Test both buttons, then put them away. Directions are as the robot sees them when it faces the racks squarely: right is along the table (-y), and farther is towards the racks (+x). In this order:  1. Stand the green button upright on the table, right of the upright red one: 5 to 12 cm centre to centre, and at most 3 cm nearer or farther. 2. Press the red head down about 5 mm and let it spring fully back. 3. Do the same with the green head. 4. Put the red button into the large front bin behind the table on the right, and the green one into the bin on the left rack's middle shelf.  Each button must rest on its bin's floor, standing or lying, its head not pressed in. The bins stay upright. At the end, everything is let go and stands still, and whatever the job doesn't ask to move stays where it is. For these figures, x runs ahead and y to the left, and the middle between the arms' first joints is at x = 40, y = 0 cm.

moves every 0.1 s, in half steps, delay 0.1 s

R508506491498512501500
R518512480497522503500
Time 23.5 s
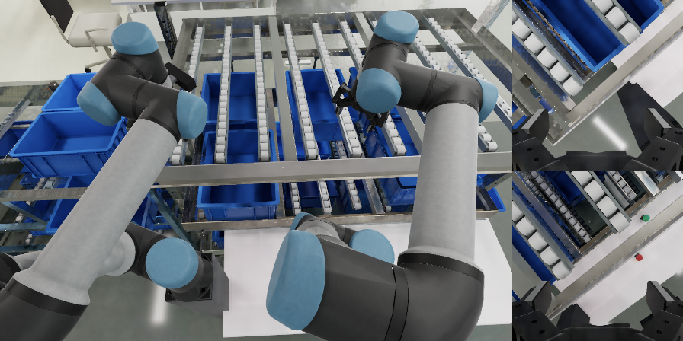C561 R570666377499600502579502438085 L446665371500600502576501435085

R534526459491548505500
R549540440487568506500
R559552424482586507500
R566558413479596506500
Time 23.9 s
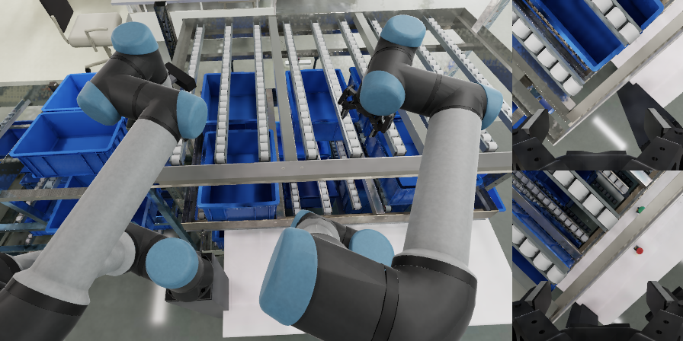C561 R574668374498600500568501426085 L446665371500600502576501435085

R569562408477602506500
R569562405475604505500
R569564405474606503500
R568566406474606503500
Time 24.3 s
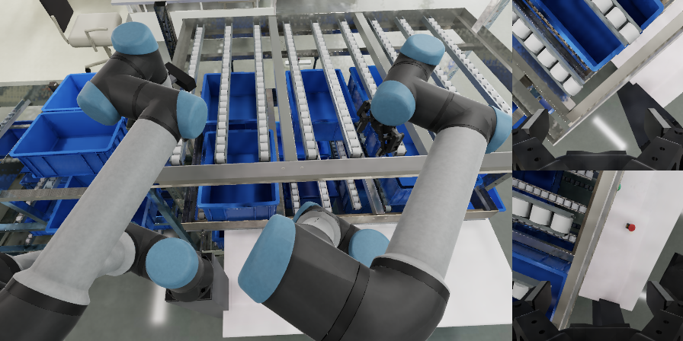C561 R582675364494600493532495406085 L446665371500600502576501435085

R566568407473606502500
R565570408473606502500
R564578414473604502500
R564586420471604503500
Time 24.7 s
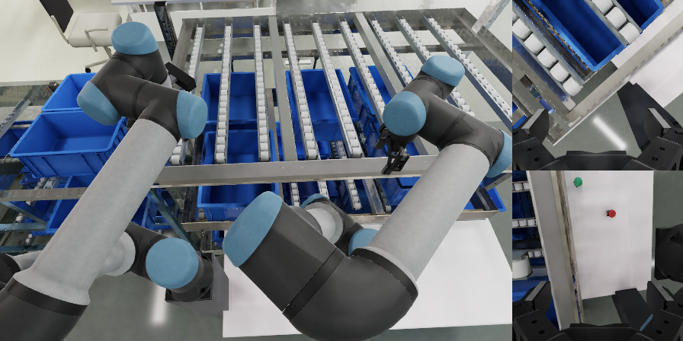C561 R591682353489598486489485402085 L446665371500600502576501435085

R564602430471604503500
R563616441470604504500
R565634453471604506500
R564646461469604507500
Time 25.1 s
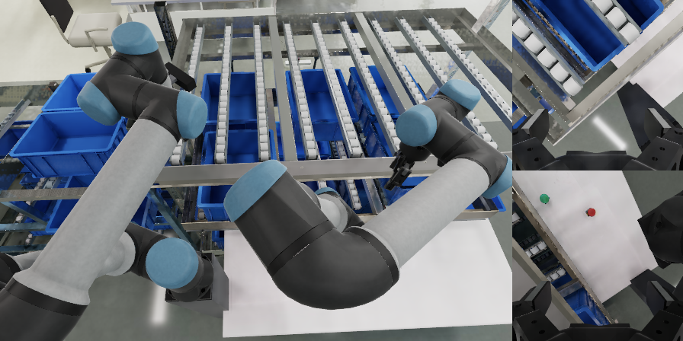C561 R599693345481597482449475418085 L446665371500600502576501435085

R562658468471604508500
R560666472471604508500
R558672476469604510500
R555676479469606510500
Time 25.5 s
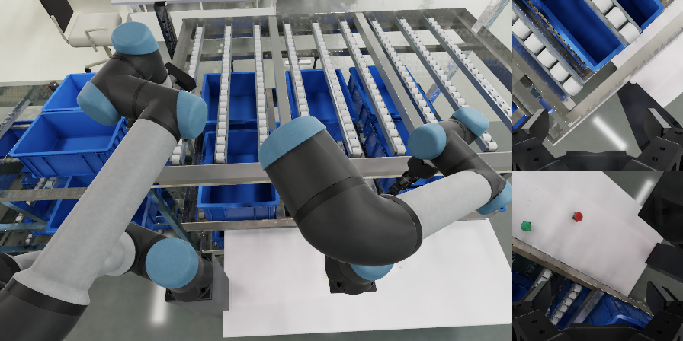C561 R608711342471594481421465450085 L446665371500600502576501435085

R553678483469604510500
R551680484469604510500
R550682488468604508500
R548684492466604509500
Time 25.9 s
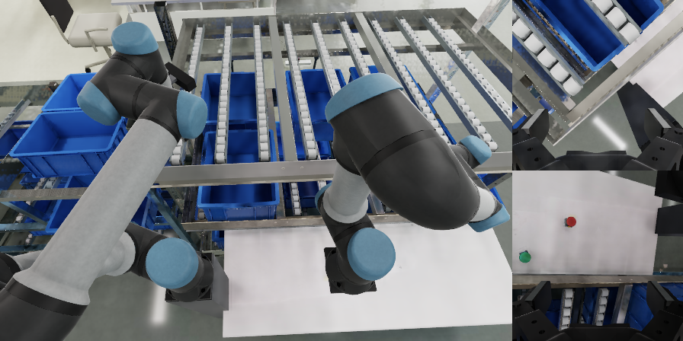C561 R615732340460590485409459492085 L446665371500600502576501435085

R547688498465604508500
R545692502464602509500
R543696506462602508500
R545700507462602508500
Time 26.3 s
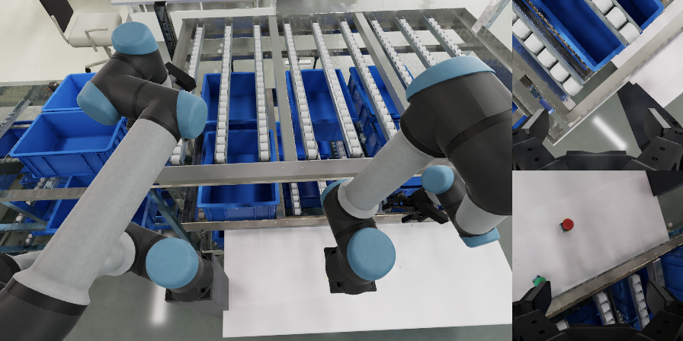C561 R623757339451587492419459542085 L446665371500600502576501435085

R543702509461602506500
R544706510461602506500
R544708510461602506500
R544710510461602506500
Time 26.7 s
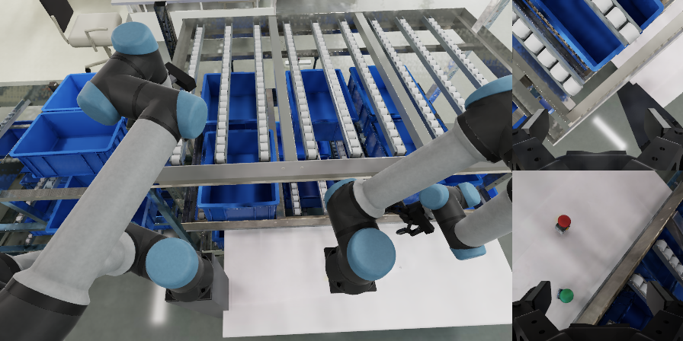C561 R628777340448585499442465573085 L446665371500600502576501435085

R542712510461602506500
R542714510463602505500
R539716510464602506500
R539718510465602505500
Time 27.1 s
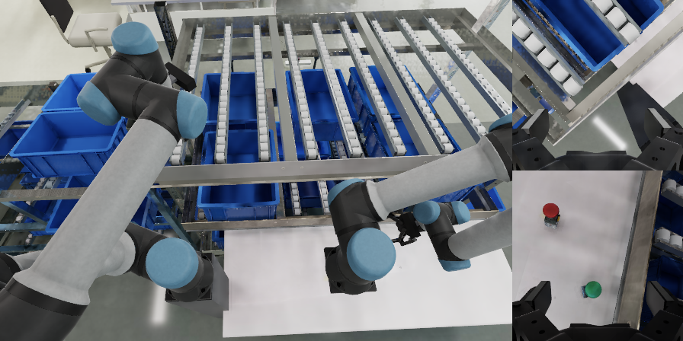C561 R634803342448585507478478595085 L446665371500600502576501435085

R537720511467602507500
R537720511468604505500
R530692509474590506500
R523662507478576505500
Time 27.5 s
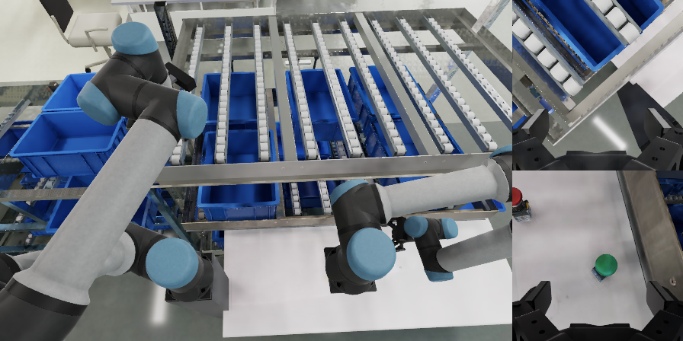C561 R640832343452586518525494596085 L446665371500600502576501435085

R514612504485552504500
R505570503491532502500
R501538502496518501500
R497518500498510501500
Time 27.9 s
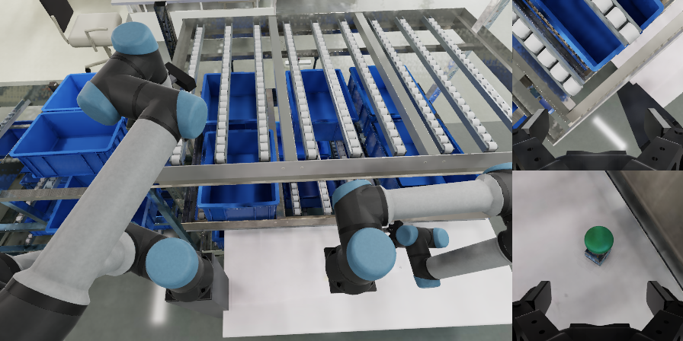C561 R643844344456587522544499590085 L446665371500600502576501435085

R496508501
R494504499
R494502499
R496502501
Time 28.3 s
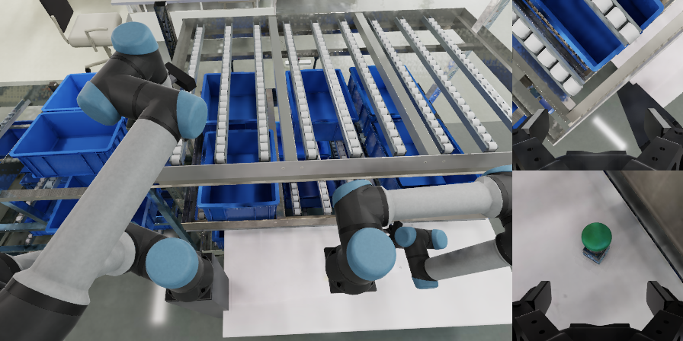C561 R643846344456587523547500588085 L446665371500600502576501435085

R497500500
hold
hold
hold
R488502504500506500475
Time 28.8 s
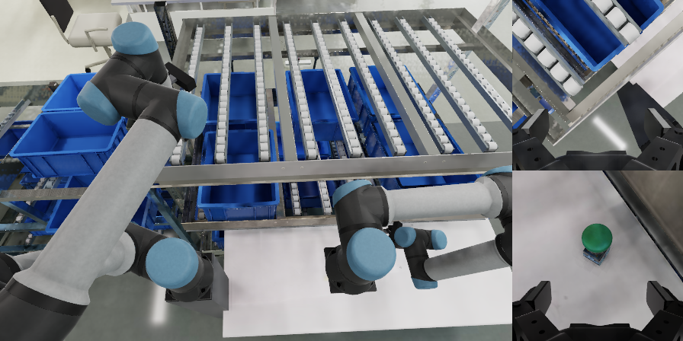C561 R642846344456587524547500588085 L446665371500600502576501435085

R476506509500514500475
R465512513500536500475
R454516517500556500490
R450518518500572500483
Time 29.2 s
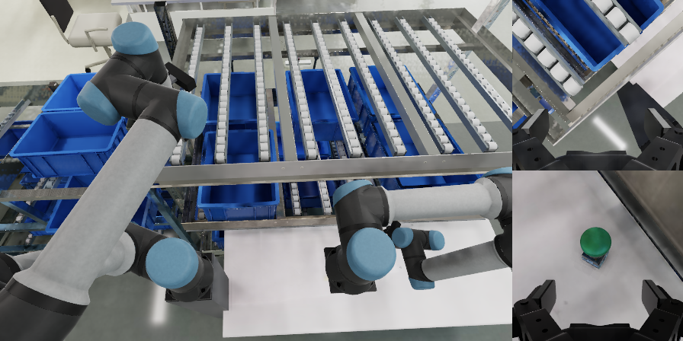C561 R639847345458587527555500584063 L446665371500600502576501435085

R448518519500580500500
R448520522500580500500
R448524525501576502500
R448540532501556502500
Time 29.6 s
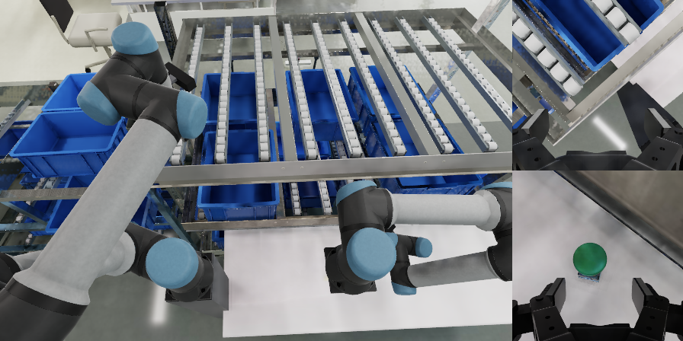C561 R634849347468587538576500565060 L446665371500600502576501435085

R448554537501538502500
R458554534501522502500
R468550531500512500500
R481536521
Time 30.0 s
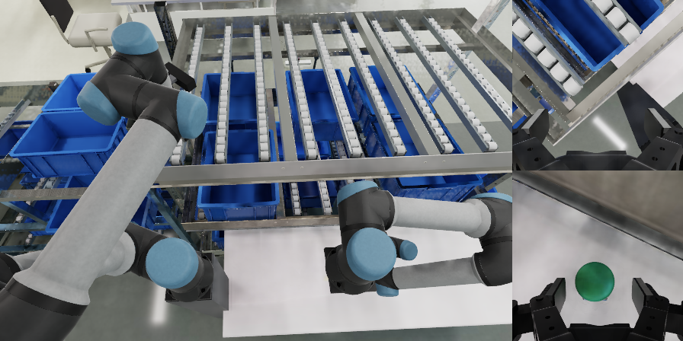C561 R628854351475586544587500549060 L446665371500600502576501435085

R490524513
R495514507
R498508504
R500504503
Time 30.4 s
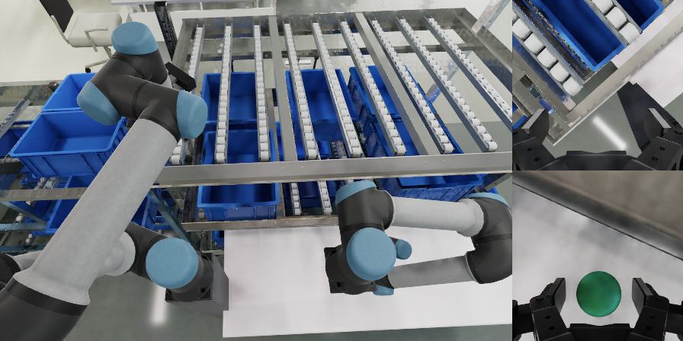C561 R627858353476587544588500547060 L446665371500600502576501435085

hold
hold
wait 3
R500498500500500500460
R500496500500500500460
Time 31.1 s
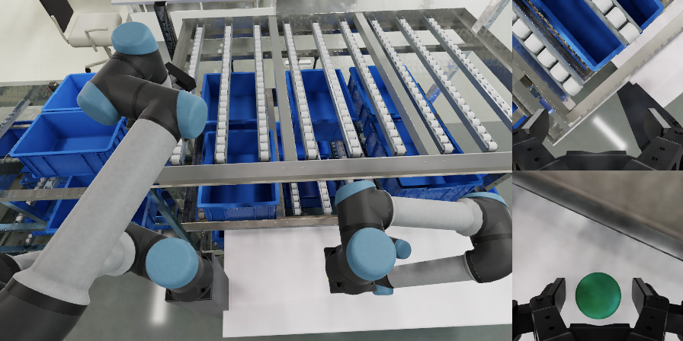C561 R627858353476587544588500547060 L446665371500600502576501435085

R500496500500500500460
R500494500
R498474494500498500460
R497454490500498500462
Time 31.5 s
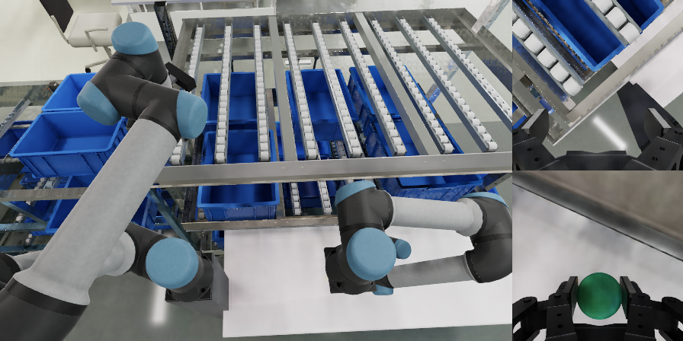C561 R626858353476587544588500547038 L446665371500600502576501435085

R487448462500482500463
R477448436500464500463
R468462420500444500490
R465474413500428500490
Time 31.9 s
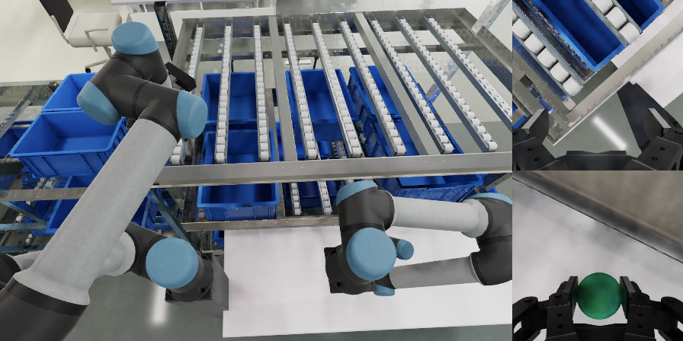C561 R625853350474587542585500553038 L446665371500600502576501435085

R465484415498418501490
R467492418498412501490
R467494421500408503490
R468496423501406502490
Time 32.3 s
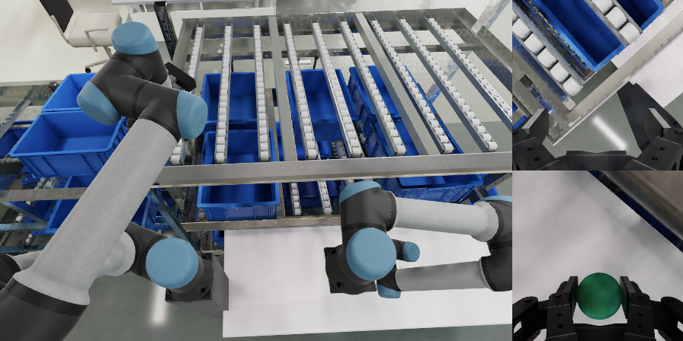C561 R621851340462587532564500577038 L446665371500600502576501435085

R470498422501406502490
R471498420500406500490
R466500404500408500490
R461502389500412500490
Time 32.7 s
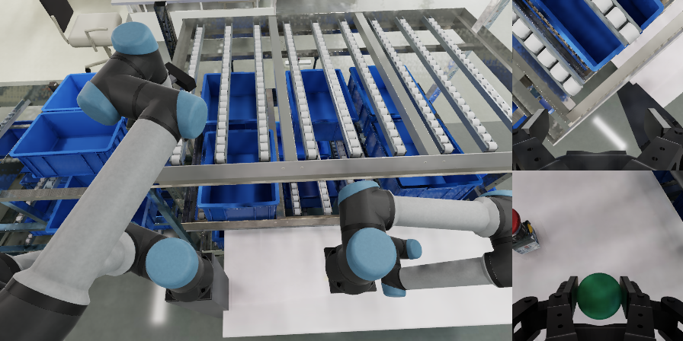C561 R616852329452587513525500597038 L446665371500600502576501435085

R461500392500434500490
R461500398500454503490
R468500426500474503490
R476498452500486503490
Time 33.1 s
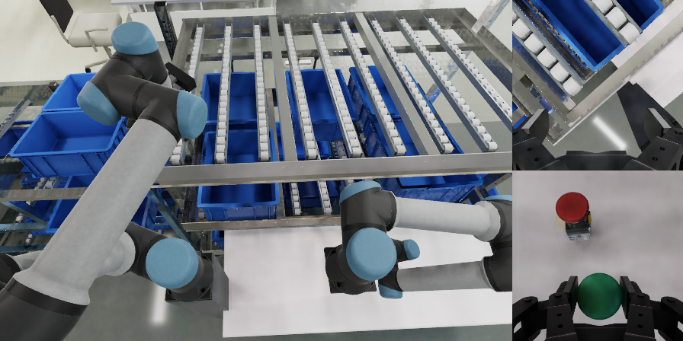C561 R613852318451587500501500600038 L446665371500600502576501435085

R483498473498494501490
R489498486
R491498492
R493496495
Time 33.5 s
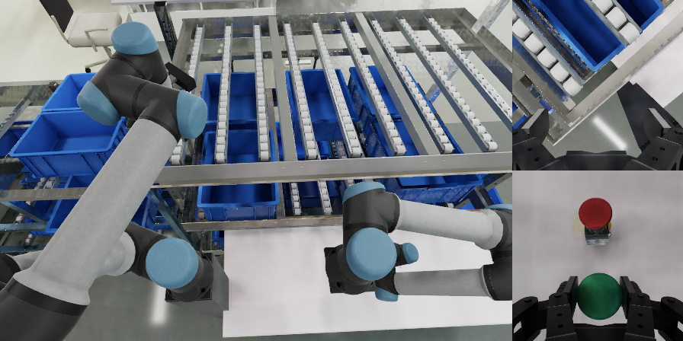C561 R611852314450587498497500600038 L446665371500600502576501435085

R495496497
R496498498
hold
hold
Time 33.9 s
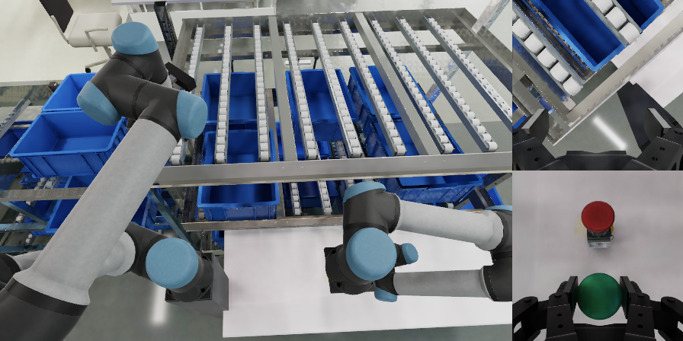C561 R610852313450587497496501600038 L446665371500600502576501435085

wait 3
R501514502
R501530502
R501538502
R503542500
R503536500
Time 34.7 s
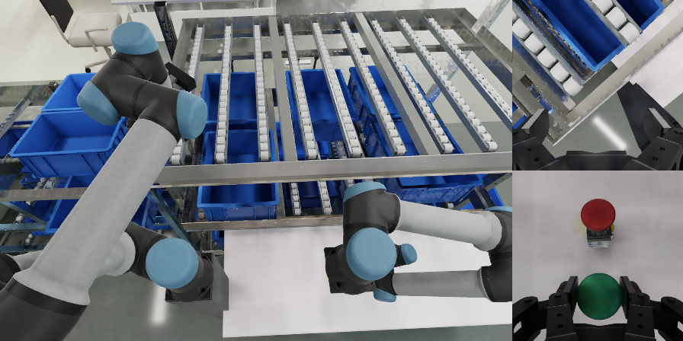C561 R610854313450586497496501600038 L446665371500600502576501435085

R503528500
R503518500
R503512500
R503508500
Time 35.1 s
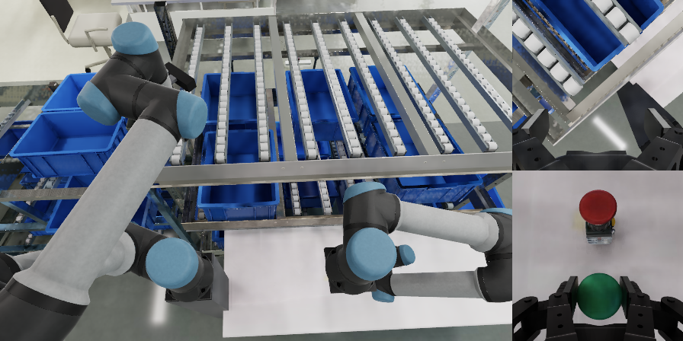C561 R610857313450586497496501600038 L446665371500600502576501435085

R503504500
R503504500
hold
hold
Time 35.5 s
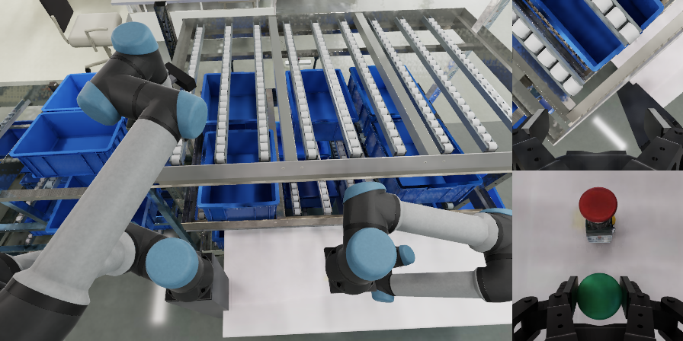C561 R610858313450587497496501600038 L446665371500600502576501435085

hold
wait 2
R501498502502500499525
R501496502502500499525
R501482502502500499525
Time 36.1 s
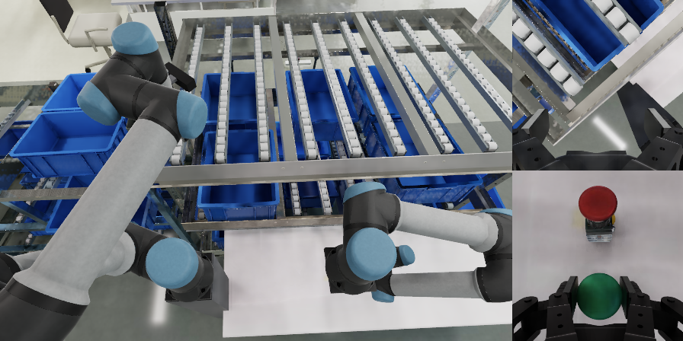C561 R610858313450587498496501600038 L446665371500600502576501435085

R500468500500500500525
R501446502500500500525
R501426502500500500511
R501426502
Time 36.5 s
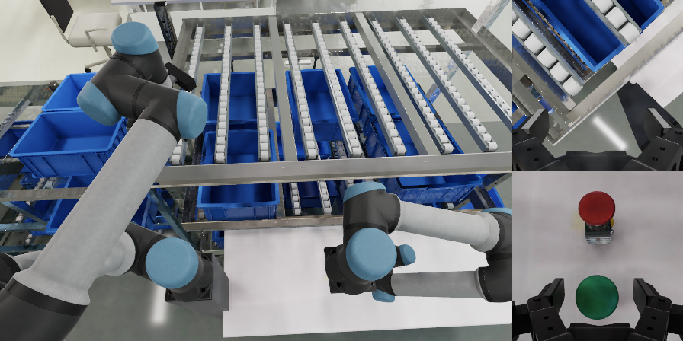C561 R610855314450587498496500600063 L446665371500600502576501435085

R501430502
R503448500
R503466500
R503480500
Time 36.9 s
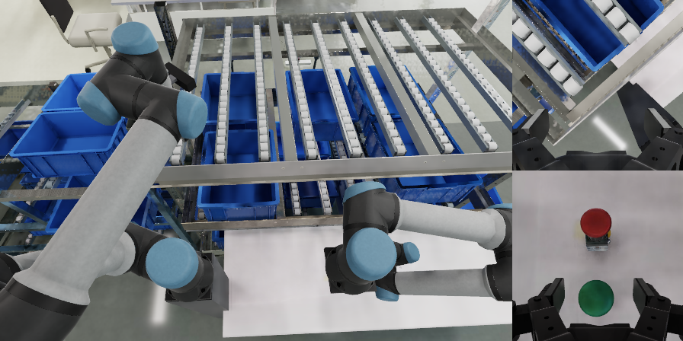C561 R610848314450587498496500600062 L446665371500600502576501435085

R503488500
R502492499
R502494499
R502496499
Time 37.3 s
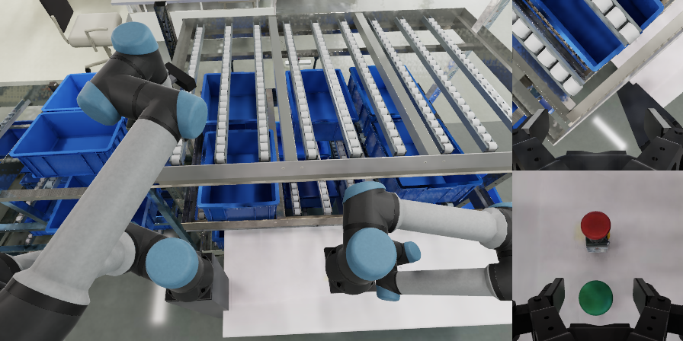C561 R610846314450587498496500600062 L446665371500600502576501435085

hold
hold
hold
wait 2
R486502499500500500460
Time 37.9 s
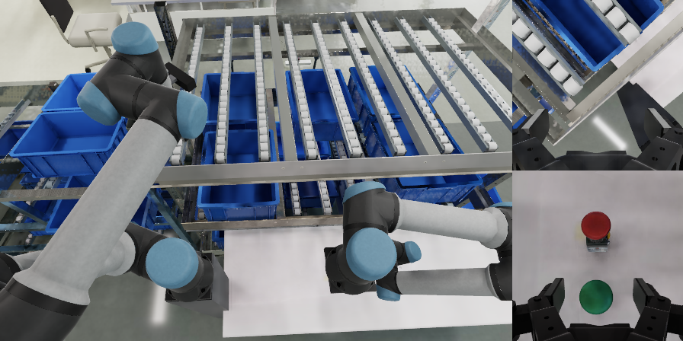C561 R610846314450587498496500600062 L446665371500600502576501435085

R470502498500500500460
R438502497500500500460
R407504496
R384504494501500502460
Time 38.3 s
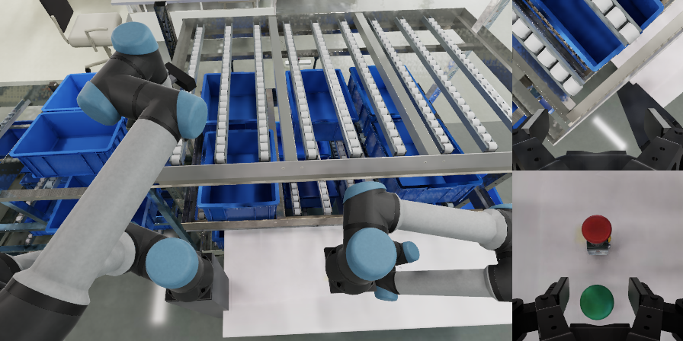C561 R608846313451587498496500600047 L446665371500600502576501435085

R368504494501500502460
R385510495501500502473
R405516497501500502478
R435522499500500503482
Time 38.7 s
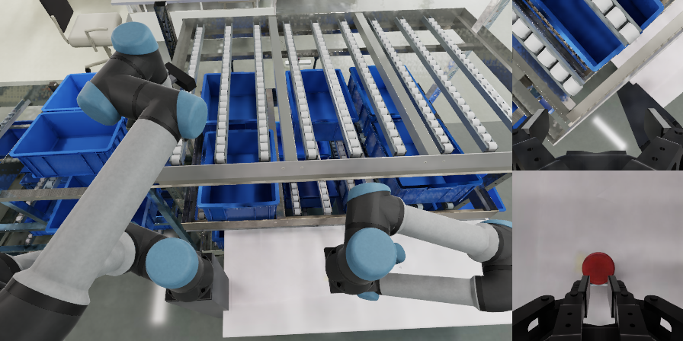C561 R594847312451587498496500600012 L446665371500600502576501435085

R457528501500500503493
R476530502
R486530501
R491530502
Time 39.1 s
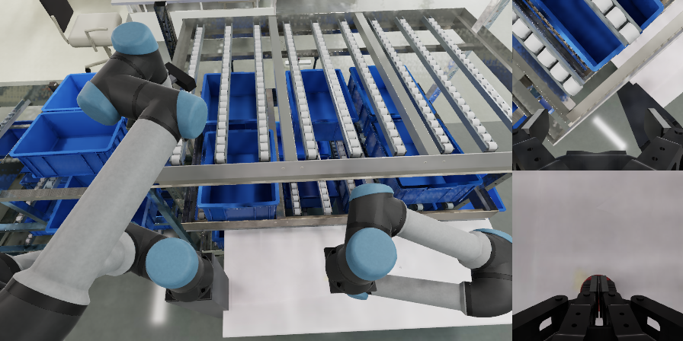C561 R588850312450587498496500600001 L446665371500600502576501435085

R494530502
R496524501
R496518501
R496512501
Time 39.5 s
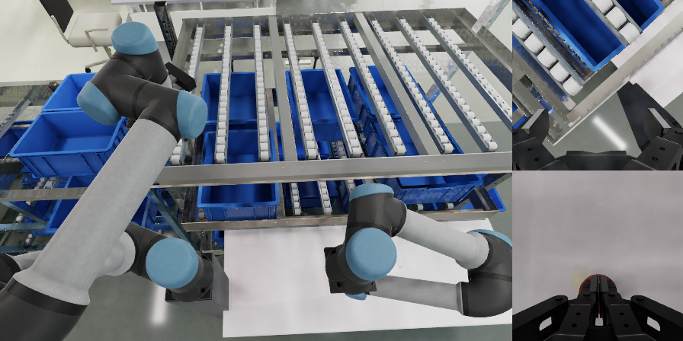C561 R588852312450587498496500600001 L446665371500600502576501435085

R496508501
R496504501
R496504501
R496502501
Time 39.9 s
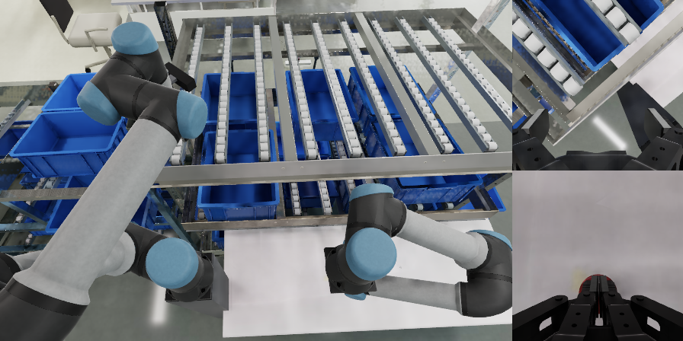C561 R588853312450587498496500600001 L446665371500600502576501435085

hold
hold
hold
hold
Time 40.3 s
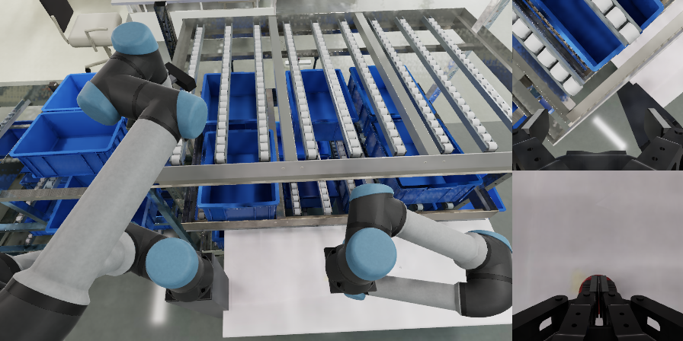C561 R587853312450586498496500600001 L446665371500600502576501435085

hold
R502488499
R502478499
R511462501
R521448501
R555456501
R586466504
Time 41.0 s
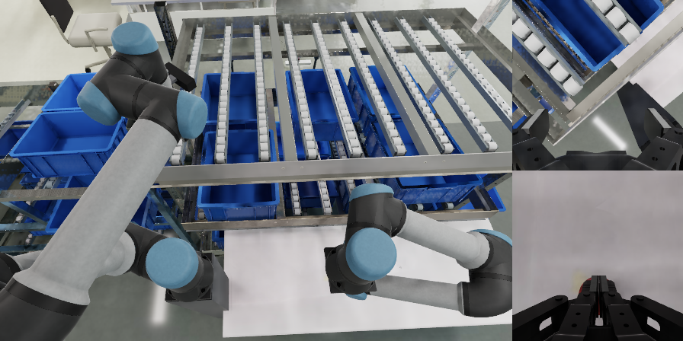C561 R589849312449586498496500600001 L446665371500600502576501435085

R613478506
R632486506
R619498506
R600508506
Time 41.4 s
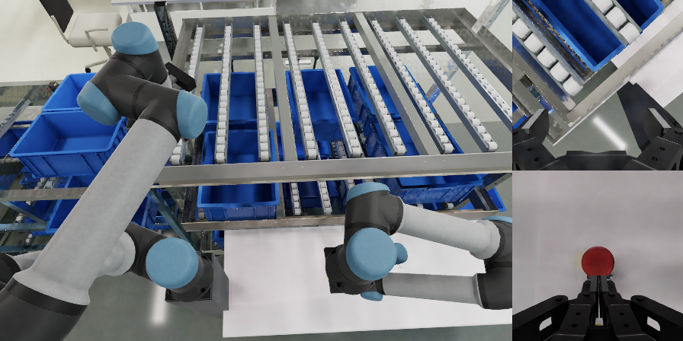C561 R599847313449586498496500600001 L446665371500600502576501435085

R571518504
R544524503
R527528501
R517528502
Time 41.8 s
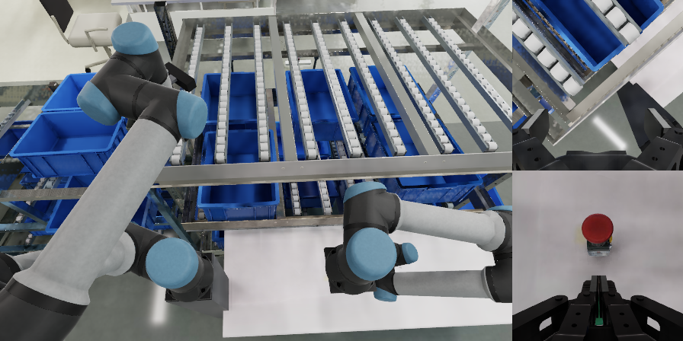C561 R608849313449586498496500600001 L446665371500600502576501435085

R510528502
R504526502
R503520503
R501514502
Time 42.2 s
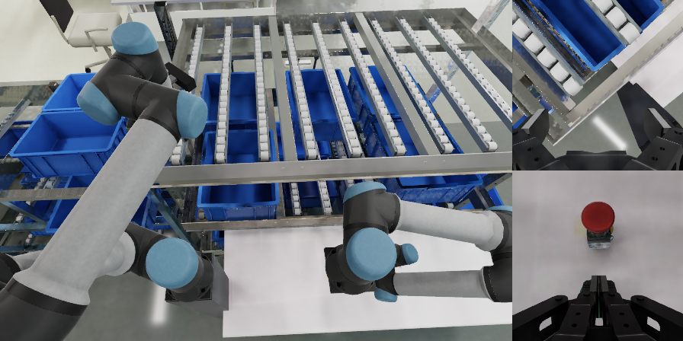C561 R610852313450586498496500600001 L446665371500600502576501435085

R501508502
R501504502
hold
hold
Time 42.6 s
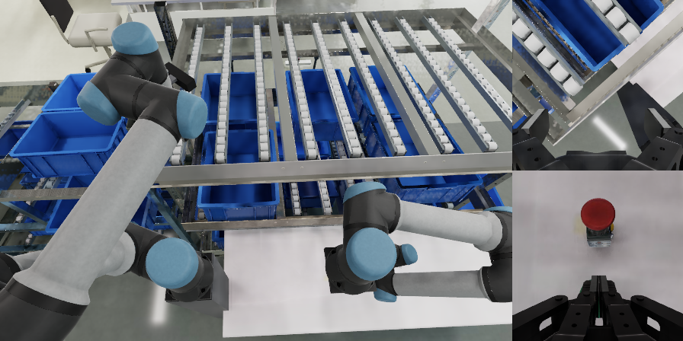C561 R610853313450586498496500600001 L446665371500600502576501435085

hold
R501490502
R500480500
R504466502
R508452501
R533446502
R552442501
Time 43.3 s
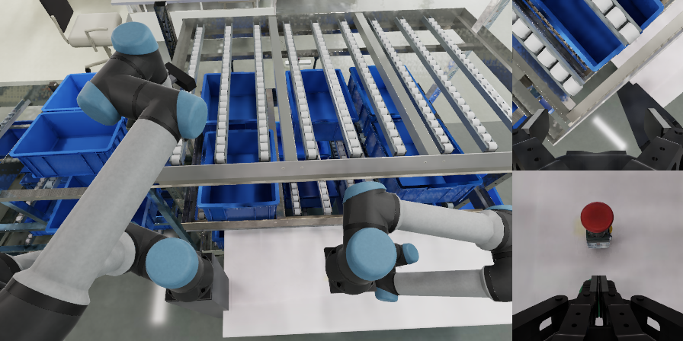C561 R610851313450586498496500600001 L446665371500600502576501435085

R558448502
R558456502
R542468501
R527478501
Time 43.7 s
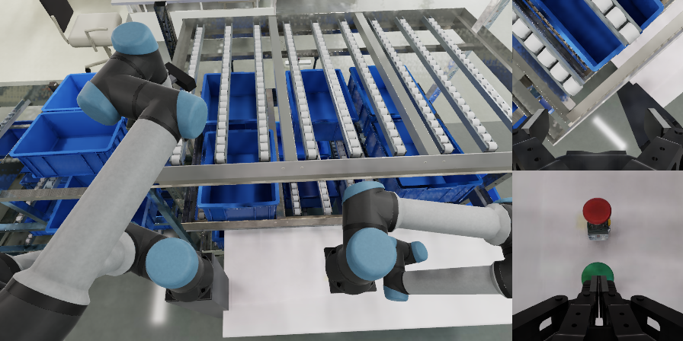C561 R616845314450586498496500600001 L446665371500600502576501435085

R516486500
R510492500
R504496499
hold
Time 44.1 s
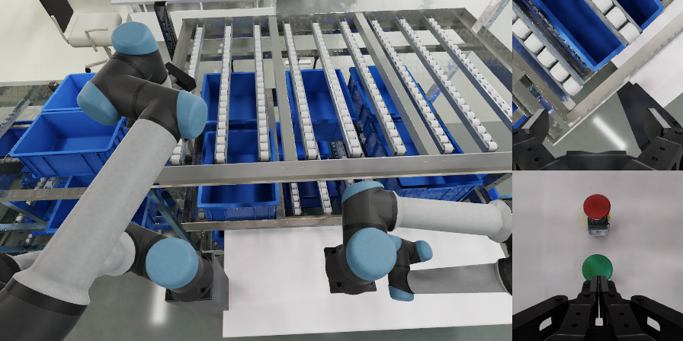C561 R619843314450586498496500600001 L446665371500600502576501435085

hold
hold
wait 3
R494506499500500500540 L511506494499510498500
R492512499500500500540 L521512488499520498500
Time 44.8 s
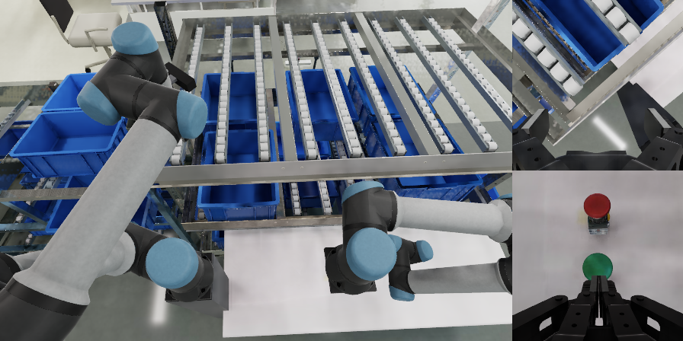C561 R620843314450587498496500600001 L446665371500600502576501435085

R486522499500500500540 L545524476497544497500
R482532500500500500540 L565534465496562495500
R476544499500500500540 L581542457495578494500
R473554499500498500537 L589548451495588491500
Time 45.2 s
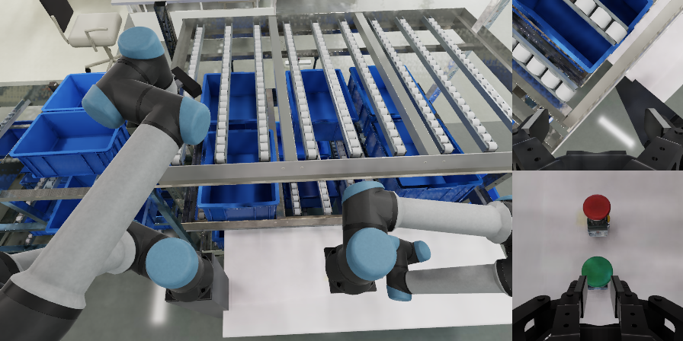C561 R618845314450586498497500600030 L450668369502600500565499424085

R470560498500498500524 L594550447495594491500
R469562497500498500519 L597552444497596490500
R470560498500500500515 L597552444497596490500
R472556497500500500505 L595552443498596488500
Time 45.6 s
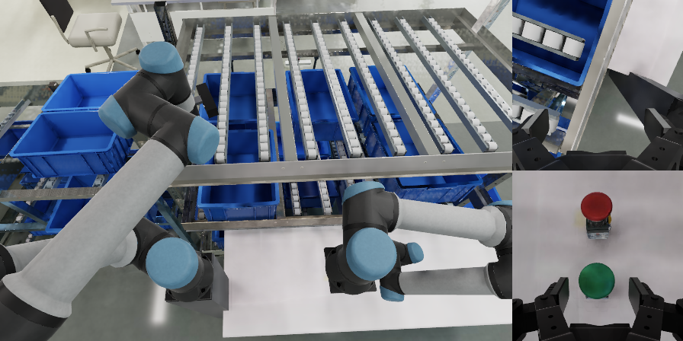C561 R614851314450586498496500600057 L461673363505600497533496406085

R477546498 L583546450498584491500
R483538498 L570538456499572493500
R490526498 L548526471501550494500
R496518498 L530516480499530496500
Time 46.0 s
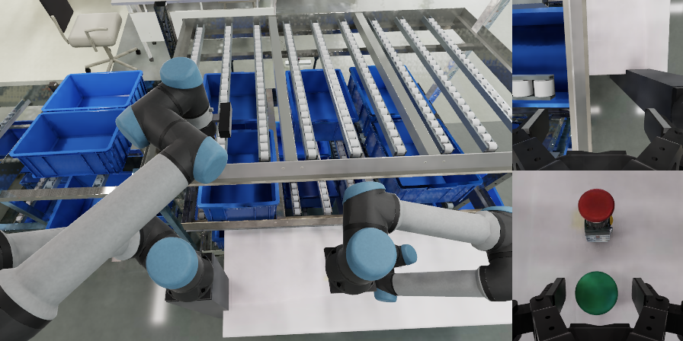C561 R611857314449586498496500600060 L472679357507600494497494400085

R499510498 L517510489500516497500
R502506499 L508506494499508498500
R502504499 L503502497
R503504497
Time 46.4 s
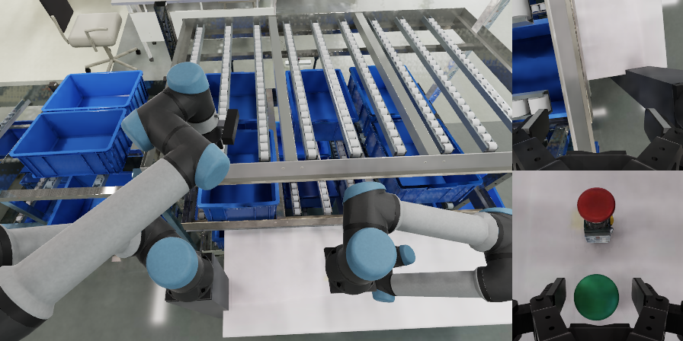C561 R610858314449586498496500600060 L474680355508599493488494401085

R503504497
R503502497
R502502499
hold
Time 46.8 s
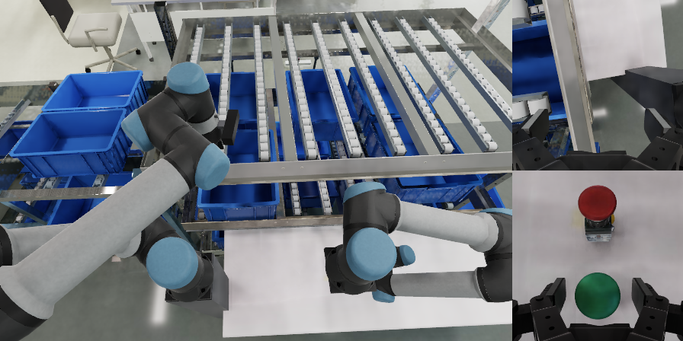C561 R610858313450586498496500600060 L474680355508599493487494401085

hold
hold
R498498501500500500460 L511506494502510499500
R498496501500500500460 L521512488500522497500
R498494501500500500460 L544528472501546494500
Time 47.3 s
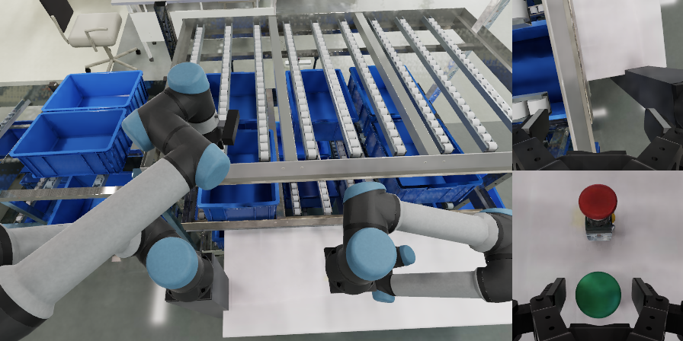C561 R610859313450586498496500600060 L475681355508599493485494401085

R498494501 L564540461501566492500
R498476501500500500460 L579556451501584489500
R501458502500500500462 L589566445503594487500
R483428511500500510463 L592580445503598487500
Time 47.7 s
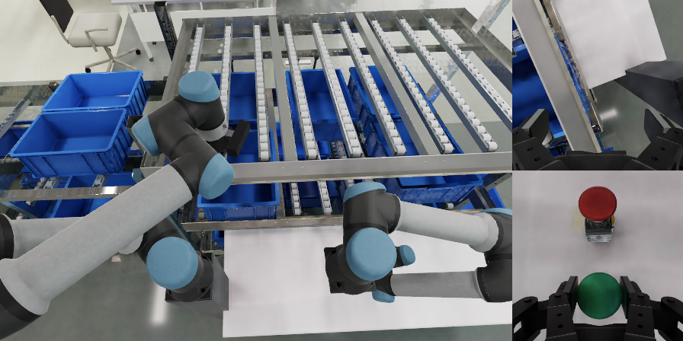C561 R610858313450586498496500600038 L481685351509599491463495407085

R466404522504500520463 L596592447503602487500
R446388531504498533490 L597610454504602489500
R432380540504498540490 L599624460504604489500
R419378543504498546490 L599636466505604491500
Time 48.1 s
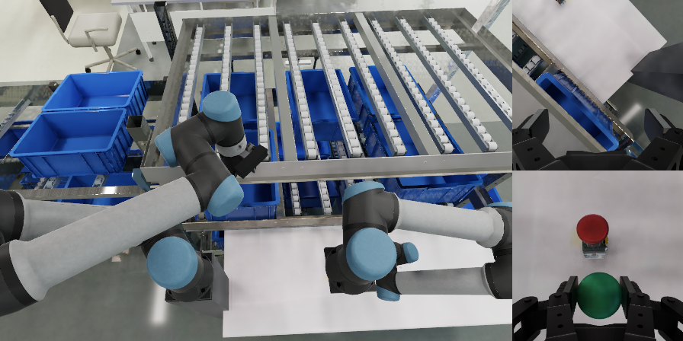C561 R607848315444583498496499600038 L493695345509599488428498430085

R410378542502500550490 L598646469507604489500
R402378541500500551490 L597650470507602489500
R398378539500500554490 L597654470510602490500
R392378539499500555490 L594654470510602490500
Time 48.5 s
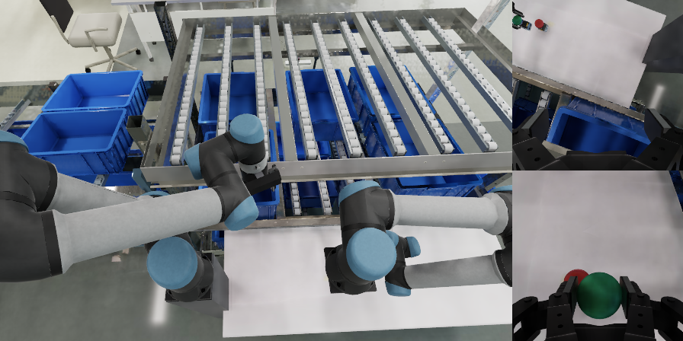C561 R596834320428570499496497600038 L505712341508599487406503467085

R391376537497500557490 L592654471511602488500
R388374537496500558490 L589654474511602488500
R385372537494500559490 L588654475513602487500
R384370535492500560490 L585656477513602487500
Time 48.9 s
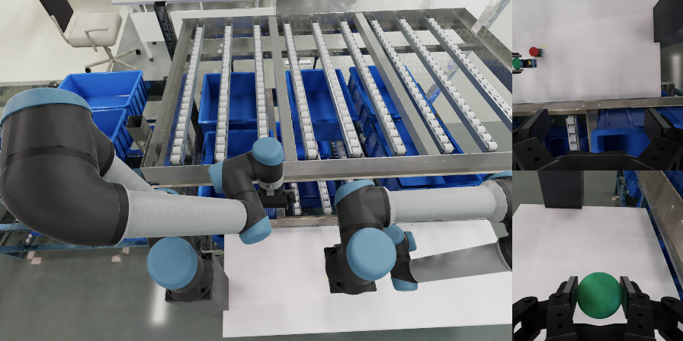C561 R583820325414551499496497600038 L516731338507599488401508509085

R384366535492498563490 L586656479514602486500
R399382531491498556490 L584660480514602486500
R415398525492498548490 L586660482516600485500
R441428517494500533490 L586662482517600483500
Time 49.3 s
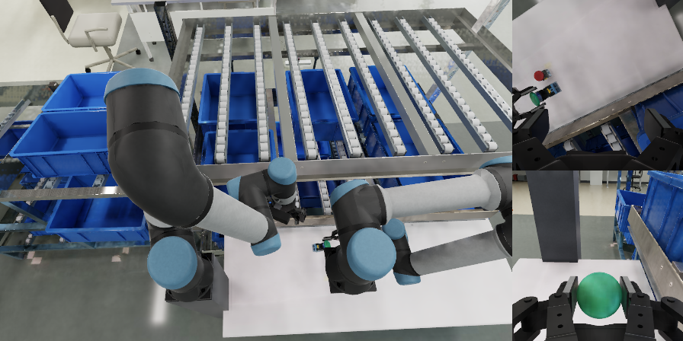C561 R570806329404528497496498600038 L527749336508599490414512549085

R465454511495500519490 L587662483519600482500
R482474507498500510490 L589662482520600484500
R493486504 L590662481523600484500
R497492503 L594662480524600485500
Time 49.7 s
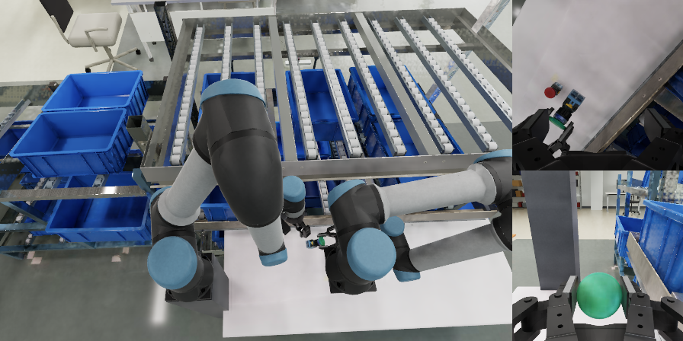C561 R564799330402518496496500600038 L537769334511599493442512581085

R498494501 L598662477527600486500
R498494501 L589640479527586489500
R498496501 L577618481524572491500
L554580487516550495500
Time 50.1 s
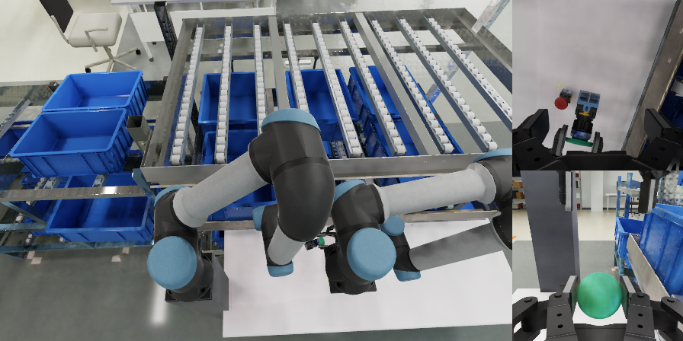C561 R564798330402517496496500600038 L548787332515599498479505598085

L534550491510532497500
L519526495506518498500
L510512497503508497500
L506506498
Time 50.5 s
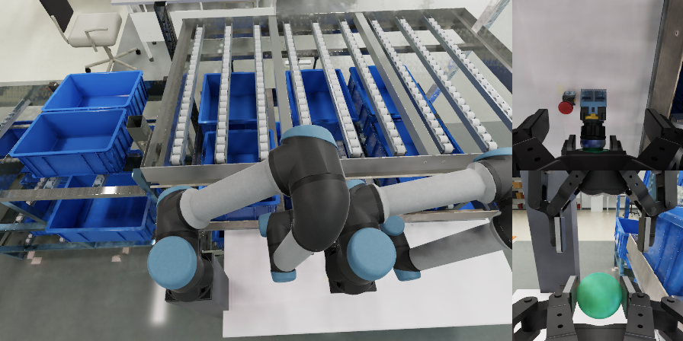C561 R564798330402517496496500600038 L553795331517599501496500600085

L504502499
L504500499
hold
hold
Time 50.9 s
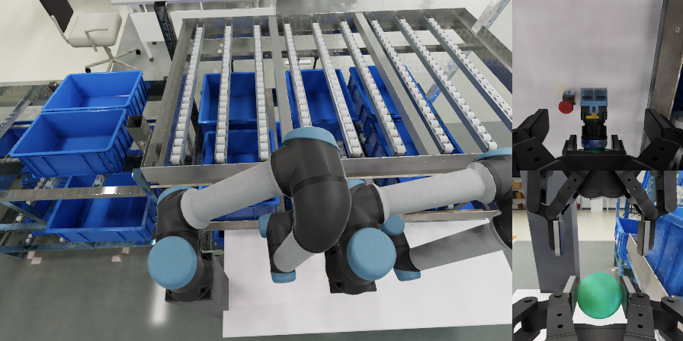C561 R564798330402517496496500600038 L553796330517598501496499600085

hold
hold
hold
L500508500500500500469
L503516500500500500469
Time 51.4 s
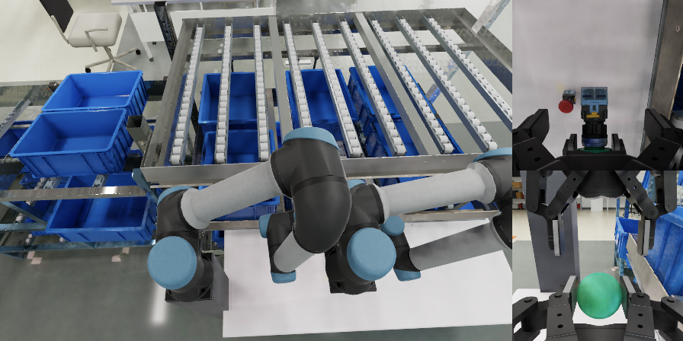C561 R564798330402517496496500600038 L554796330518598501496499600085

L504534499500500500469
L507550499
L509558498500500500482
L509562498
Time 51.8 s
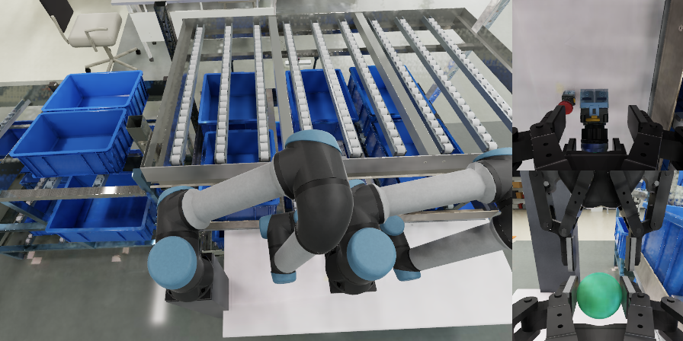C561 R564798330402517496496500600038 L554799330518598501496499600055

L507554499
L507546499
L503532500
L503520500
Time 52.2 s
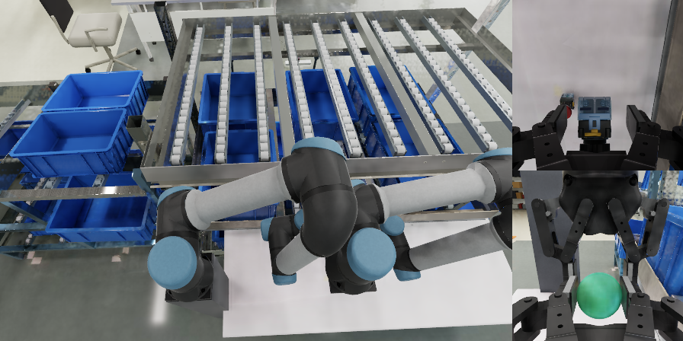C561 R564798330402517496496500600038 L555805330518598501496499600054

L500512500
L500506500
L500504500
hold
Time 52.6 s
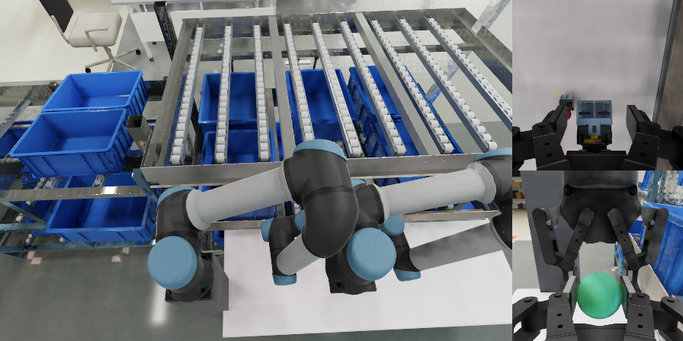C561 R564798330402517496496500600038 L555807330518598501496499600054

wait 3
L500502500500500500460
L500502500500500500460
L500504500500500500460
L500504500
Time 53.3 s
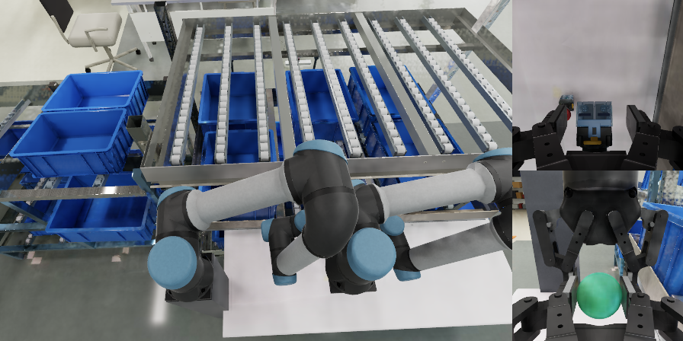C561 R564798330402517496496500600038 L555808330518598501496499600047

L500504500500500500460
L500502500500500500472
L498502501500500500472
L498502501500500500472
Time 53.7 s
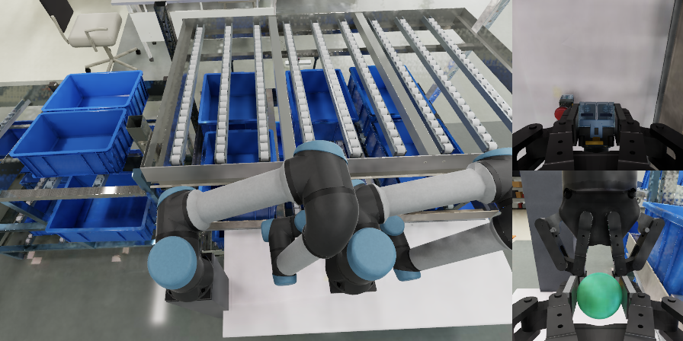C561 R564798330402517496496500600038 L556808330518598501496499600028

hold
R500498500498500501523
R503498500498500501523
R518496500498500501523
R534492501500500500523
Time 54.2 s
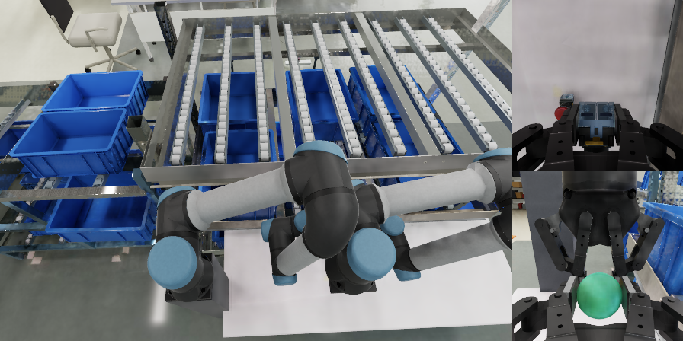C561 R564798331402517496496500600038 L556808330518598501496500600028

R568506498501502492523 L493484501
R598522497502504483509 L490466500
R611558487506506467500 L474430500497494505490
R616588478508506452500 L462400500494490508490
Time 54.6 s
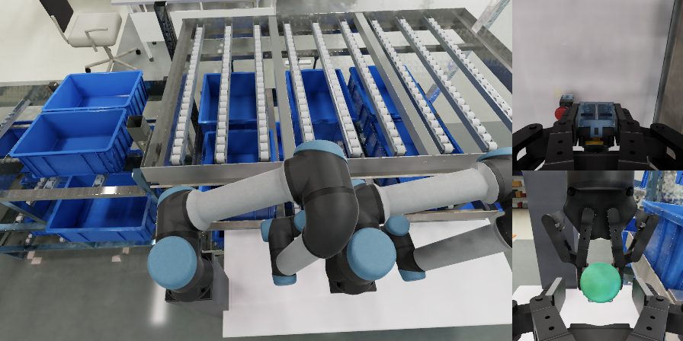C561 R570799330402519497497500600061 L555807330518598501496500600028

R602606471509506444500 L429374498486474514490
R589614464508504440500 L401358498480460519490
R572612462506502441500 L377350497475448523490
R558606460504502445500 L360346496472440526490
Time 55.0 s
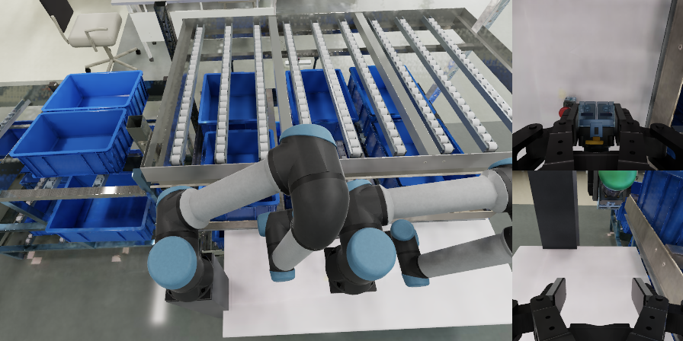C561 R582810327408539500499497600060 L548794330513599498487504599028

R545600461503500446500 L348346495472436526490
R538594461502500449500 L344348493473432527490
R534590462501500450500 L340350491475430526490
R531588462499500452500 L337352491476428525490
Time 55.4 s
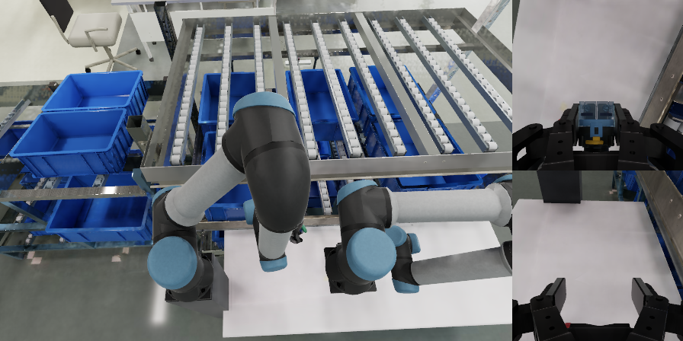C561 R588823322419559501498496600060 L531775330504599488462512592028

R531584462499500452500 L339358489478426523490
R529582463498498453500 L339364489479424522490
R529578463496498454500 L341372488481424521490
R529576463496498454500 L342378487481424521490
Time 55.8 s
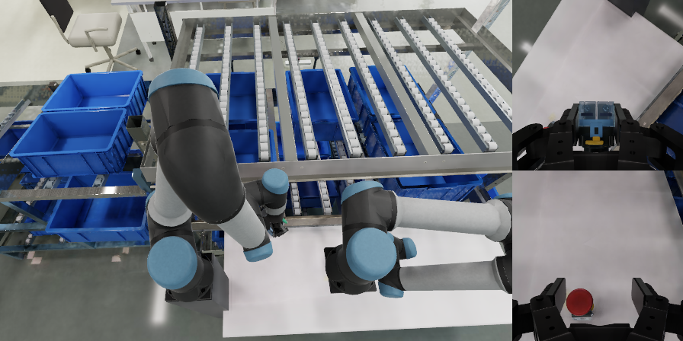C561 R592833318432574500497497600060 L512758329499598480435515574028

R524566470496500460500 L342388487482422520490
R520554474495500465500 L342394484482420520490
R515538483497500477500 L341404485483416517490
R511524488497500484500 L338410485483412517490
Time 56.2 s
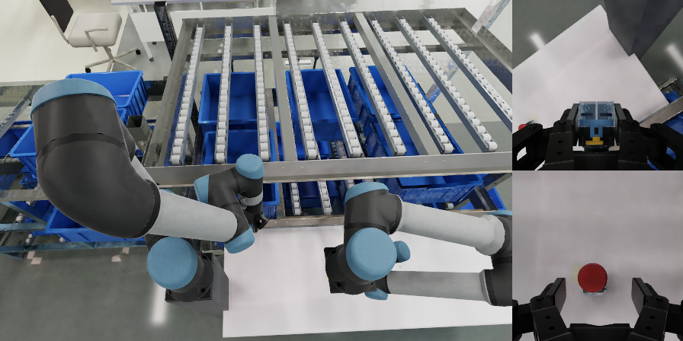C561 R595842314447585498496500600060 L491743327498596471411512545028

R508514494500500490500 L358430487486420514490
R506508498 L379446488489430512490
R506504498 L417466490491452508490
R504502499 L447480492495470504490
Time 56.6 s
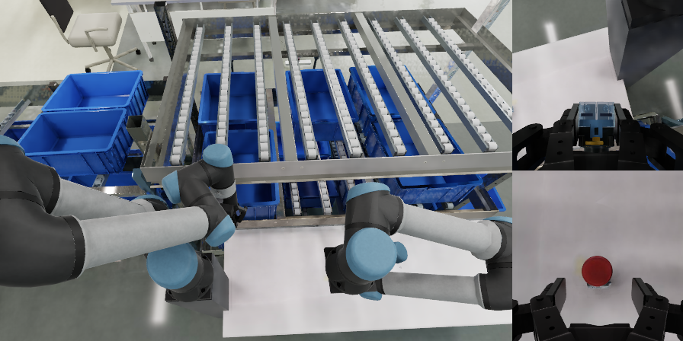C561 R596843313449586498496500600060 L477735326503594466402509517028

R504502499 L469490494497484503490
L483494495498492501490
L492498496
L495500497
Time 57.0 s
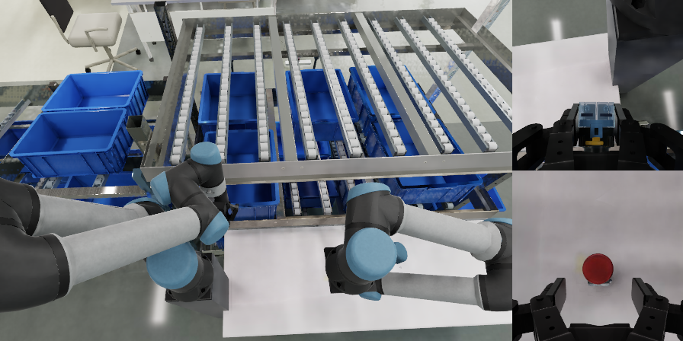C561 R596844313450587498496500600060 L472733326505594465401508508028

hold
hold
hold
hold
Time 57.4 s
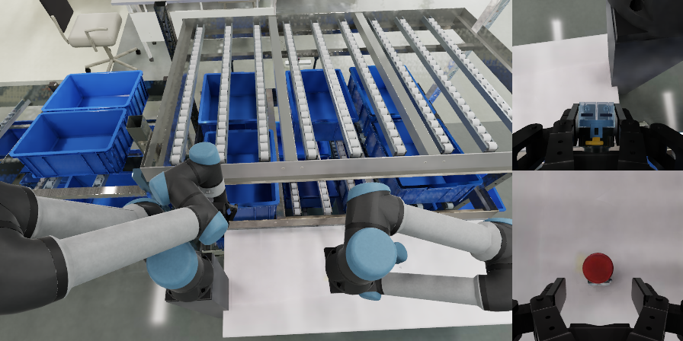C561 R596844313450587498496500600060 L471733326505593465401508507028

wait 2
R493510501
R487522500
R474544500
R463564499
R456572497
R453578497
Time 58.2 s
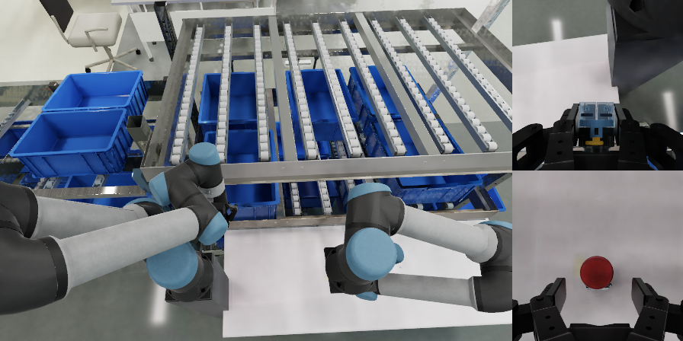C561 R594848313450587498497500600060 L471733325505593465401508507028

R459566497
R466554497
R477536498
R486520499
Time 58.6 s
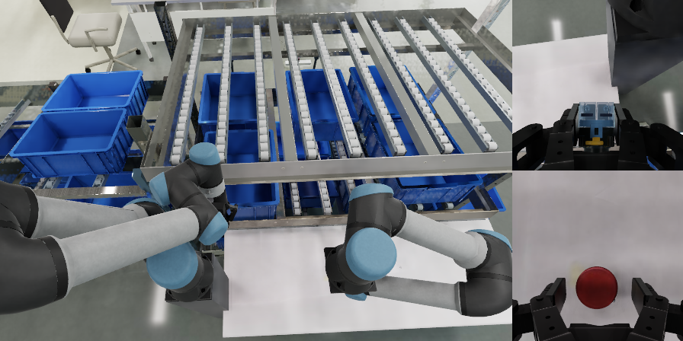C561 R589856313450587499497500600060 L471733325505593465401508507028

R492510499
R496504498
hold
hold
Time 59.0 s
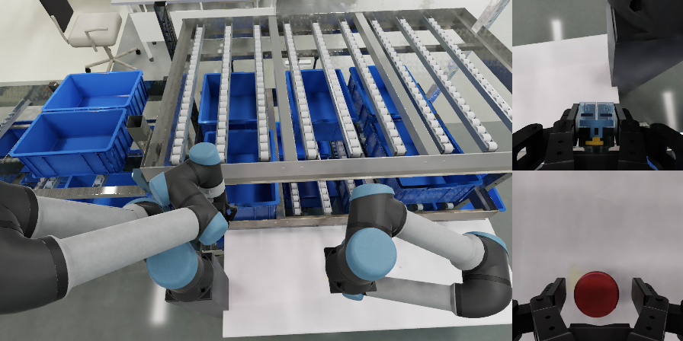C561 R588858313450587499497500600060 L471733325505593465401508507028

hold
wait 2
R500500500500500500460 L484494500498488501490
R500498500500500500460 L466490499497478503490
R500496500500500500460 L429486498494454505490
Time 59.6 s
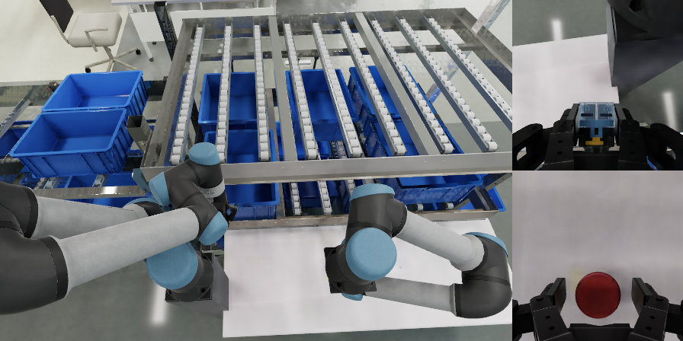C561 R587858312450587498496500600060 L471733326505593465400507506028

R500496500 L399482497492434509490
R501478502500500500460 L379488498490418510490
R501460502500500500462 L368494497492410512490
R528434518502514499463 L365504496492406512490
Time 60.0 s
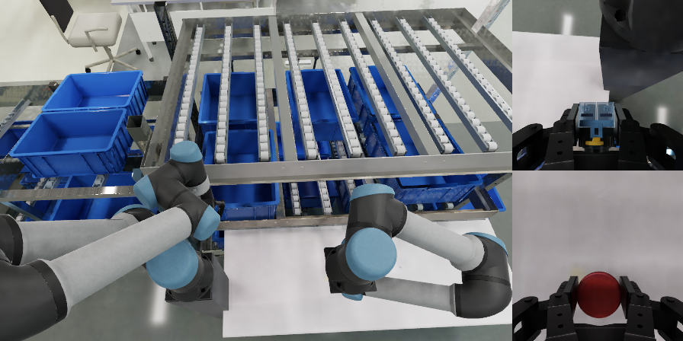C561 R587858312450587498496500600037 L461731326510593464402504482028

R556412534503528497463 L364512498493406513490
R583400551506542498490 L362524499491406515490
R602394562506550498490 L362532499493406516490
R611392570506556498490 L360540503493404516490
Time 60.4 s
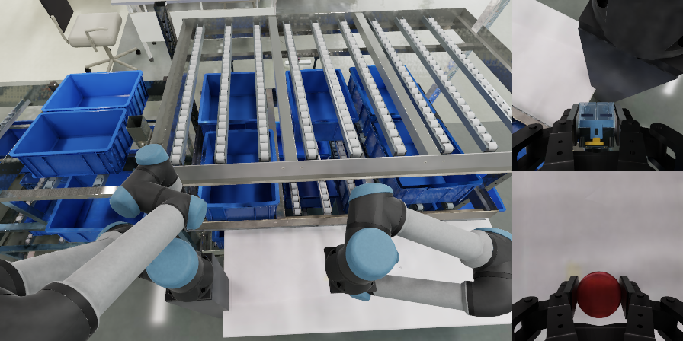C561 R593849315451587503506499600037 L445732326519592467416498446028

R616392573507558499490 L357548505494402515490
R618392574507560499490 L351554508494400515490
R619392576507560499490 L347560509496398514490
R619392576508558501490 L342566512497398513490
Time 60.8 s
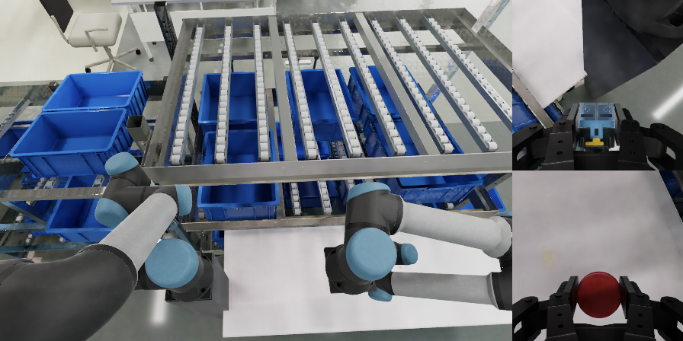C561 R607837323455588517529496596037 L428738327525593474444492418028

R620394578508558501490 L336570515497396513490
R620394578508558504490 L332576518499396511490
R620394578508558504490 L329582521500396510490
R622392576509556505490 L326588524504394507490
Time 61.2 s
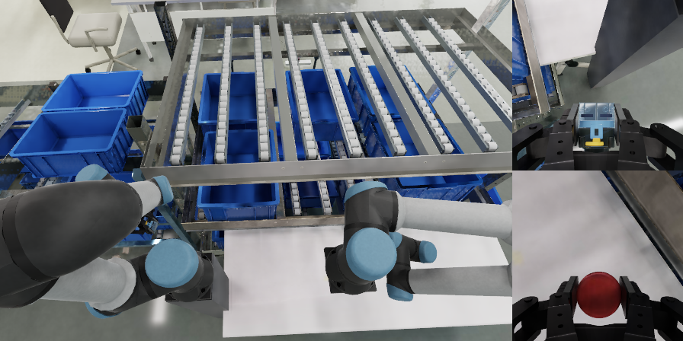C561 R623823333461587532554493584037 L406747330530595486489489401028

R620392575509556505490 L323594526505394506490
R620390575509554508490 L319600529508394504490
R620390575509554508490 L317604528510394502490
R622390574510552510490 L314610528513396500490
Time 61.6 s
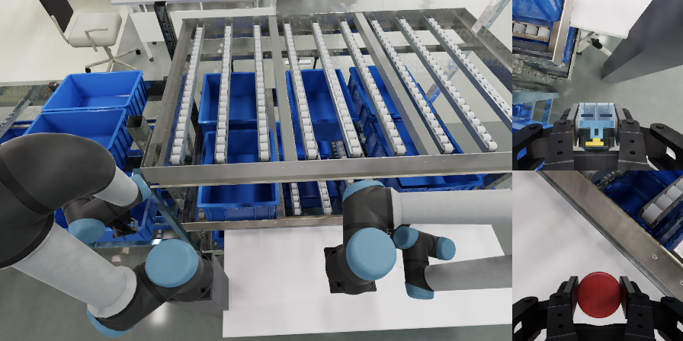C561 R636813341467585542570492571037 L388756333530595499527491404028

R622390574510552510490 L312612529514396499490
R622388574512550511490 L311616528517398499490
R622388574512550511490 L311618528519398498490
R621386572510548512490 L313620526522400495490
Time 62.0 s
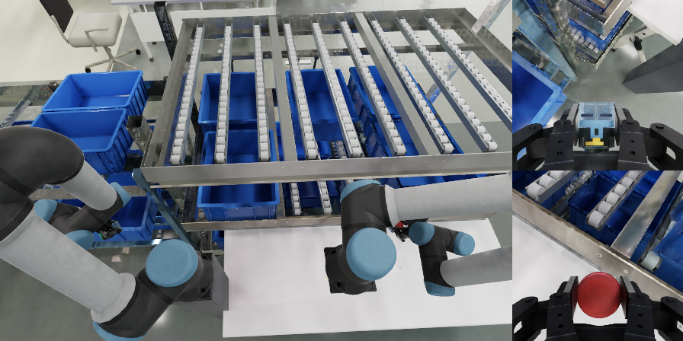C561 R651800349474582551584493554037 L365769337526595517565496424028

R621386572511546514490 L314622525523402494490
R619384570511546514490 L314622525525404493490
R619382570513544515490 L316622524526406491490
R603396560511538514490 L340606519526418491490
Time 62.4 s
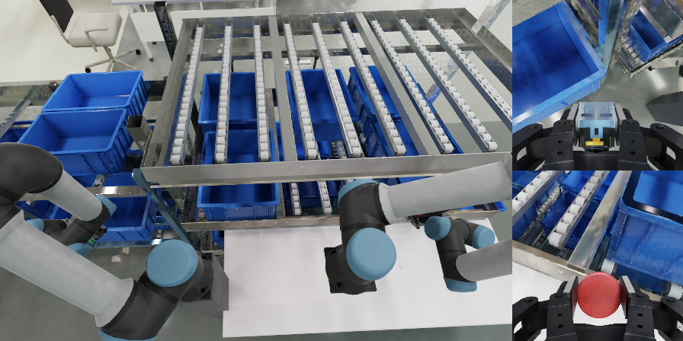C561 R665787357481578559593496536037 L343783341517592535590500456028

R587410553510532512490 L368590515522432492490
R559436537508522509490 L410564509516454495490
R537458524505512506490 L446540503510472497490
R520474515503506503490 L472524500506484498490
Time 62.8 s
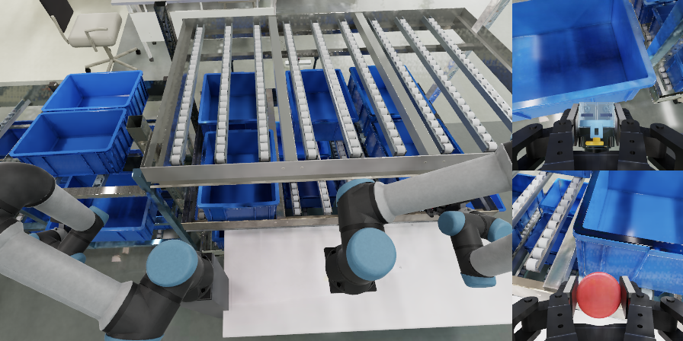C561 R676777363485575565597500523037 L326794344507588547599500484028

R510486510 L487512500503492497490
R505490506 L496506498
R502492506 L499504498
R501494504
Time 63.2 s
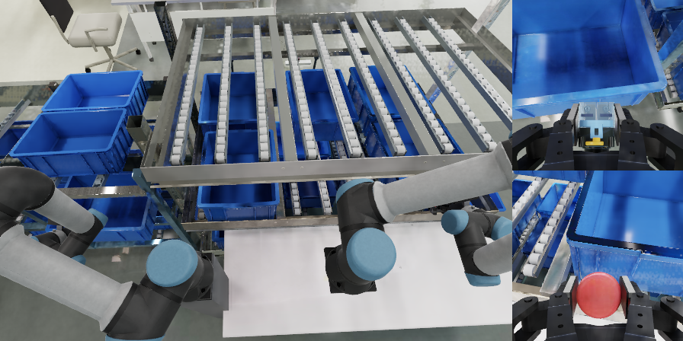C561 R677775365486574565598500521037 L323796344506587549599500489028

R500496503
hold
hold
hold
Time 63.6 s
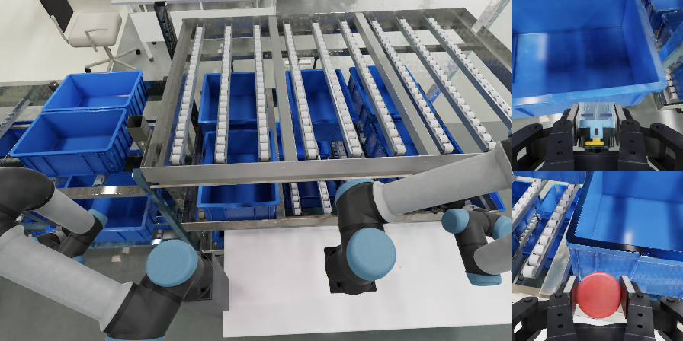C561 R678774365486574566598500521037 L323797344506587549599499490028

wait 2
R504494517508504504490 L493510516504502499490
R509488536517506505490 L482520532509502498490
R520476579533510512490 L463544566520504496490
R528468617548512518490 L446564595531506493490
R535480647548508518490 L433582617536508491490
R540494666544502516490 L424592632541510490490
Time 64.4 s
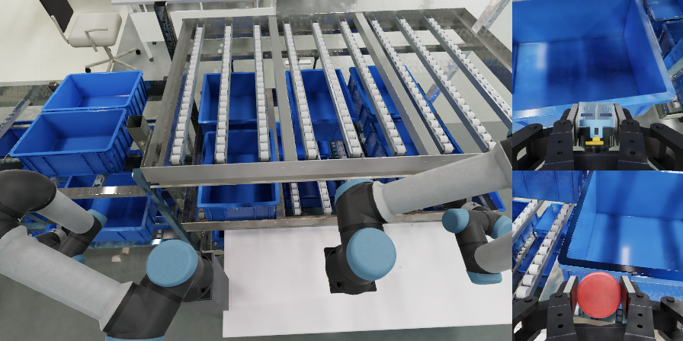C561 R680772373486566574598501518037 L319801350508583555599498488028

R541530668523494509490 L422598638544510490490
R539560665505488503490 L422600641545510492490
R538592655486484499490 L425600636543510493490
R537614643473484496490 L427600629542510494490
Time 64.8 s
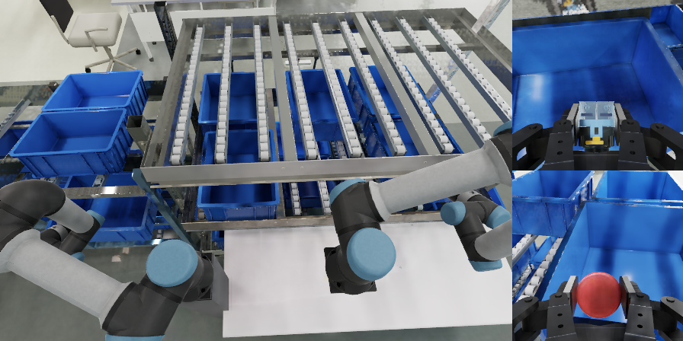C561 R685773393482555581598503519037 L310812366513572568599497484028

R536628633462486492490 L433600617536510497490
R537638627454486488490 L437600606533510499490
R536642617450490486490 L441602592526510500490
R534646609448492483490 L443604582521510501490
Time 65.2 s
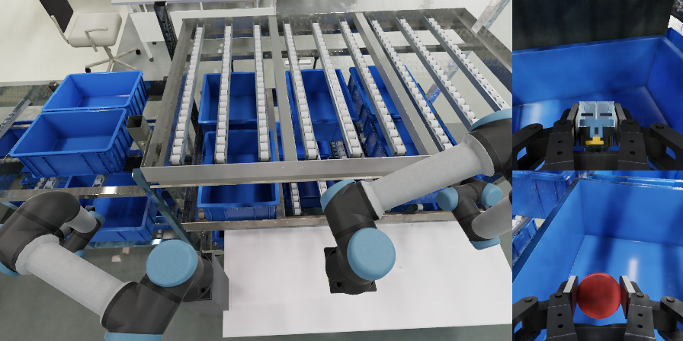C561 R690787409479566572597504525037 L301824380517560578598498480028

R531648588448496483490 L445604581512510506490
R527650571449498482490 L446604583505512509490
R521644548455500485490 L449602586495512517490
R516638529459502487490 L451602589489514522490
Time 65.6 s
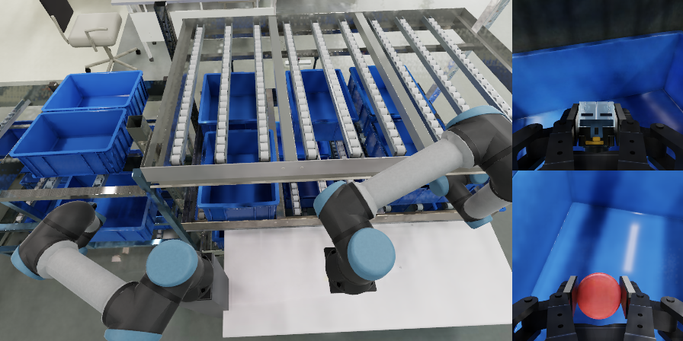C561 R694806421483583553596503527037 L293839391520555581597502475028

R510624510466502489490 L457604584482516525490
R507612499471502493490 L464608576476516527490
R502590493478502495490 L479624556464520529490
R499572493482502497490 L491640536454522529490
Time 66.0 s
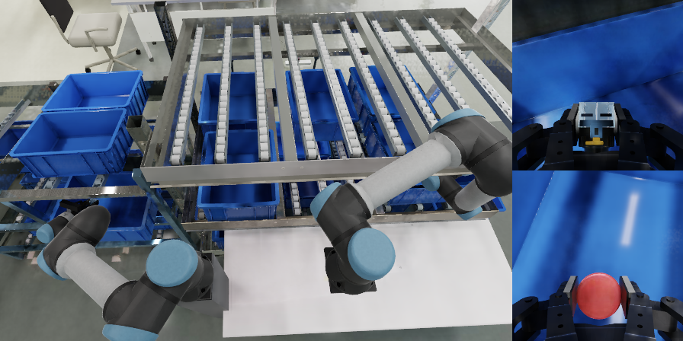C561 R696819423487589543596502526037 L288850400519562576595509469028

R498550494487500497490 L511644507445524524490
R498532494492500499490 L526644479438524519490
R496520495 L537630460440520512490
R496514495 L544616446445518509490
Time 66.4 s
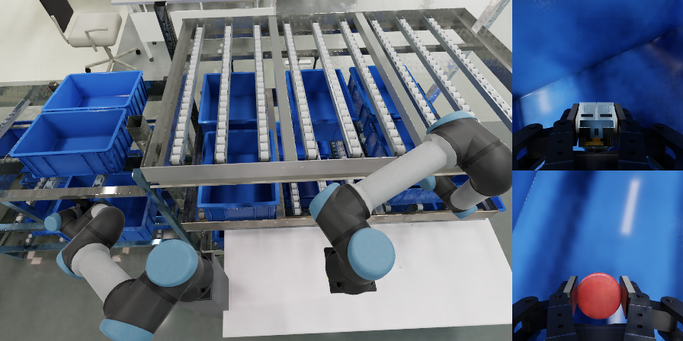C561 R696824422488592538597502526037 L288867402518579559591511459028

R497512497 L545598445454514507490
R497510497 L544584446458512506490
R497508497 L536562458470510504490
R496506498 L526544469477508503490
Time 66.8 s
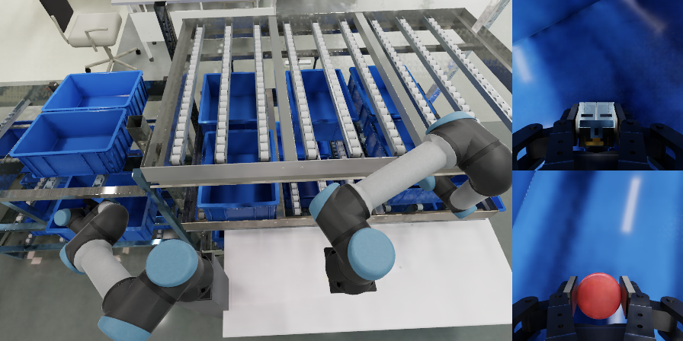C561 R696825422488592537597502526037 L294880395518590541587504452028

R497504500 L515524483485506504490
L506510492491504502490
L503506495
L503506495
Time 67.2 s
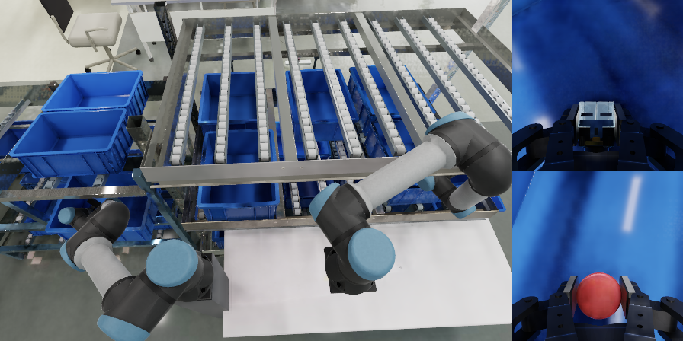C561 R696826422488592536597503526037 L296883393518592534586502449028

L503506495
L503506495
L503506495
L503506495
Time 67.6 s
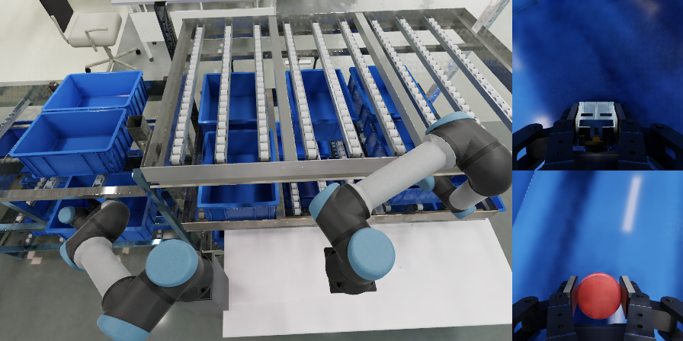C561 R695826422488592536597503526037 L296883393518593533586502449028

L503506495
L503506495
L503506495
L503506495
L503506495
R500498500500500500520 L503506495500500500529
R500496500501500502520 L502504496500498500529
R501482502504500502520 L495494504506496501529
R500466503510500502520 L489482512512494498529
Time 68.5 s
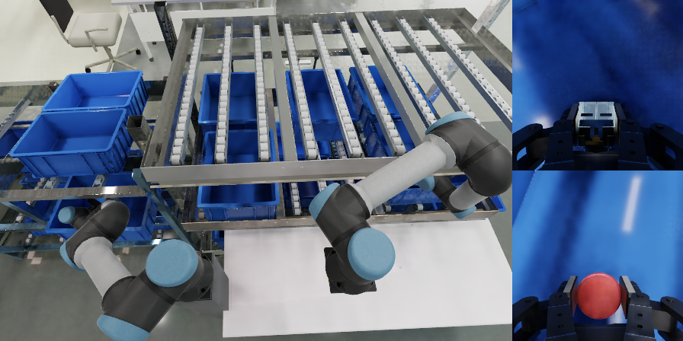C561 R695826422488592537597503526037 L296883393518593533586502449034

R499430506518500503520 L473452533526492497523
R498398507525498505507 L461424553540488496508
R494364492536498509500 L451386563556484493500
R488340479546498512500 L446354567569478490500
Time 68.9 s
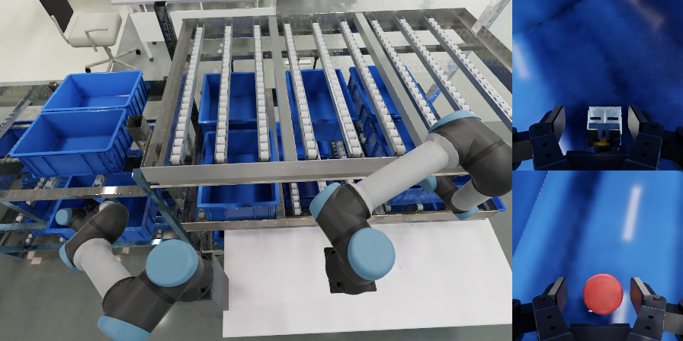C561 R694820423486590542596503526057 L293879396518589542588505452057

R480330450554500515500 L462338542571476483500
R475328428558502517500 L477330516568474476500
R475352422551504515500 L498338481555476473500
R479376424544506513500 L513350456546478471500
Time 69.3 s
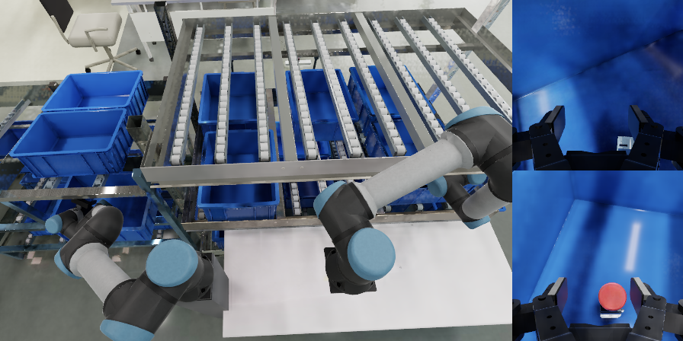C561 R692802418480578559596504527057 L289862402518572567592511463057

R489414445529506507500 L531364433534480472500
R494444464519504505500 L541374420528482474500
R499466480511502501500 L548378417516486479500
R502480490 L552378419510488484500
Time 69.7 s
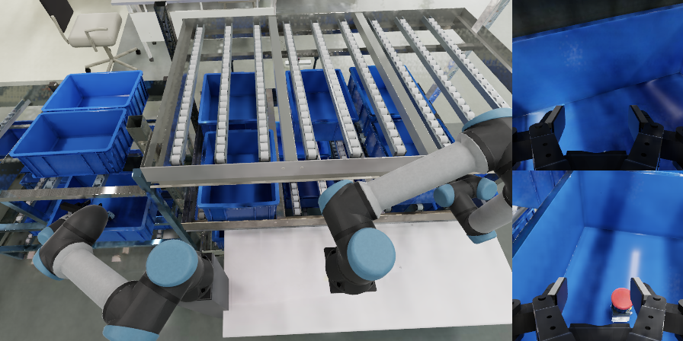C561 R689791411478568570596505526057 L292846395519559579596505473057

R503488495 L555378422500490490500
R505490496 L556378423492490494500
R504492499 L560382415482490497500
R504496499 L562384408474490500500
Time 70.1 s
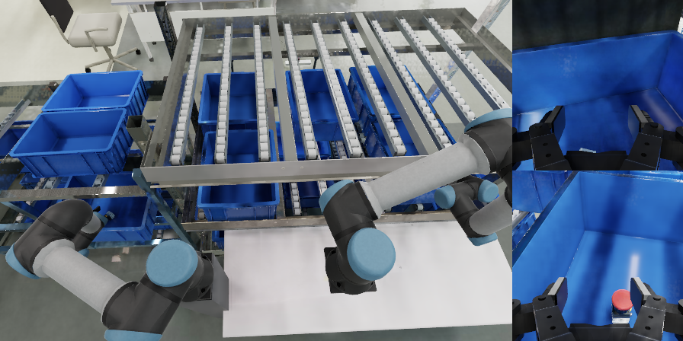C561 R689789410478566571597504526057 L299833385519557580597499477057

L568386393468490502500
L573386381463488505500
L577386367459488507500
L583384358455488508500
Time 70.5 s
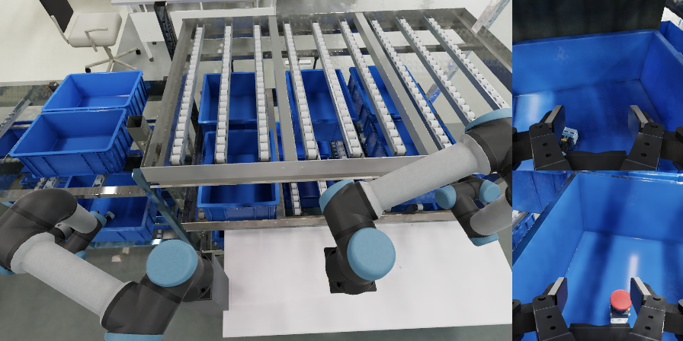C561 R690788410478566572597504526057 L307820373516566573598497482057

L573398371461490509500
L562412390465492508500
L543438423477496506500
L526458453485498504500
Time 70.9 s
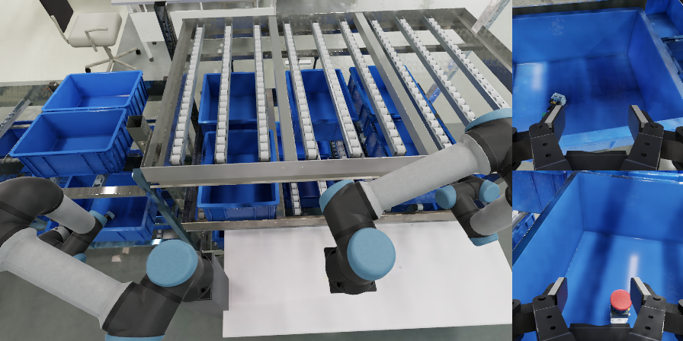C561 R690788410478566572597504526057 L316808358511578562599497487057

L513474474493498504500
L503484487
L499490496
L496492498
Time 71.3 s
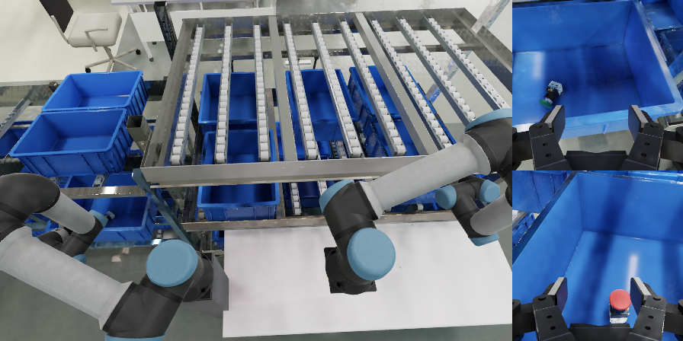C561 R690788410478566572597503526057 L319805353510581558599497487057

L496494501
L496496501
hold
hold
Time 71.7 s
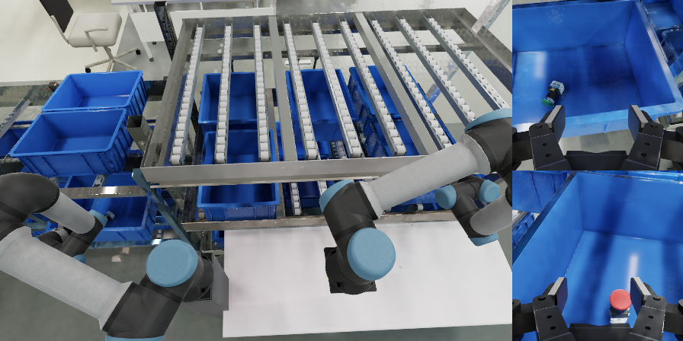C561 R690789410478566572597504526057 L318804353509581558599498488057

hold
hold
hold
hold
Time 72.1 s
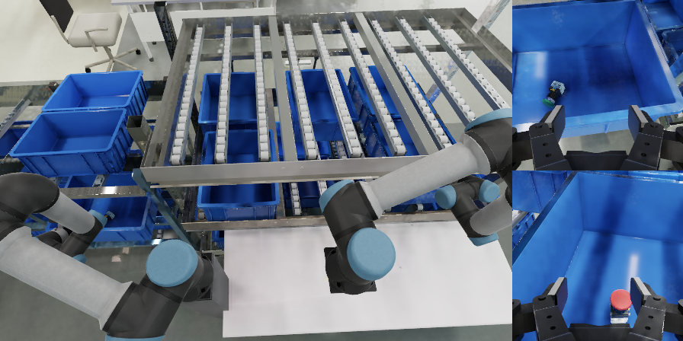C561 R690789410478566572597504526057 L318804353509581558599498488057

hold
hold
hold
hold
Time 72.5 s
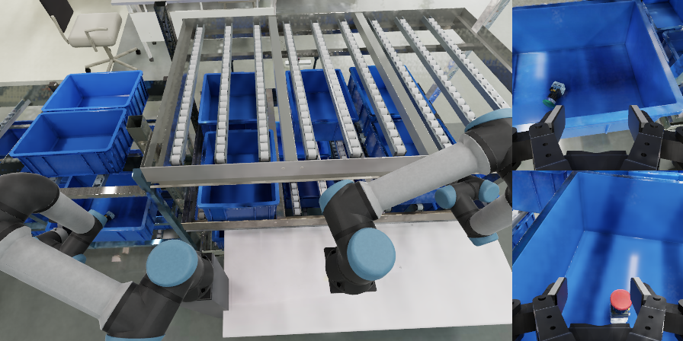C561 R690789410478566572597504526057 L318804353509581558599498488057

hold
hold
hold
hold
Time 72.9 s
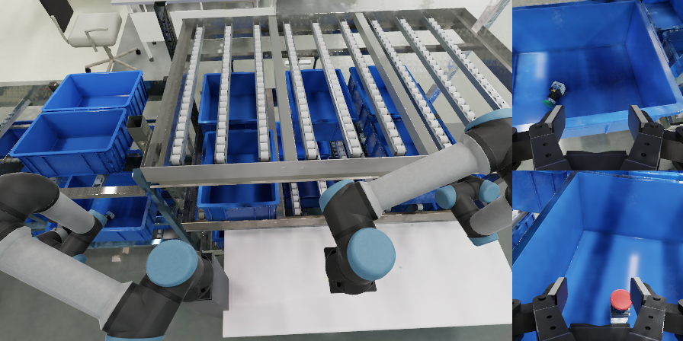C561 R690789410478566572597504526057 L318804353509581558599498488057

done
